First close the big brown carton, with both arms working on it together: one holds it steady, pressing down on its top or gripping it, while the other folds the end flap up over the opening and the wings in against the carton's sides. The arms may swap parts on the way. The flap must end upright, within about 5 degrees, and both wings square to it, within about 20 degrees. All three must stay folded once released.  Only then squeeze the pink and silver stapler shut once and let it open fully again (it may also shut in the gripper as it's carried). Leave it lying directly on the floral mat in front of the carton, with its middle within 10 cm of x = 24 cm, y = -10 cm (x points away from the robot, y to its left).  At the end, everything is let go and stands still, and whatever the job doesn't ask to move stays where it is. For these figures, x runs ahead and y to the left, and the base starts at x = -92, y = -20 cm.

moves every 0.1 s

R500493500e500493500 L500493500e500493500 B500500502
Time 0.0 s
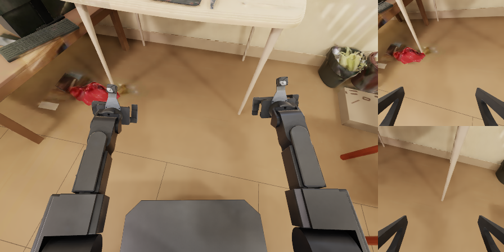C561 R576628354509550586599485498099e581609236 L434635350488554583598518502099e431609232

R499486501e499486501 L500487500e500486501
R499479501e499480501 L500480500e500479501
R499473501e499473501 L500474500e500474500
R499469501e500469501 L500470500e501469501
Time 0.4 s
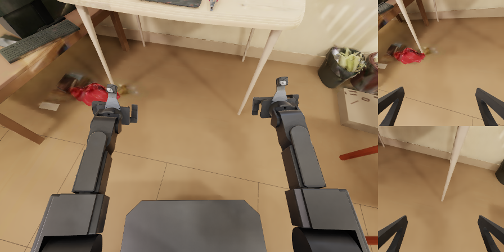C561 R576628354509550586599485498099e581609236 L434635350488554583598518502099e431609232

R499465501e500465501 L500466500e501465501
R499461501e499461501 L501461501e501461501
R499458502e499457500 L500458502e501457501
R500458502e499453500 L499458501e501453500
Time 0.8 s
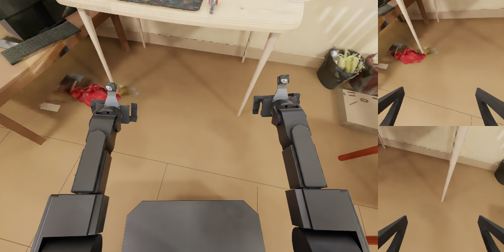C561 R576626354509551585599486498099e582609236 L434633349488555583598518502099e431609232

R500458502e499450500 L498459501e501450500
R502457502e499446500 L499458501e502446500
R501457502e497442499 L500459501e504442500
R501456503e496439499 L500458502e505439500
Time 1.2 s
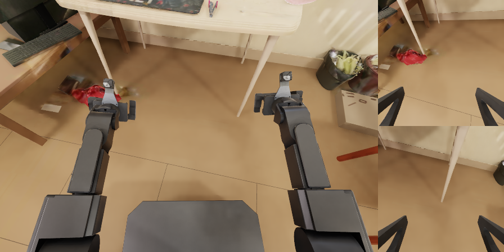C561 R576623353509552585599486498099e583608236 L434629349488555583598518503099e429608232

R501456503e495435499 L499458502e506435500
R501462504e494438499 L499464502e507438499
R501468504e492442499 L500470503e508442499
R501468503e491438498 L500469502e509438499
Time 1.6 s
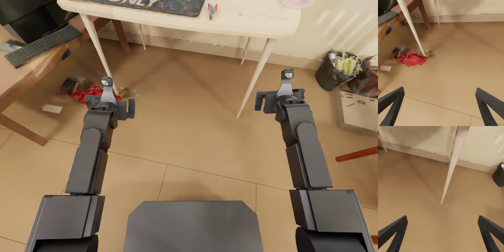C561 R576620353509551586599486498099e583608236 L434627349488554583598518503099e429608232

R501470503e491441499 L500472502e509441499
R501466503e491437498 L500468502e509437499
R501470503e491440498 L500471502e509440499
R501466503e491436498 L500467502e509436499
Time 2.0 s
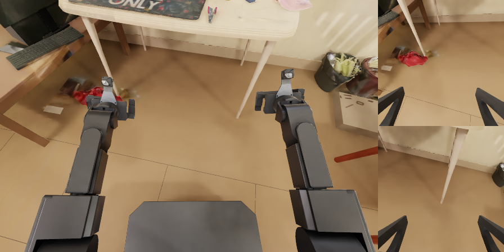C561 R576621353509551585599486498099e583608236 L434627349488555583598518503099e429608232

R501469503e491439498 L500470502e509439499
R501471503e491442498 L500473502e509442499
R501468503e491438498 L499469502e509438499
R501471503e491441498 L499472502e509441499
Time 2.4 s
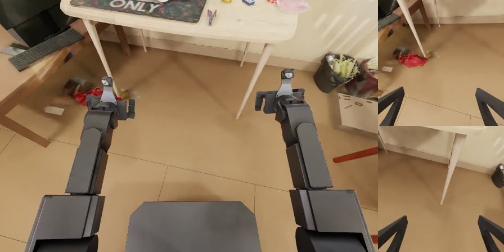C561 R576620353509551586599486498099e583608236 L434627349488554583598518503099e429608232

R501467503e491437498 L499468502e509437499
R501470503e491440498 L499471502e509440499
R501465503e491436498 L499467502e509436499
R501469503e491439498 L499470502e509439499
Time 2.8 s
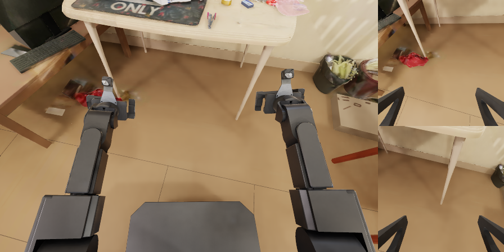C561 R576621353509551585599486498099e583608236 L434627349488555583598518503099e429608232

R501472503e491442498 L500473502e509442499
R501468503e491438498 L499469502e509438499
R501471503e491441498 L499472502e509441499
R501467503e491437498 L499469502e509437499
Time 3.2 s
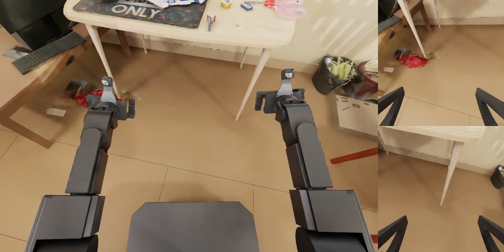C561 R576620353509551586599486498099e583608236 L434627349488554583598518503099e429608232

R501470503e491440498 L499472502e509440499
R501466503e491436498 L499467502e509436499
R501469503e491439498 L499471502e509439499
R501472503e491442498 L499473502e509442499
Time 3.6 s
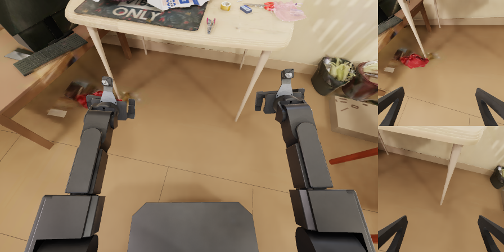C561 R576620353509551586599486498099e583608236 L434627349488554583598518503099e429608232

R501468503e491438498 L499469502e509438499
R501471503e491441498 L499472502e509441499
R501467503e491437498 L499469502e509437499
R501470503e492440498 L499472502e509440499
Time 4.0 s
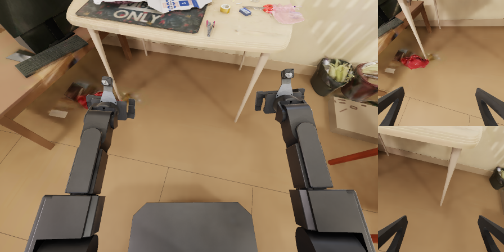C561 R576620353509551586599486498099e583608236 L434627349488554583598518503099e429608232

R501468503e491438498 L499469502e509438499
R501472503e491441498 L499473502e509441499
R501474503e491444498 L499476502e509444499
R501477503e491447498 L499478502e509447499
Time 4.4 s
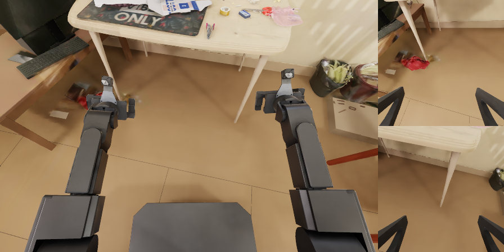C561 R576620353509550586599486498099e583608236 L434627349488553584598518503099e429608232

R500481502e491450499 L499482501e509450499
R500482502e492453499 L500484500e509453499
R500482501e492456499 L500484500e508456500
R500482501e493459499 L500484500e508459499
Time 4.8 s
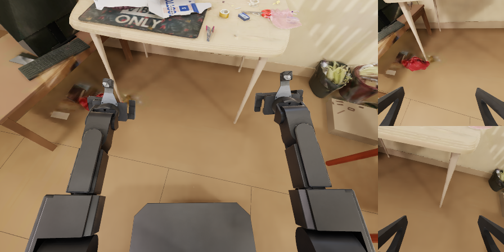C561 R576623354509550586599485498099e583608236 L434629350488553584598518502099e429608232

R500482501e493462499 L501485500e508462500
R499483501e493464499 L501485499e508465500
R499483500e493467499 L502486499e507468500
R497484500e493470500 L501485499e506470500
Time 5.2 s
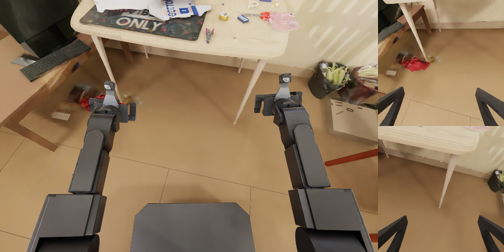C561 R577625354509549587599485498099e583608236 L434632350488553584598519502099e429608232

R497484500e493473500 L501485500e506473500
R497485500e494476500 L502485500e505476500
R497485499e495479500 L502485499e504478500
R497485499e496481500 L502486499e503481500
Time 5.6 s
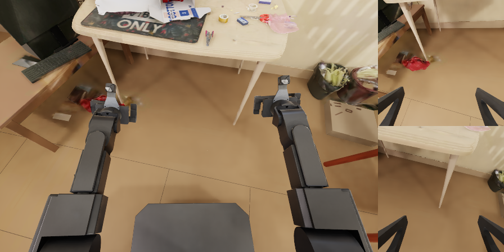C561 R577627354509550586599485498099e582608236 L434634350488553584598519502099e430609232

R496487500e496484500 L502487500e503484500
R496490500e496487500 L502490500e503487501
R496493500e496490500 L502493499e503490500
R496496499 L502496499
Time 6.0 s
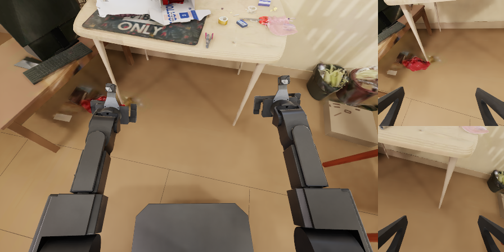C561 R577627354509550586599485498099e582608236 L434634350488554583598519502099e430609232

R496498500 L502498500
R496500500
R496501500
R496500500
R496501500 L502500501
R496500500 L502500500
R496500500
R496500500
R496501500
R496500500
R496500500
R497500500
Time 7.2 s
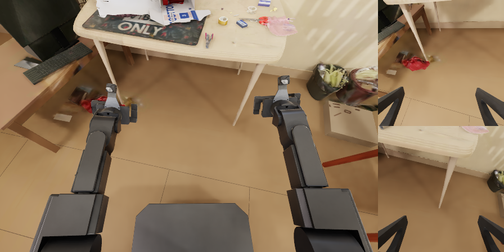C561 R577627354509550586599485498099e582608236 L434635350488554583598518502099e431609232

R488488500498496501480 L509493492501500499480
R479476500497492502480 L519486483501501497480
R476462503499490503489 L526481478502502496489
R478459505500489502482 L526481476503502496482
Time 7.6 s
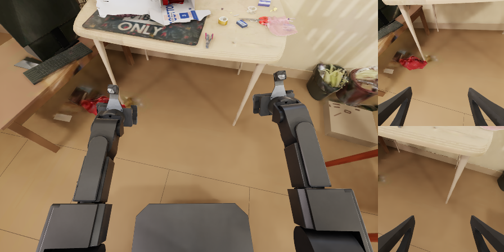C561 R569622352498557582599489509074e583608237 L440630344490554584599515502074e434610227

R480456507500489501481 L525479477503502497481
R484457506500490500489 L527478478503503497489
R484458505500490500481 L527479478503503496482
R483459504499490501481 L526479477503503496481
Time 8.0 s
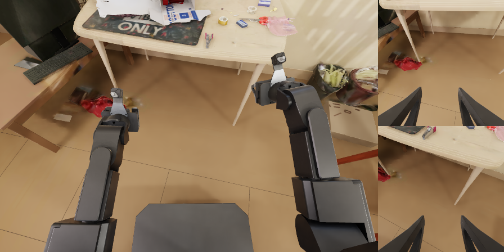C561 R560609353485560578597494524044e585606243 L449623336495552586600510500044e438611219

R483460504499490501489 L527480477503502497489
R483459505500490500482 L527480476503502497482
R483461504500489500481 L528480477502503496481
R484463504500490500489 L524481478502503497489
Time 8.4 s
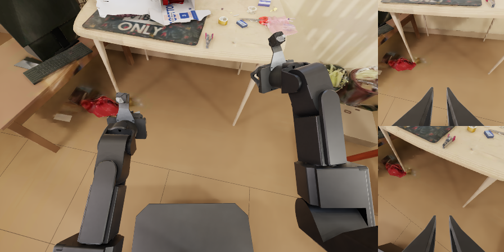C561 R551597353472563573593498538018e585604251 L458617328499550587600505498018e443611212

R493474504500495499500 L516485486502501498500
R494478503500495500482 L514488488502501498481
R492482501499495500481 L513489488501501498481
R494480503501495499492 L513491487501502498493
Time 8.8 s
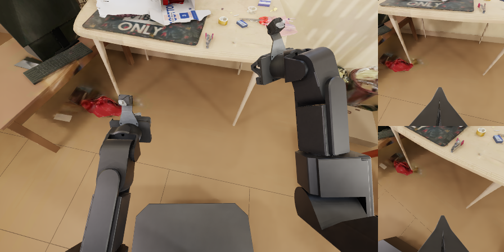C561 R547590354466564569590500544000e586602257 L463613324501548588600502497000e445611209

R494480503501496500500e513488514 L512492489e496497493
R497485502500497500500e516488511 L510493491e494498496
R499488501500497498500 L509493492
R500488502 L503495493501501501500
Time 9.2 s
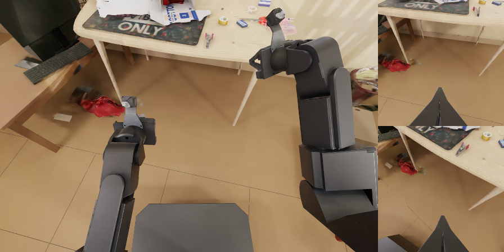C561 R545587354463565567588501547000e589599261 L467611322503547588600500497000e446610207

R497488501501497499500 L503496493
R497488501501497500500e515488509 L505496493
R498489502e518487509 L506495493500501500500
R503492502501498497500 L504496494e492498498
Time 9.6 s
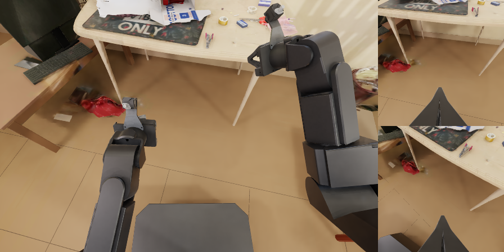C561 R543585354461565565587502550000e592597263 L467610320502547588600500497000e446610206

R502492502 L503498496e492498499
R503495501 L503499497
R504496501 L499499498
R504496501 L499499498
R504496501 L499499498
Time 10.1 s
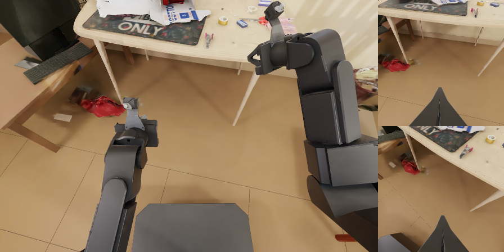C561 R543584354461565565586502550000e592596264 L468610320503547588600500497000e445610206

R504496501 L499499498
R503496501 L499499498
R501497501 L499499498
hold
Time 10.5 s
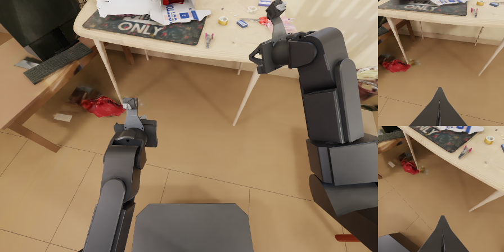C561 R544583354461565566586501551000e593596264 L468609320503547588600501496000e444610206

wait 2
B505501500
B510502500
B515502500
B519503500
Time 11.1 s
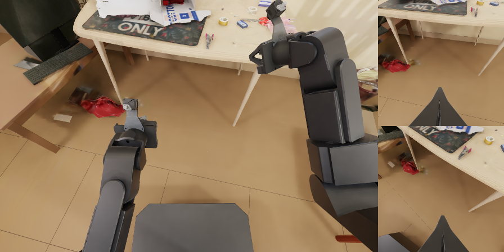C561 R544583354461565566586501551000e593596264 L468610319503547588600501496000e444610206

B520503500
B521503500
B521504500
B521504500
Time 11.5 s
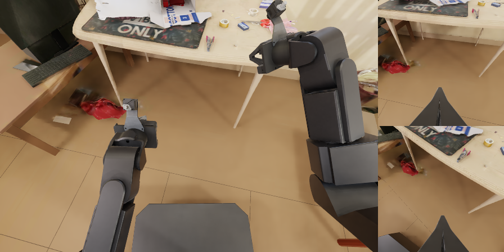C561 R544583354461565566586500551000e593596264 L468610319503547588600501496000e444610206

B521504500
B521504500
B521503500
B521503500
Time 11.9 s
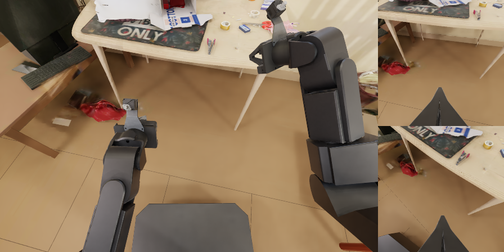C561 R544583354461565566586500551000e593596264 L468610319503547588600501496000e444610206

B521503500
B521503500
B520504500
B520504500
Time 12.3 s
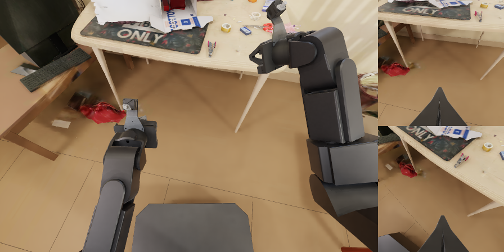C561 R544583354461565566586500551000e593596264 L468610319503547588600501496000e444610206

B520504500
B521504500
B521503500
B521503500
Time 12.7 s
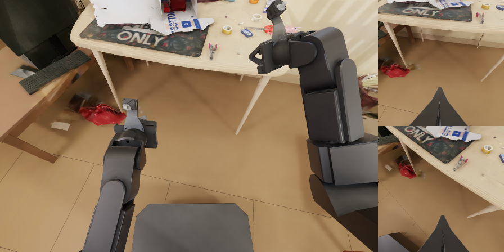C561 R544583354461565566586500551000e593596264 L468610319503547588600501496000e444610206

B521503500
B521503500
B521504500
B521504500
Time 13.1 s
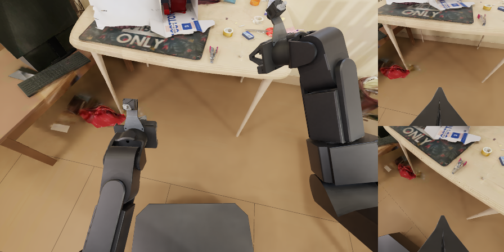C561 R544583354461565566586500551000e593596264 L468610319503547588600501496000e444610206

B521504500
B521504500
B521503500
B521503500
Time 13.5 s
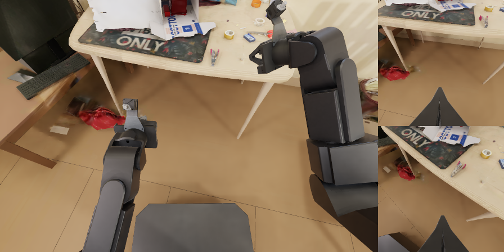C561 R544583354461565566586500551000e593596264 L468610319503547588600501496000e444610206

B521503500
B521503500
B521504500
B521504500
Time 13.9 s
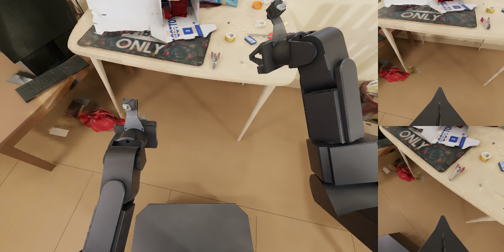C561 R544583354461565566586500551000e593596264 L468610319503547588600501496000e444610206

B520504500
B520504500
B520503500
B521503500
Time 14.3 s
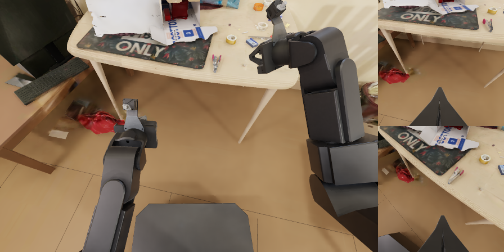C561 R544583354461565566586500551000e593596264 L468610319503547588600501496000e444610206

B521503500
B521504500
B521504500
B521504500
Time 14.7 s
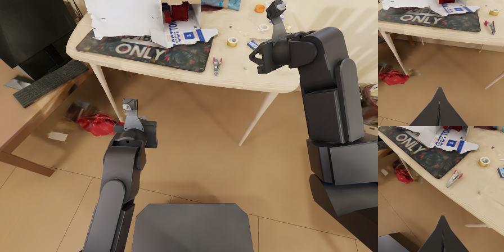C561 R544583354461565566586500551000e594596264 L468610319503547588600501496000e444610206

B521504500
B521503500
B521503500
B521503500
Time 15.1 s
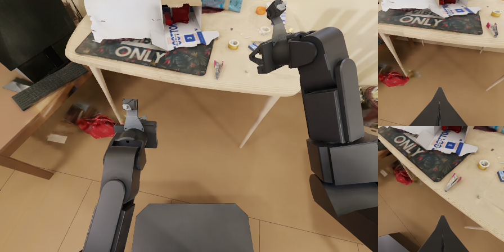C561 R544583354461565566586500551000e593596264 L468610319503547588600501496000e444610206

B521503500
B521504500
B521504500
B521504500
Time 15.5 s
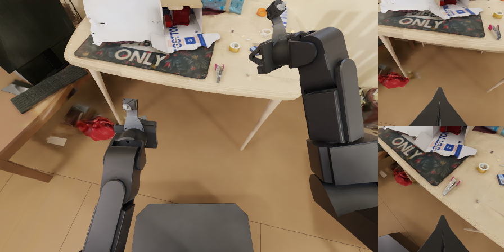C561 R544583354461565566586500551000e594596264 L468610319503547588600501496000e444610206

B521504500
B521503500
B520503500
B520503500
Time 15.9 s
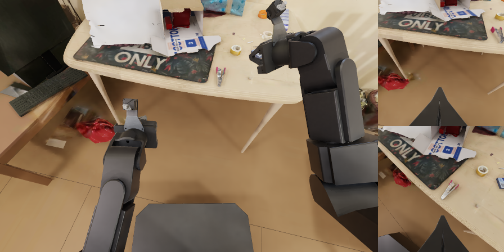C561 R544583354461565566586500551000e593596264 L468610319503547588600501496000e444610206

B520503500
B521504500
B521504500
B521504500
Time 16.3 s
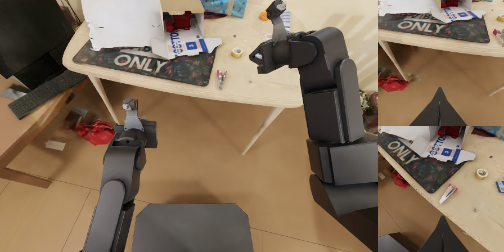C561 R544583354461565566586500551000e594596264 L468610319503547588600501496000e444610206

B521504500
B521503500
B521503500
B521503500
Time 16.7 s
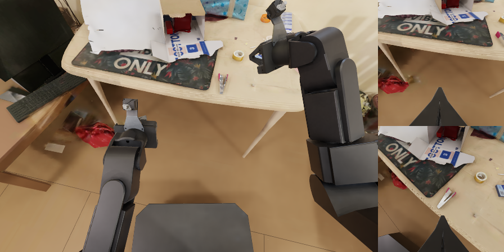C561 R544583354461565566586500551000e593596264 L468610319503547588600501496000e444610206

B521504500
B521504500
B521504500
B521503500
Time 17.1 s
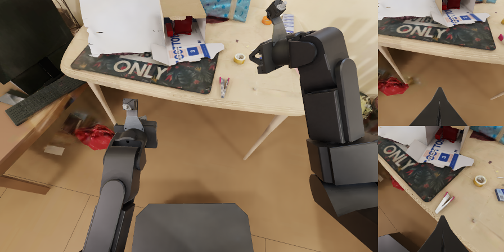C561 R544583354461565566586500551000e593596264 L468610319503547588600501496000e444610206

B521503500
B521503500
B520504500
B520504500
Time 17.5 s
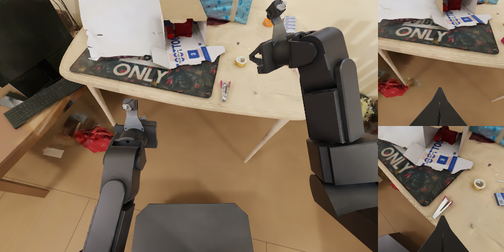C561 R544583354461565566586500551000e594596264 L468610319503547588600501496000e444610206

B520504500
B521503500
B521503500
B521503500
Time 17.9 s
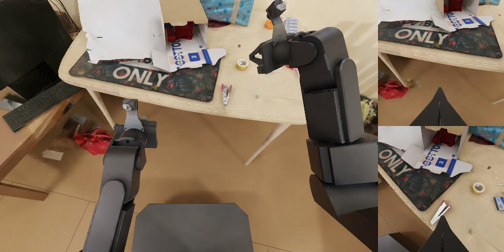C561 R544583354461565566586500551000e593596264 L468610319503547588600501496000e444610206

B521504500
B521504500
B521504500
B521503500
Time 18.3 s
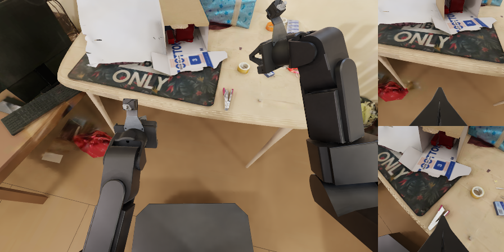C561 R544583354461565566586500551000e593596264 L468610319503547588600501496000e444610206

B521503500
B521503500
B521504500
B521504500
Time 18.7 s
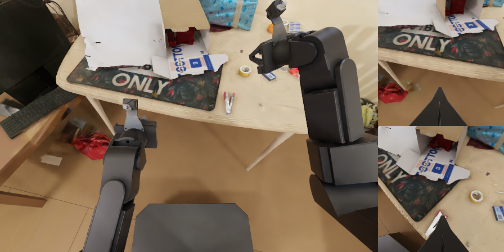C561 R544583354461565566586500551000e593596264 L468610319503547588600501496000e444610206

B521504500
B521504500
B521503500
B521503500
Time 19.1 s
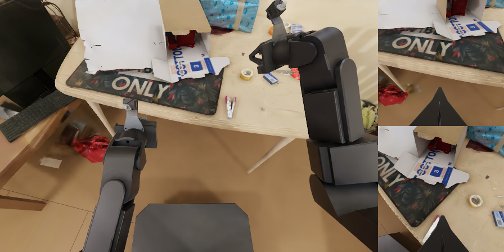C561 R544583354461565566586500551000e593596264 L468610319503547588600501496000e444610206

B520503500
B520503500
B520504500
B521504500
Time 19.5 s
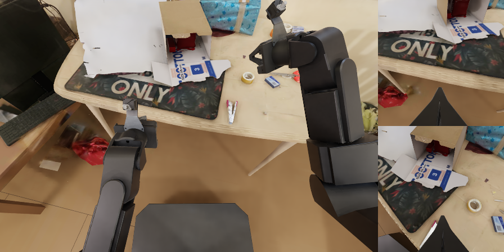C561 R544583354461565566586500551000e593596264 L468610319503547588600501496000e444610206

B521504500
B521504500
B521503500
B521503500
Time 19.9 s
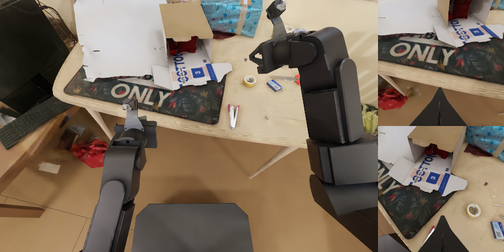C561 R544583354461565566586500551000e593596264 L468610319503547588600501496000e444610206

B521503500
B521503500
B521504500
B521504500
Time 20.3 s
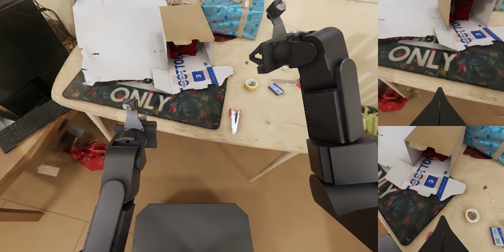C561 R544583354461565566586500551000e593596264 L468610319503547588600501496000e444610206

B521504500
B521504500
B521503500
B521503500
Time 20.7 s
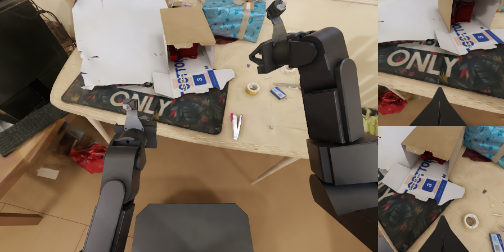C561 R544583354461565566586500551000e593596264 L468610319503547588600501496000e444610206

B521503500
B521503500
B521504500
B521504500
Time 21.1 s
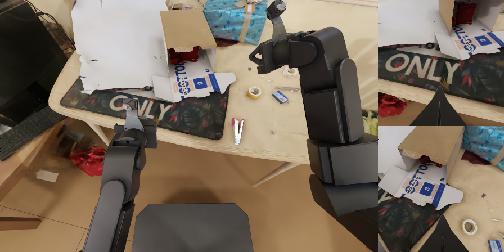C561 R544583354461565566586500551000e593596264 L468610319503547588600501496000e444610206

B520504500
B520504500
B520503500
B521503500
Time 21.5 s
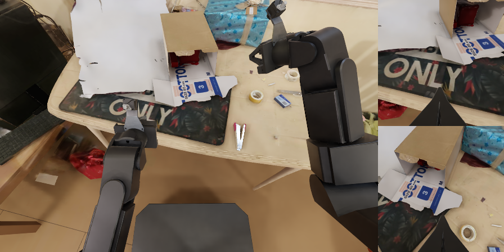C561 R544583354461565566586500551000e593596264 L468610319503547588600501496000e444610206

B521503500
B521504500
B521504500
B521504500
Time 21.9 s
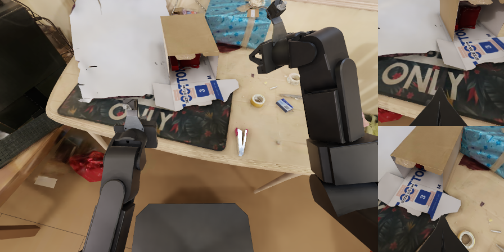C561 R544583354461565566586500551000e594596264 L468610319503547588600501496000e444610206

B521504500
B521503500
B521503500
B521503500
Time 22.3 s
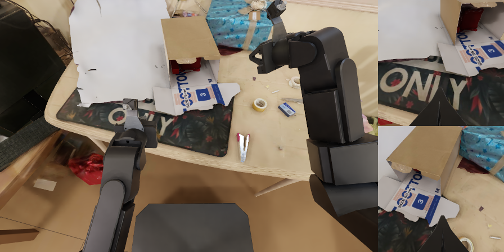C561 R544583354461565566586500551000e593596264 L468610319503547588600501496000e444610206

B521503500
B521504500
B521504500
B521504500
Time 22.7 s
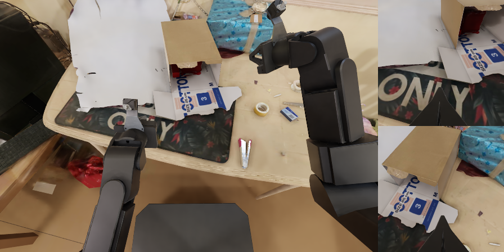C561 R544583354461565566586500551000e594596264 L468610319503547588600501496000e444610206

B521504500
B521503500
B516503500
B511502500
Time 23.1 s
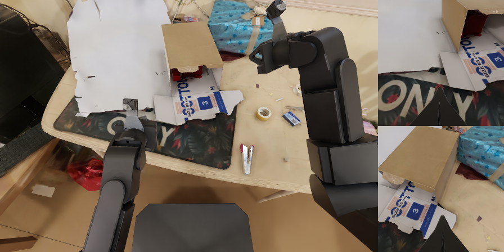C561 R544583354461565566586500551000e594596264 L468610319503547588600501496000e444610206

B506501500
hold
hold
hold
R489502510499497500500 L502503499
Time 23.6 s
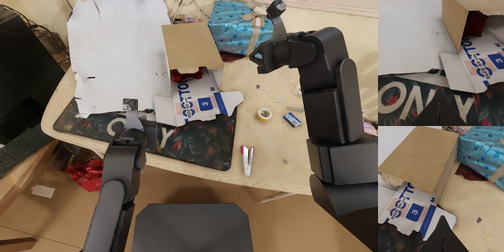C561 R544583354461565565586500551000e593595265 L468609319503547588600501496000e444610206

R478505520498494499500 L504506499501498500500
R470506527497493499500 L506509497
R466506527497492500500e490483533 L509515495498497499500
R464510526497492500500e490482532 L510516494498497499500
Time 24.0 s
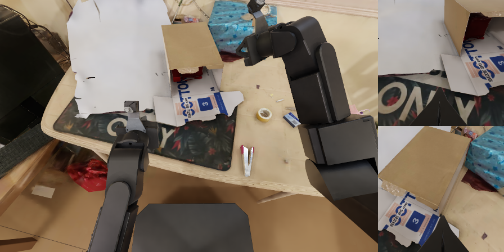C561 R534585363456567560581499559000e591591274 L469610319500544590600501500000e446610205

R469512526496492498500 L511516495498497498500e505499497
R471513526496493499500 L510516494498497499500e502499498
R466513525496493500500 L512517495498499500500
R473511517497495500500 L507515495
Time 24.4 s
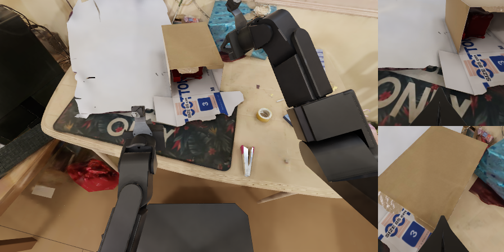C561 R525590373453570554575499566000e587585284 L471614319497544590600500503000e448610204

R480513513498496500500 L508516494498497500500
R482515512498496500500 L511516494499496500500
R485519509498498499500 L515520493498497499500e507499498
R487517506 L513521493498497499500e502499501
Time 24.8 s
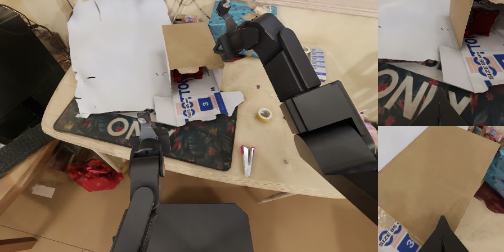C561 R521595377451570552573500569000e584583287 L474618318491542590600499510000e451610203

R490518502 L513518494499498500500
R491518501 L508517495498498501500
R490516499 L509515494498498500500e501500501
R489515497 L510512495e499500503
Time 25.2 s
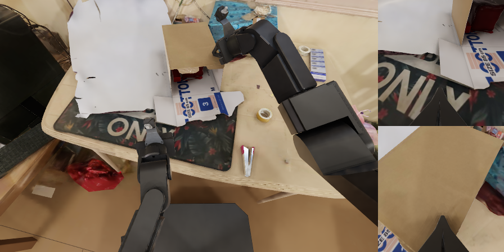C561 R521599379451570553573499568000e584583288 L476622316488542590599499514000e452610204

R490515496 L510510496498500500500
R491518495497499500500 L504509498
R491521495497499500500 L505508498499499501500e496500505
R492523495496499499500 L505507498e495500507
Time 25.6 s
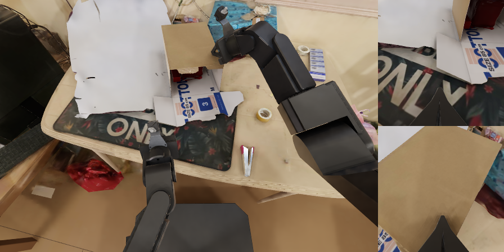C561 R520599380450567554573498569000e584583288 L477625315486543589599499516000e452610204

R492525494496499499500 L507507499500501501500
R493525493495500498500 L501504502
R493525492494500498500 L503503501
R493525492494500498500 L502502502
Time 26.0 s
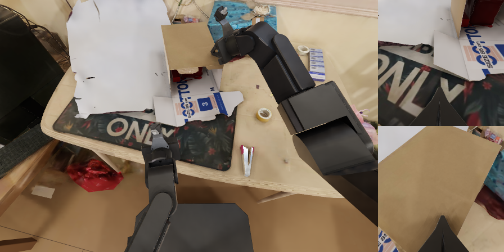C561 R520599380450567555572498569000e583583288 L478626315486543589599500516000e451610204

R493525492495500498500 L502501502
R493525492495499498500 L502501502
R493524492494499498500 L503501502
R494525492494500498500 L502501502
R494524492494500498500 L502501502
R494524492494500498500 L503501502
R493525491494499498500 L502501502
R493525491494499498500 L502501502
R494524492494500498500 L503501502
R494524492494500499500 L502501502
R494525492494499498500 L502501502
R494524492495499498500 L502501502
R494524492494500499500 L502501502
R494525492494500498500 L502501502
R494524491494500498500 L502500501
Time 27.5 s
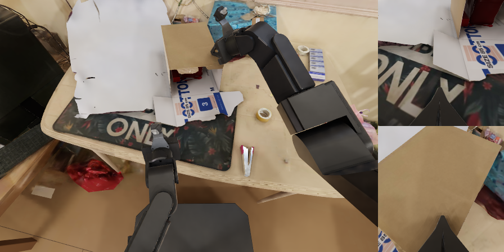C561 R520599380450567555572498569000e583583288 L478626315486543589599500516000e451610205

R494524492495500498500 L502500501
R493524491495499499500
R494525491495499498500
R494525492494500498500
R494525491494500498500
R494525491494499498500 L501506506
R494524491495499498500 L501512512
R494524492494500498500 L500512516
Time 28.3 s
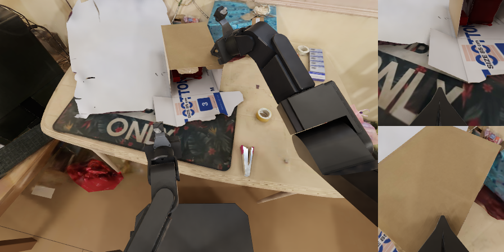C561 R520599380450567555572498569000e583583288 L479629318487542590599500515000e451611208

R494525491494500498500 L499509516e494502520
R494524491495499498500 L497504516e492502521
R494524491495499499500 L498500517
R494525491494499498500 L494499513
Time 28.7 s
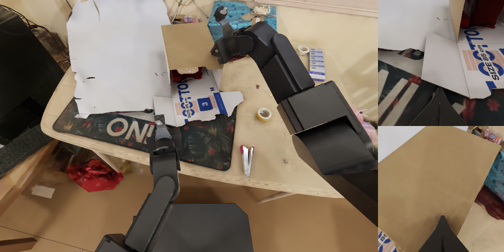C561 R520599380450567555572498569000e583583288 L479630324487542590599499515000e450612215

R494525491494500498500 L494500510
R494524492494500498500 L494492508
R494524491495499498500 L493485507e488499512
R494524491495499498500 L492476506e487499512
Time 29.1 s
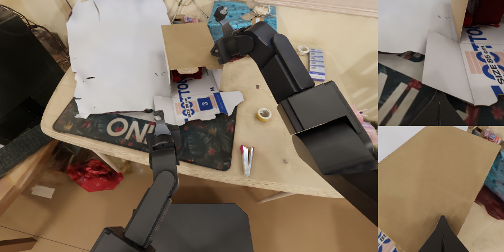C561 R520599380450567555573498569000e583583288 L478629326486546588599500516000e449612219

R494524491494500498500 L494468507
R494524491494500498500 L499474503503500500500
R494524491495499498500 L503484498503501500500
R494524491495499498500 L512501488501503500500
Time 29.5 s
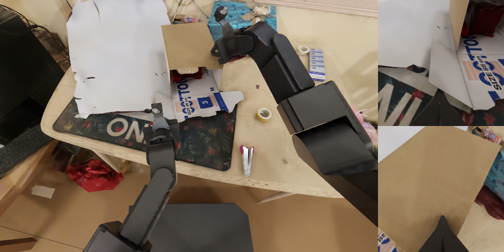C561 R520599380450567555573498569000e583583288 L478622328487543589599500514000e447612220

R494524491495499498500 L520512480501504500500
R494524491495499498500 L516514481
R494524492494500498500 L516519481497503500500e500499491
R494525491494499498500 L519516486498503500500e501499496
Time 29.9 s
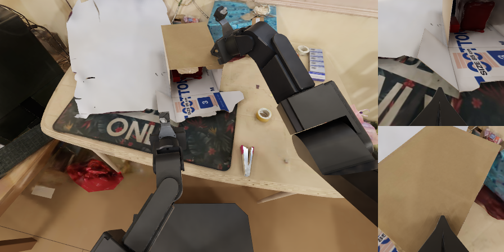C561 R520599380450567555573498569000e583583288 L485625323491541591599500510000e447612218

R494524491495499498500 L522516489498505500500
R494524491495500498500 L517515492498504500500
R494525491494499498500 L514511496498504500500
R494524491495499498500 L515508500498504500500
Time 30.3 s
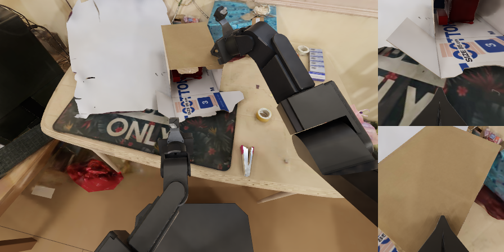C561 R520599380450567555573498569000e583583288 L490630321495543590600501505000e448612219

R494524492495500499500 L510503506499503500500
R494524491494499498500 L506500512e497500516
R494525491494499498500 L502495516501502499500e494500519
R494524491495499498500 L500494516501503500500
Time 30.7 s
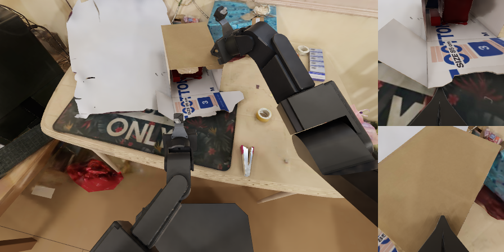C561 R520599380450567555573498569000e583583288 L494630326499543590600499501000e447612224

R494524491495499498500 L496491513500504501500
R494525491494500498500 L495485512500506501500
R494525491494500498500 L494473518502509501500
R494525491495499498500 L493464522503511501500
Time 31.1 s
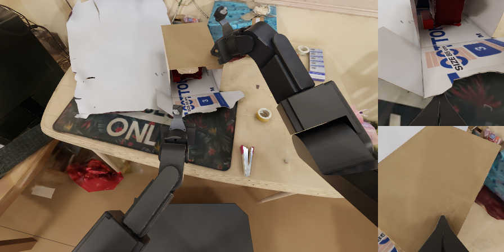C561 R520599380450567555573498569000e583583288 L494626330509546588600500490000e442611230

R494524491495499498500 L490460527503512500500
R494524491494499498500 L488460528503513500500
R494525491494499498500 L486472518503507501500
R494525491494500498500 L479482513502506501500
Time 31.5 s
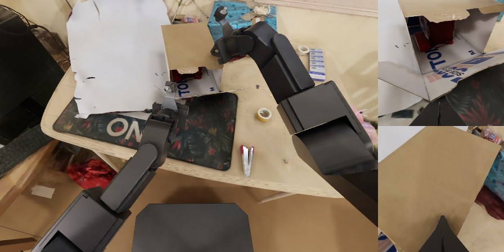C561 R520599380450567555573498569000e583583288 L492616339524545586597499474000e430607240

R494524491494500498500 L479491507499511500500
R494524491495499498500 L463493509500512503500
R494524491495499498500 L455489513502511503500
R494524491494499498500 L462485518502512502500
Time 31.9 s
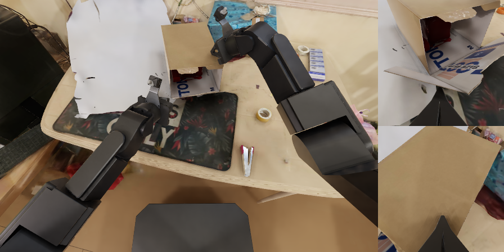C561 R520599380450567555573498569000e583583288 L483615340540547578589498455000e415600244

R494524491494499498500 L467485524500512503500
R494524491495499498500 L481482530500511503500
R494524491495500498500 L492483528500510503500
R494524491494500498500 L506489518500509502500
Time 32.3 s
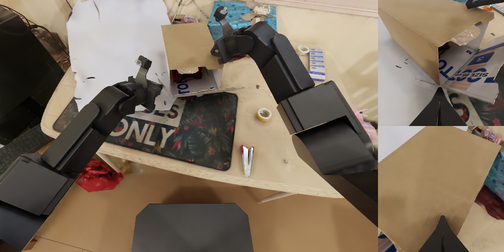C561 R520599380450567555573498569000e583583288 L479608350552548570580499441000e407592254

R494524491495499498500 L510493512500507502500
R494524491495499498500 L513499504499506502500
R494524491495499498500 L515499502499506501500
R494524491494499498500 L516499501500504500500
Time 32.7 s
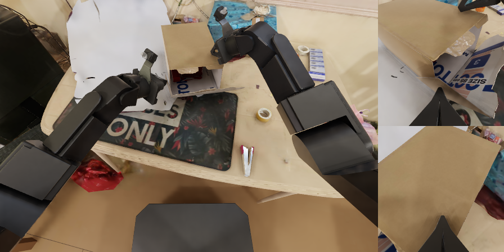C561 R520599380450567555573498569000e583583288 L482607352557550566576501435000e407590259

R494524491494499498500 L518499501500503499500
R496509490495500499500 L506497497499502500500
R498494490495500499500 L491496496498501502500
R499483490497499500500 L484494495498501502500
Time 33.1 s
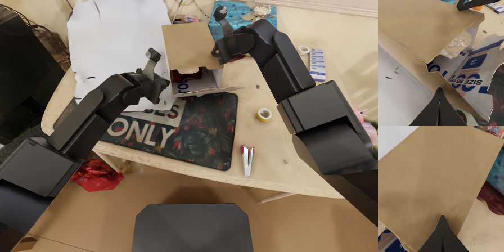C561 R520599378452571551573500569000e584583287 L483607351558552563574499433000e407589261

R507483489501499502500 L484481502496499505500
R516486486504500504500 L488468510494497507500
R530497480503501503500 L499457520497497505500
R534504477502501503500 L502461524498496504500
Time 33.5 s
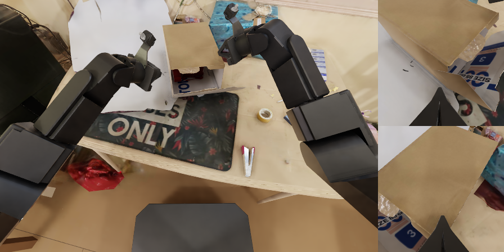C561 R527595372448567553572501569000e589585282 L478599356548564560577501437000e406584267

R533502477503501503500 L506471523495496504500
R520499485503501502500 L508483514497498502500
R519499483503501502500 L514493519497498502500
R522500479504500503500 L520504522494497504500
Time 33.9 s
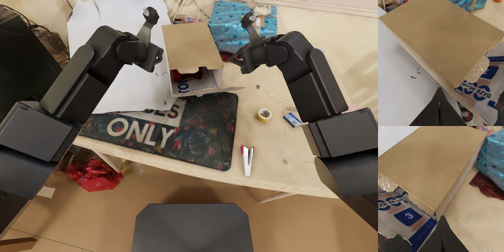C561 R536596365446563556573501569000e596588273 L480593363543570558580500440000e411581277

R531504474504501503500 L528504529493497504500
R522504483 L519497521496498502500
R516506482503501502500 L514501516497498502500e521497515
R514508478505500504500 L513506513497498503500
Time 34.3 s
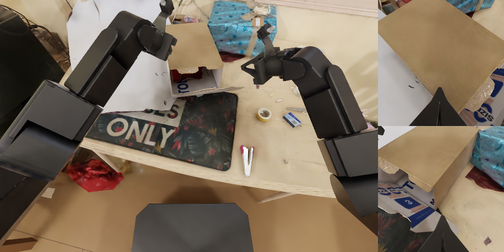C561 R543597358445558560573500568000e603591262 L487593371538574555582500443000e420578286

R521517472503501503500 L519506514496498502500
R520526473502502502500 L514504512
R516524478504502503500 L509508507499499501500
R515528478503502502500 L505516502
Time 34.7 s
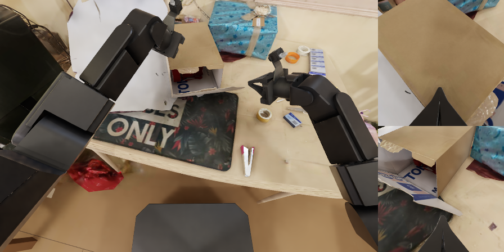C561 R550606349443552564574501567000e607593249 L491595375536576554583500445000e426577290

R511521485 L504513500
R507520493501501501500 L505518499
R504519501504501502500 L505523499
R506526500501502502500 L505527497
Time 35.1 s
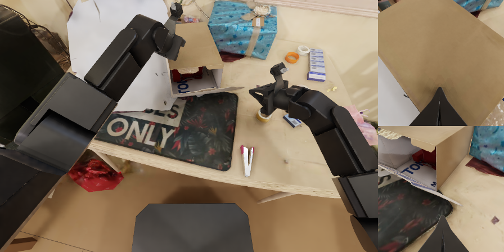C561 R552613347442547566575499566000e608594244 L491599378535575555584501445000e427578290

R503522496 L504522494497500501500
R499516501 L504518493496500501500
R495511506 L504518493496500501500
R494512507500500501500 L503518493496500501500
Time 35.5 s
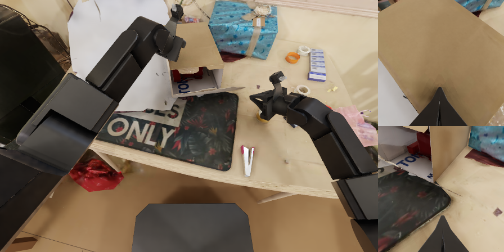C561 R554619347443548567576499565000e608595243 L491599378536575556584501445000e427578290

R490508507 L503517493497500501500
R490507506 L502517493497500501500
R491507506501500502500 L502518493496500501500
R491507506 L502518492496500501500
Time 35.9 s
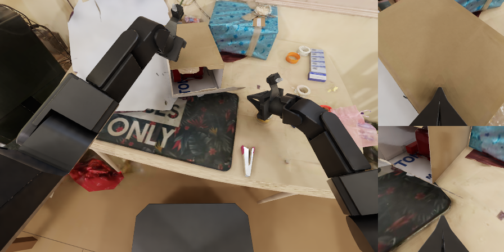C561 R553622349443546568576499565000e607595244 L492599378536575556584501445000e427578290

R491507506 L502518493496500501500
R491504505 L502517493496500501500
R491501503 L502517493496500501500
R492500502 L502518492496500501500
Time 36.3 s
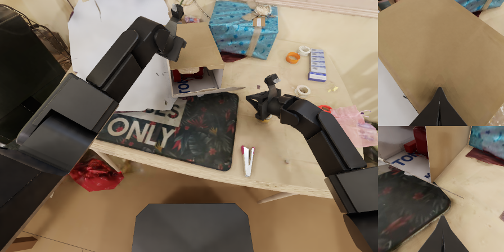C561 R553623350443546568576500565000e606596245 L492599378536575556584501445000e427578290

R493500501 L502518493496500501500
R492500501 L502517493496500501500
R492500501 L502517493496500501500
R492500501 L502517493496500501500
R492500501 L502517493496500501500
R492500501 L502517493496500501500
R494500501 L502517493497500501500
R498499502 L502517493497500501500
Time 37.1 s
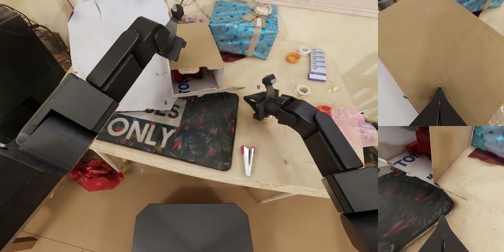C561 R551623350442546567576500565000e605596246 L492599378536575556584501445000e427578290

L502517492496500501500
L502517492496500501500
L502517493496500501500
L502517493496500501500
R497498514500496500500 L502517493497500501500
R494497528500493500500 L502517493496500501500
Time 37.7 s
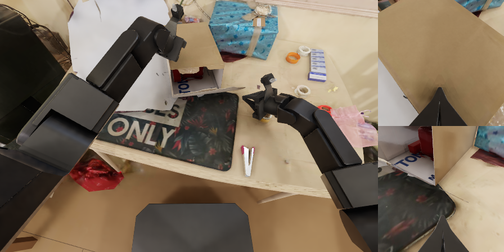C561 R549623352439546564573500569000e605595250 L492599378536575556584501445000e427578290

R493490537500492500500 L502518492496500501500
R492488532500491500500 L502517493497500501500
R487489520499490500500 L502517493496500501500
R484488513498491500500 L502517492496500501500
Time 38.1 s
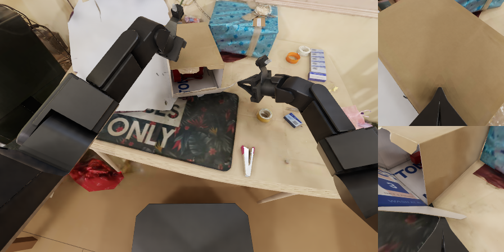C561 R545618363431546556562499578000e603589265 L492599378536575556584501445000e427578290

R478487506499492501500 L502518492496500501500
R475489502499493501500 L502517493497500501500
R477493498499495501500 L502517493497500501500
R480494498500496501500 L502518492496500501500
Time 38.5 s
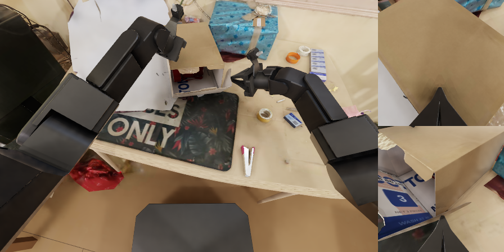C561 R537615364426546549556500583000e601587271 L492599378536575556584501445000e427578290

R484496495500497501500 L502517492496500501500
R486495494 L502517492496500501500
R502495494 L502518492496500501500
R516495494501500502500 L502517492497500501500
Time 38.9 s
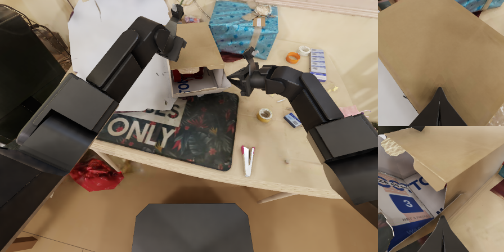C561 R534613363425545547553500585000e600588270 L492599378536575556584501445000e427578290

R523503481500507500500 L502517493497500501500
R524508469499513499500 L502518492496500501500
R514508464500509500500 L501518492496500501500
R499506467501507500500 L501517492496500501500
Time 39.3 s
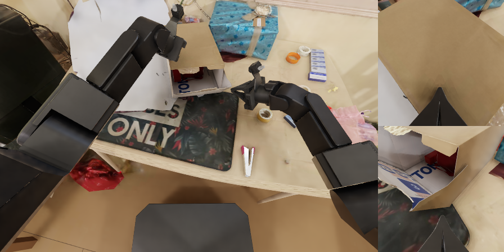C561 R539618354432547556564502577000e602594257 L492599378536575556584501445000e427578290

R494501473502510500500 L501518492496500501500
R491500476502508501500 L501517493497500501500
R474502480500507502500 L501517492497500501500
R465494493501509502500 L501518492496500501500
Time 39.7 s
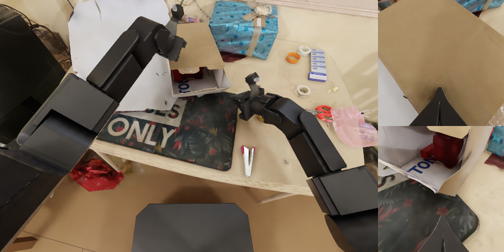C561 R536620348442547566575500566000e598600247 L492599378536575556584501445000e427578290

R470487496503504503500 L501517493496500501500
R472485498502502502500 L501517493497500501500
R477488503500504500500 L501518492496500501500
R474482512501503502500 L501518492496500501500
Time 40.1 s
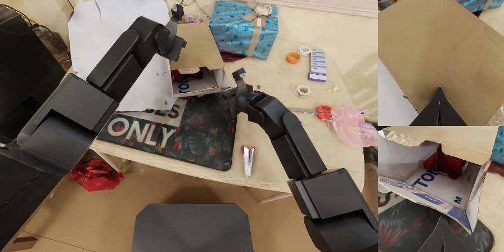C561 R525616349445545570579501562000e589604248 L492599378536575556584501445000e427578290

R477481517 L501518492497500501500
R491483523 L501518492496500501500
R498492515 L501518492496500501500
R499498511 L501517493497500501500
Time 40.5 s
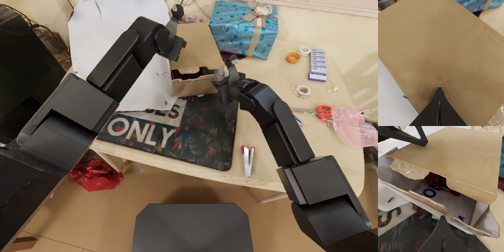C561 R520610355444543571579500562000e584604254 L492599378536575556584501445000e427578290

R499500510 L501517492497500501500
R498498512 L501518492496500501500
R498497510 L501517492496500501500
R498499508 L501517492496500501500
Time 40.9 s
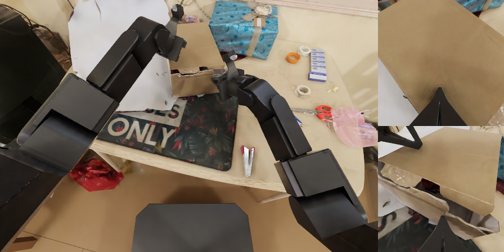C561 R520610359445543571579500561000e583603258 L492599378536575556584501445000e427578290

R498500507 L501518492496500501500
R498500507 L501517493497500501500
R498499507 L501517493497500501500
R498499505 L501518492496500501500
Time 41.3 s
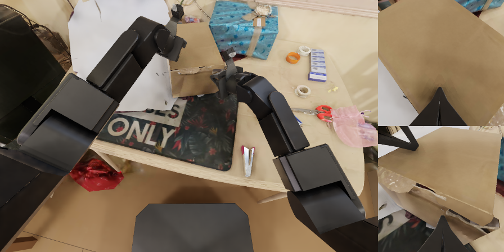C561 R520610362445544571579500561000e582602260 L492599378536575556584501445000e427578290

R499500503 L501518492496500501500
L501518492496500501500
L501518492496500501500
L501517493497500501500
L501517492496500501500
L501517492496500501500
L501517493497500501500
L501517493497500501500
R511499490499501499514 L501509491498500500500
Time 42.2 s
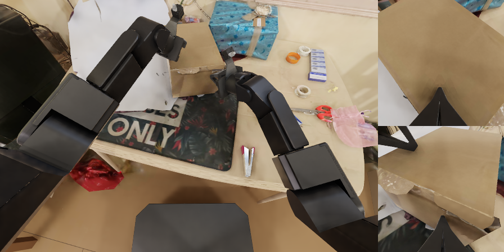C561 R519610362445544571579500561000e583602260 L492599378536575556584501445000e427578290

R522500480497501498512 L501499489500500498500
R528500475498501498511 L501494488501500498500
R536504472497504496511 L500487487503501497500
R535502470496505496511 L496480489505500497500
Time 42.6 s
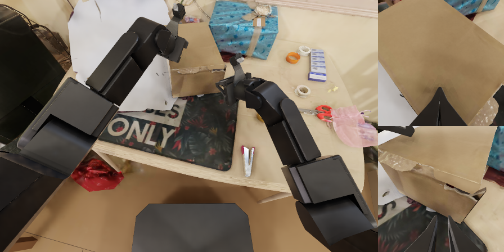C561 R527611354448549570580501560017e587603253 L493596375538573557584500445000e427580289

R524498474498503498507 L493484491504500497500
R522498473497505498511 L494490489503500498500
R523499469495509497510 L493492486502499498500
R519499468496507498506 L493493486
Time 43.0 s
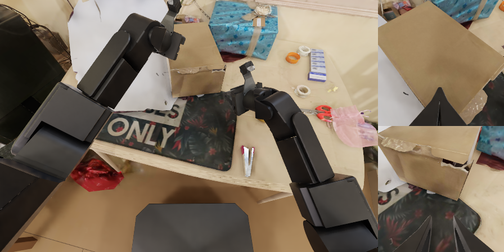C561 R533612343454555570585503553030e589605242 L492591372539570560584500445000e424581286

R517499467496509498511 L490493485503499499500
R519497466495513497510 L486492483503498498500
R513496467495511498506 L486494482502498499500
R506497465495511501509 L482493478502498499500
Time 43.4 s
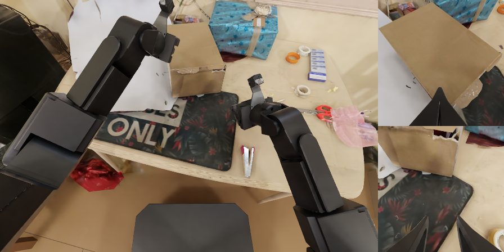C561 R539613332468563571592503539041e587607230 L488588367539567563585499447000e420583281

R510495465495514500509 L479490474503497499500
R507496471496510500505 L481494478503498499500
R504497472495509501508 L481496477503498499500
R509496473495513499507 L478494473502497499500
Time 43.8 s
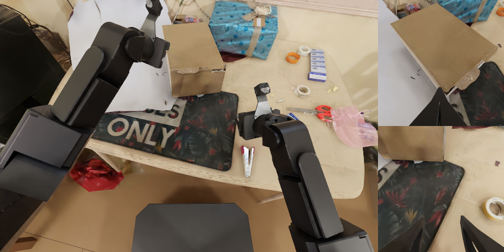C561 R543612322482568571597503522051e581609221 L481585359538565566587499450000e414585274

R505496473496511501505 L478495473502497500500
R503500472495510501507 L477497473502497500500
R508498475495512499507 L476496471502496500500
R503497474494511501500 L473498470501496500500
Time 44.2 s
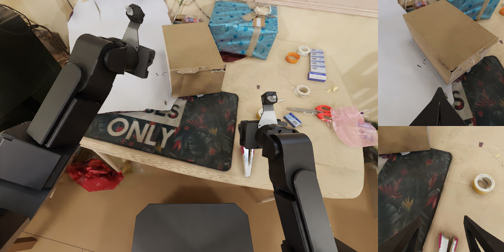C561 R546613313494574567600503506059e573610213 L473585349535564568589500455000e408587266

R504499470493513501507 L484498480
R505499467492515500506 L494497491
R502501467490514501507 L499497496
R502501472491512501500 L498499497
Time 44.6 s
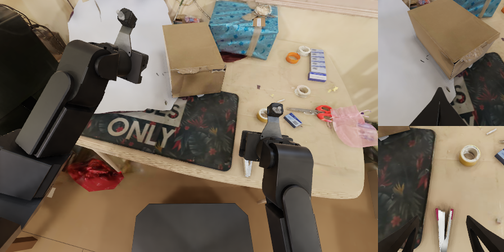C561 R548613302508582557599500485067e563610207 L470584347534564569590500456000e406588262

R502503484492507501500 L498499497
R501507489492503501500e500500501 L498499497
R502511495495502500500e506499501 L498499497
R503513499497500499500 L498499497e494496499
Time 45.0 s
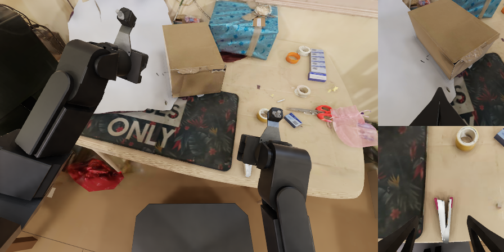C561 R547616298509586550598501480068e560611206 L470584347534563570590500456000e405587262

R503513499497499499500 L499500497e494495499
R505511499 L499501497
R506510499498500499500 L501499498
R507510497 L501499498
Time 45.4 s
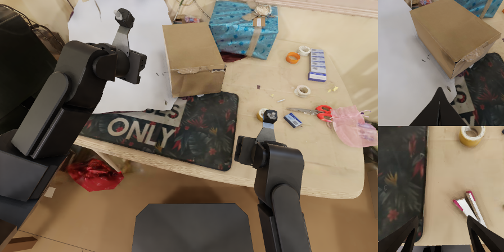C561 R546620298508587548598501481068e560611206 L469584346534564570590500457000e404587262

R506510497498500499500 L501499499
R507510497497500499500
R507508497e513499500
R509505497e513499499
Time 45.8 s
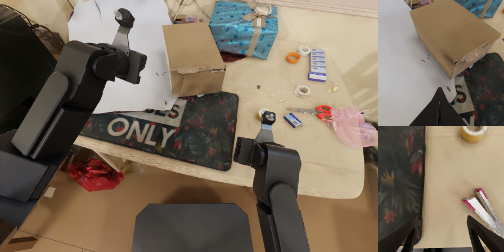C561 R547622298508588547598501480068e560610206 L469584346534564570590500456000e404587262

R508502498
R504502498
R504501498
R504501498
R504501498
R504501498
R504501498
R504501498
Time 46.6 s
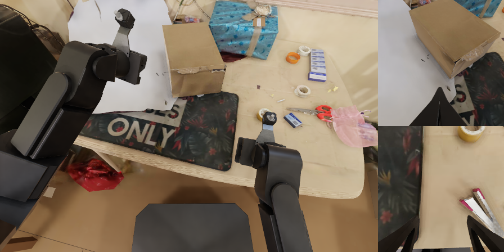C561 R548622298509588546598500480068e562610206 L469584346534564569590500456000e404586261

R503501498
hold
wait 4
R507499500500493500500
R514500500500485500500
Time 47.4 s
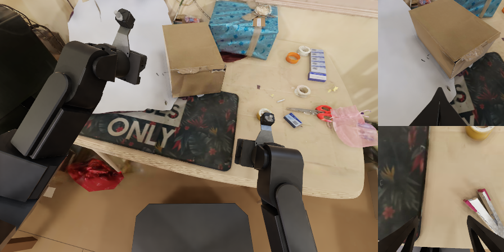C561 R547623298503589546599503489068e567610206 L469584346534564569590500456000e404586261

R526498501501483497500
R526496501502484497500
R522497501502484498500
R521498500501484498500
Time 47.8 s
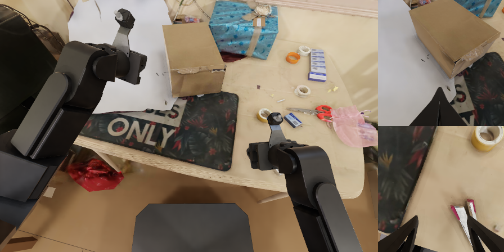C561 R555623298491588546599502515068e588605207 L469584346534564569590500456000e404586261

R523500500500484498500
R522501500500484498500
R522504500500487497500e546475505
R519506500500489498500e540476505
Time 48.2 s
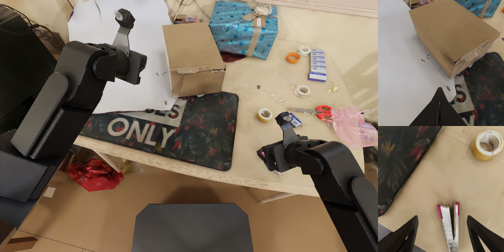C561 R561623299482587545593501536068e605597208 L469584346534564569590500456000e404586261

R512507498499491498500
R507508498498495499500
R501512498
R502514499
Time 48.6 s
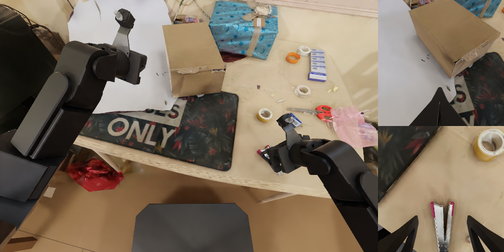C561 R564625299479588543591500542068e611593209 L469584346534564569590500456000e404586261

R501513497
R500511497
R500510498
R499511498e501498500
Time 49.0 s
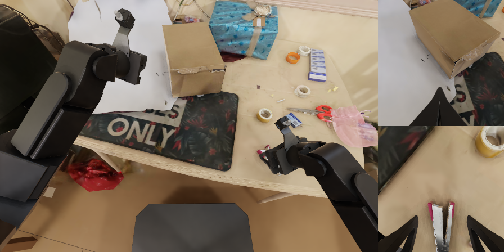C561 R564628299479588543591501542068e611593209 L469584346534564569590500456000e404586261

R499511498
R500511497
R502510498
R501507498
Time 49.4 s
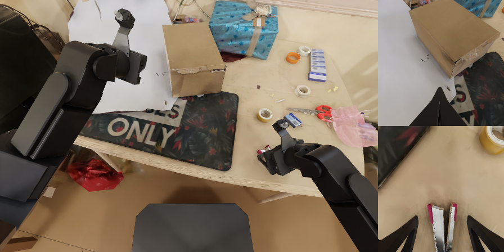C561 R564631299479588543591501542068e611593209 L469584346534564569590500456000e404586261

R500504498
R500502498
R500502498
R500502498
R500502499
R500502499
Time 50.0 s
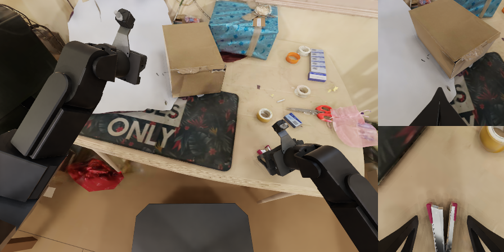C561 R564632299480588543591501542068e611593209 L469584346534564569590500456000e404586261

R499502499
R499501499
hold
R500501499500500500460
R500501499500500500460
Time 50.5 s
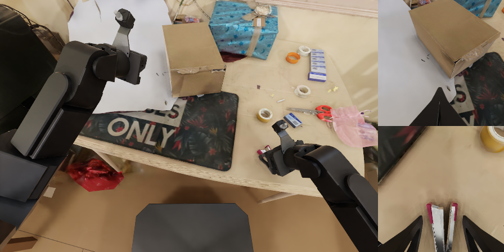C561 R564632299480588543591501542045e611593209 L469584346534564569590500456000e404586261

R500501499500501500460
R500501499500501499465
R500501499500500499478
R498501499500500500479
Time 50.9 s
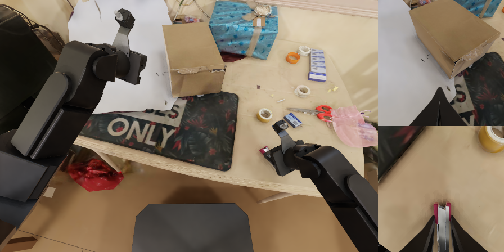C561 R564632299480588543591500542021e611593209 L469584346534564569590500456000e404586261

R498501498499500501479
R498489498
R498477499
R490462506
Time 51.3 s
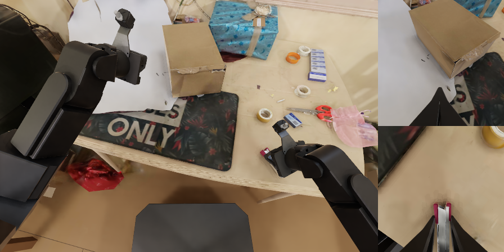C561 R564629297481590539591501542021e611593210 L469584346534564569590500456000e404586261

R483451513504500500490
R484461516506499501490
R487479510505499503490e500502512
R492496501e500500503
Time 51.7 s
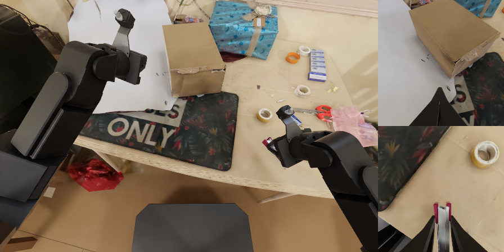C561 R561619300481589542591500541021e611594215 L469584346534564569590500456000e404586261

R494498500
R497497501
R498497501
R498497501
R498497501
R498497501
R498497501
R498497500
R498497500
R498498500
R498498500
R498497501
R498497501
R498498501
R498498500
R498498500
R498498500
R498497501
R498497501
R498498500
R498498500
R498498500
R485498508501496500490
R472498515501494500490
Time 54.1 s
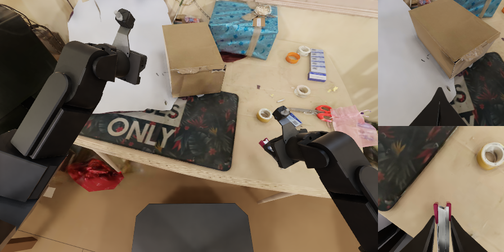C561 R558618301480589542590500544021e611594217 L469584346534564569590500456000e404586261

R464497522501493500490
R474500515500496501490e495504530
R476502514500495501490e498500530
R475502515500493499490
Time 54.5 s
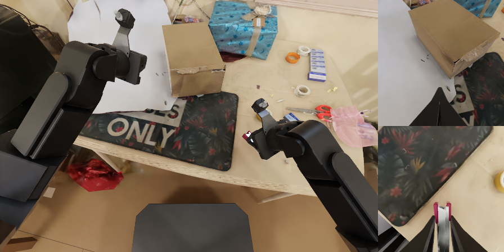C561 R546618306476588540586500551021e607597229 L469584346534564569590500456000e404586261

R470500521500493499490
R464500522500493501490e484504540
R461501521500493501490e484502541
R467501520500493500490
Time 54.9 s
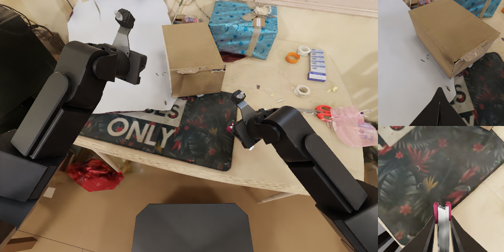C561 R534618314472588538580499560021e603598243 L469584346534564569590500456000e404586261

R465502520499493501490
R463505519499493501490
R463506520499493500490e482496537
R475504514499495500490e492493529
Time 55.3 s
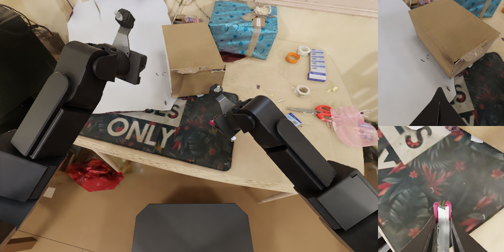C561 R522620320469588535574500567021e595599254 L469584346534564569590500456000e404586261

R477505515500494500490
R473507517500494500490
R466509517499494500490
R473503514500496501490
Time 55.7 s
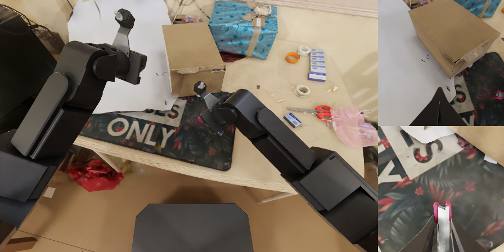C561 R513622325466588533569500573021e591597263 L469584346534564569590500456000e404586261

R481506511499497500490e492492521
R484509510499497500490e495491520
R486508511500496499490
R492506508
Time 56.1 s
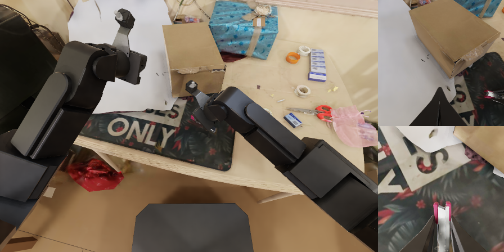C561 R508625328465589531566500575021e589595268 L469584346534564569590500456000e404586261

R492507503
R492506501
R494507501
R495508500e499497504
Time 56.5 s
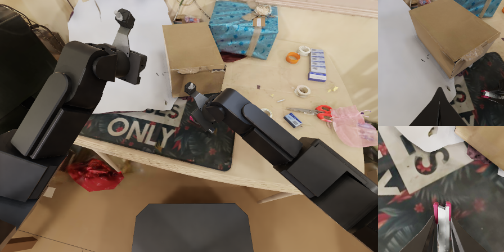C561 R507628329464588531566500575021e588595269 L469584346534564569590500456000e404586261

R495508500e500497505
R497508500
R501506504
R501503504
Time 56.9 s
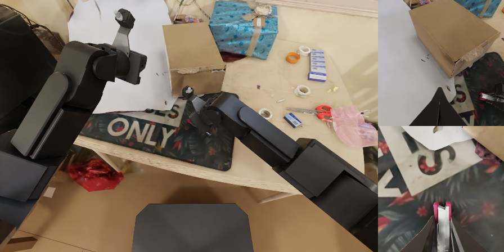C561 R505630328463588530565501576021e588595269 L469584346534564569590500456000e404586261

R501502503
R501501503
R501501503
R501501503
R501501503
R501501503
R501501502
R501501502
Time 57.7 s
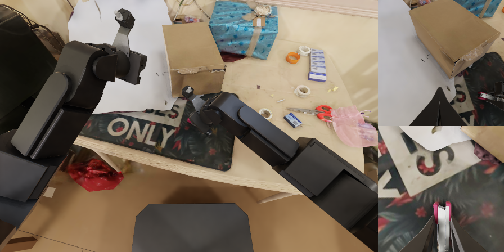C561 R505630329464588530565501576021e588595270 L469584346534564569590500456000e404586261

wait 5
R501501500500500499540
R501501500500500499540
R500501500500500500536
R499498499501500501515
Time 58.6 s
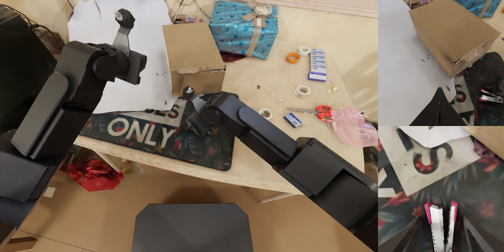C561 R506632329465589530565501576060e588595270 L469584346534564569590500456000e404586261

R499497499
R498496498
R497496498
R497496498
R498485498
R499474498
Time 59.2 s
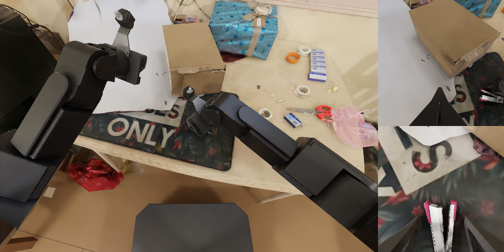C561 R507631328466590529566501575061e588595270 L469584346534564569590500456000e404586261

R498464498502499502500
R499460499503499504500
R506462494507499507500
R514466489509499509500e530493487
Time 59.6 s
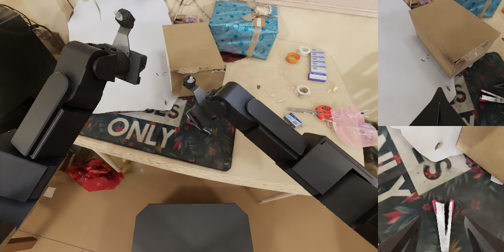C561 R507618328460586533565501576061e591593270 L469584346534564569590500456000e404586261

R522471483510500511500e538493477
R522477478510499511500
R512486481505499507500
R505492489502499502500
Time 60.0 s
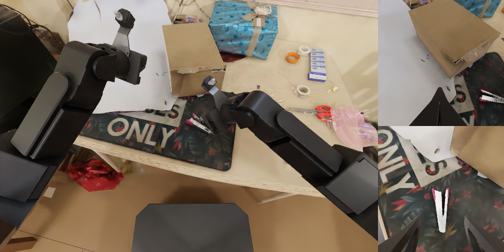C561 R513612323452578541565501576061e601592262 L469584346534564569590500456000e404586261

R499493496
R499493497
R499494497
R499494497
R499494497
R499494497
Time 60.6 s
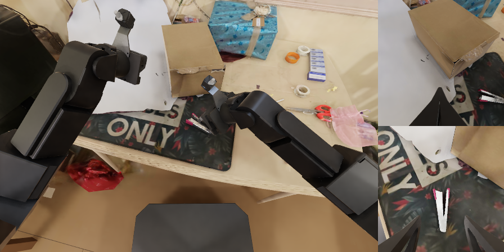C561 R513611323451577541565500576061e601592262 L469584346534564569590500456000e404586261

R500496498
R501497499
R501499499
R501500499
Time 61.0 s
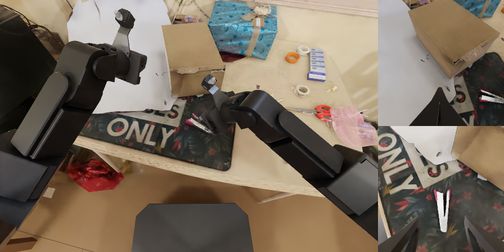C561 R513610323451576542565500576061e601592262 L469584346534564569590500456000e404586261

R501500499
hold
hold
hold
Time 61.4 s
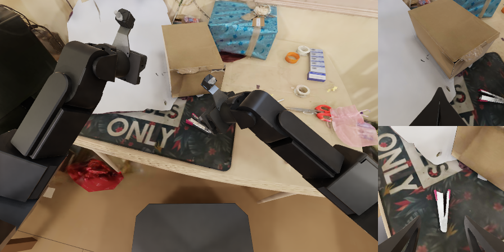C561 R513610323451576542565500576061e601592262 L469584346534564569590500456000e404586261

hold
hold
hold
hold
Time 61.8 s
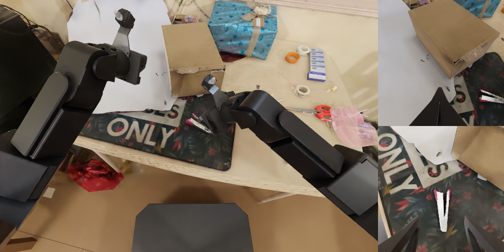C561 R513610322451576542565500576061e602592262 L469584346534564569590500456000e404586261

hold
hold
hold
hold
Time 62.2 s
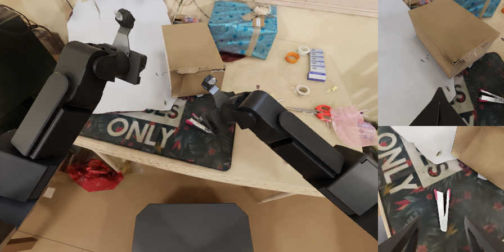C561 R513611322451577541565500576061e602592262 L469584346534564569590500456000e404586261

done
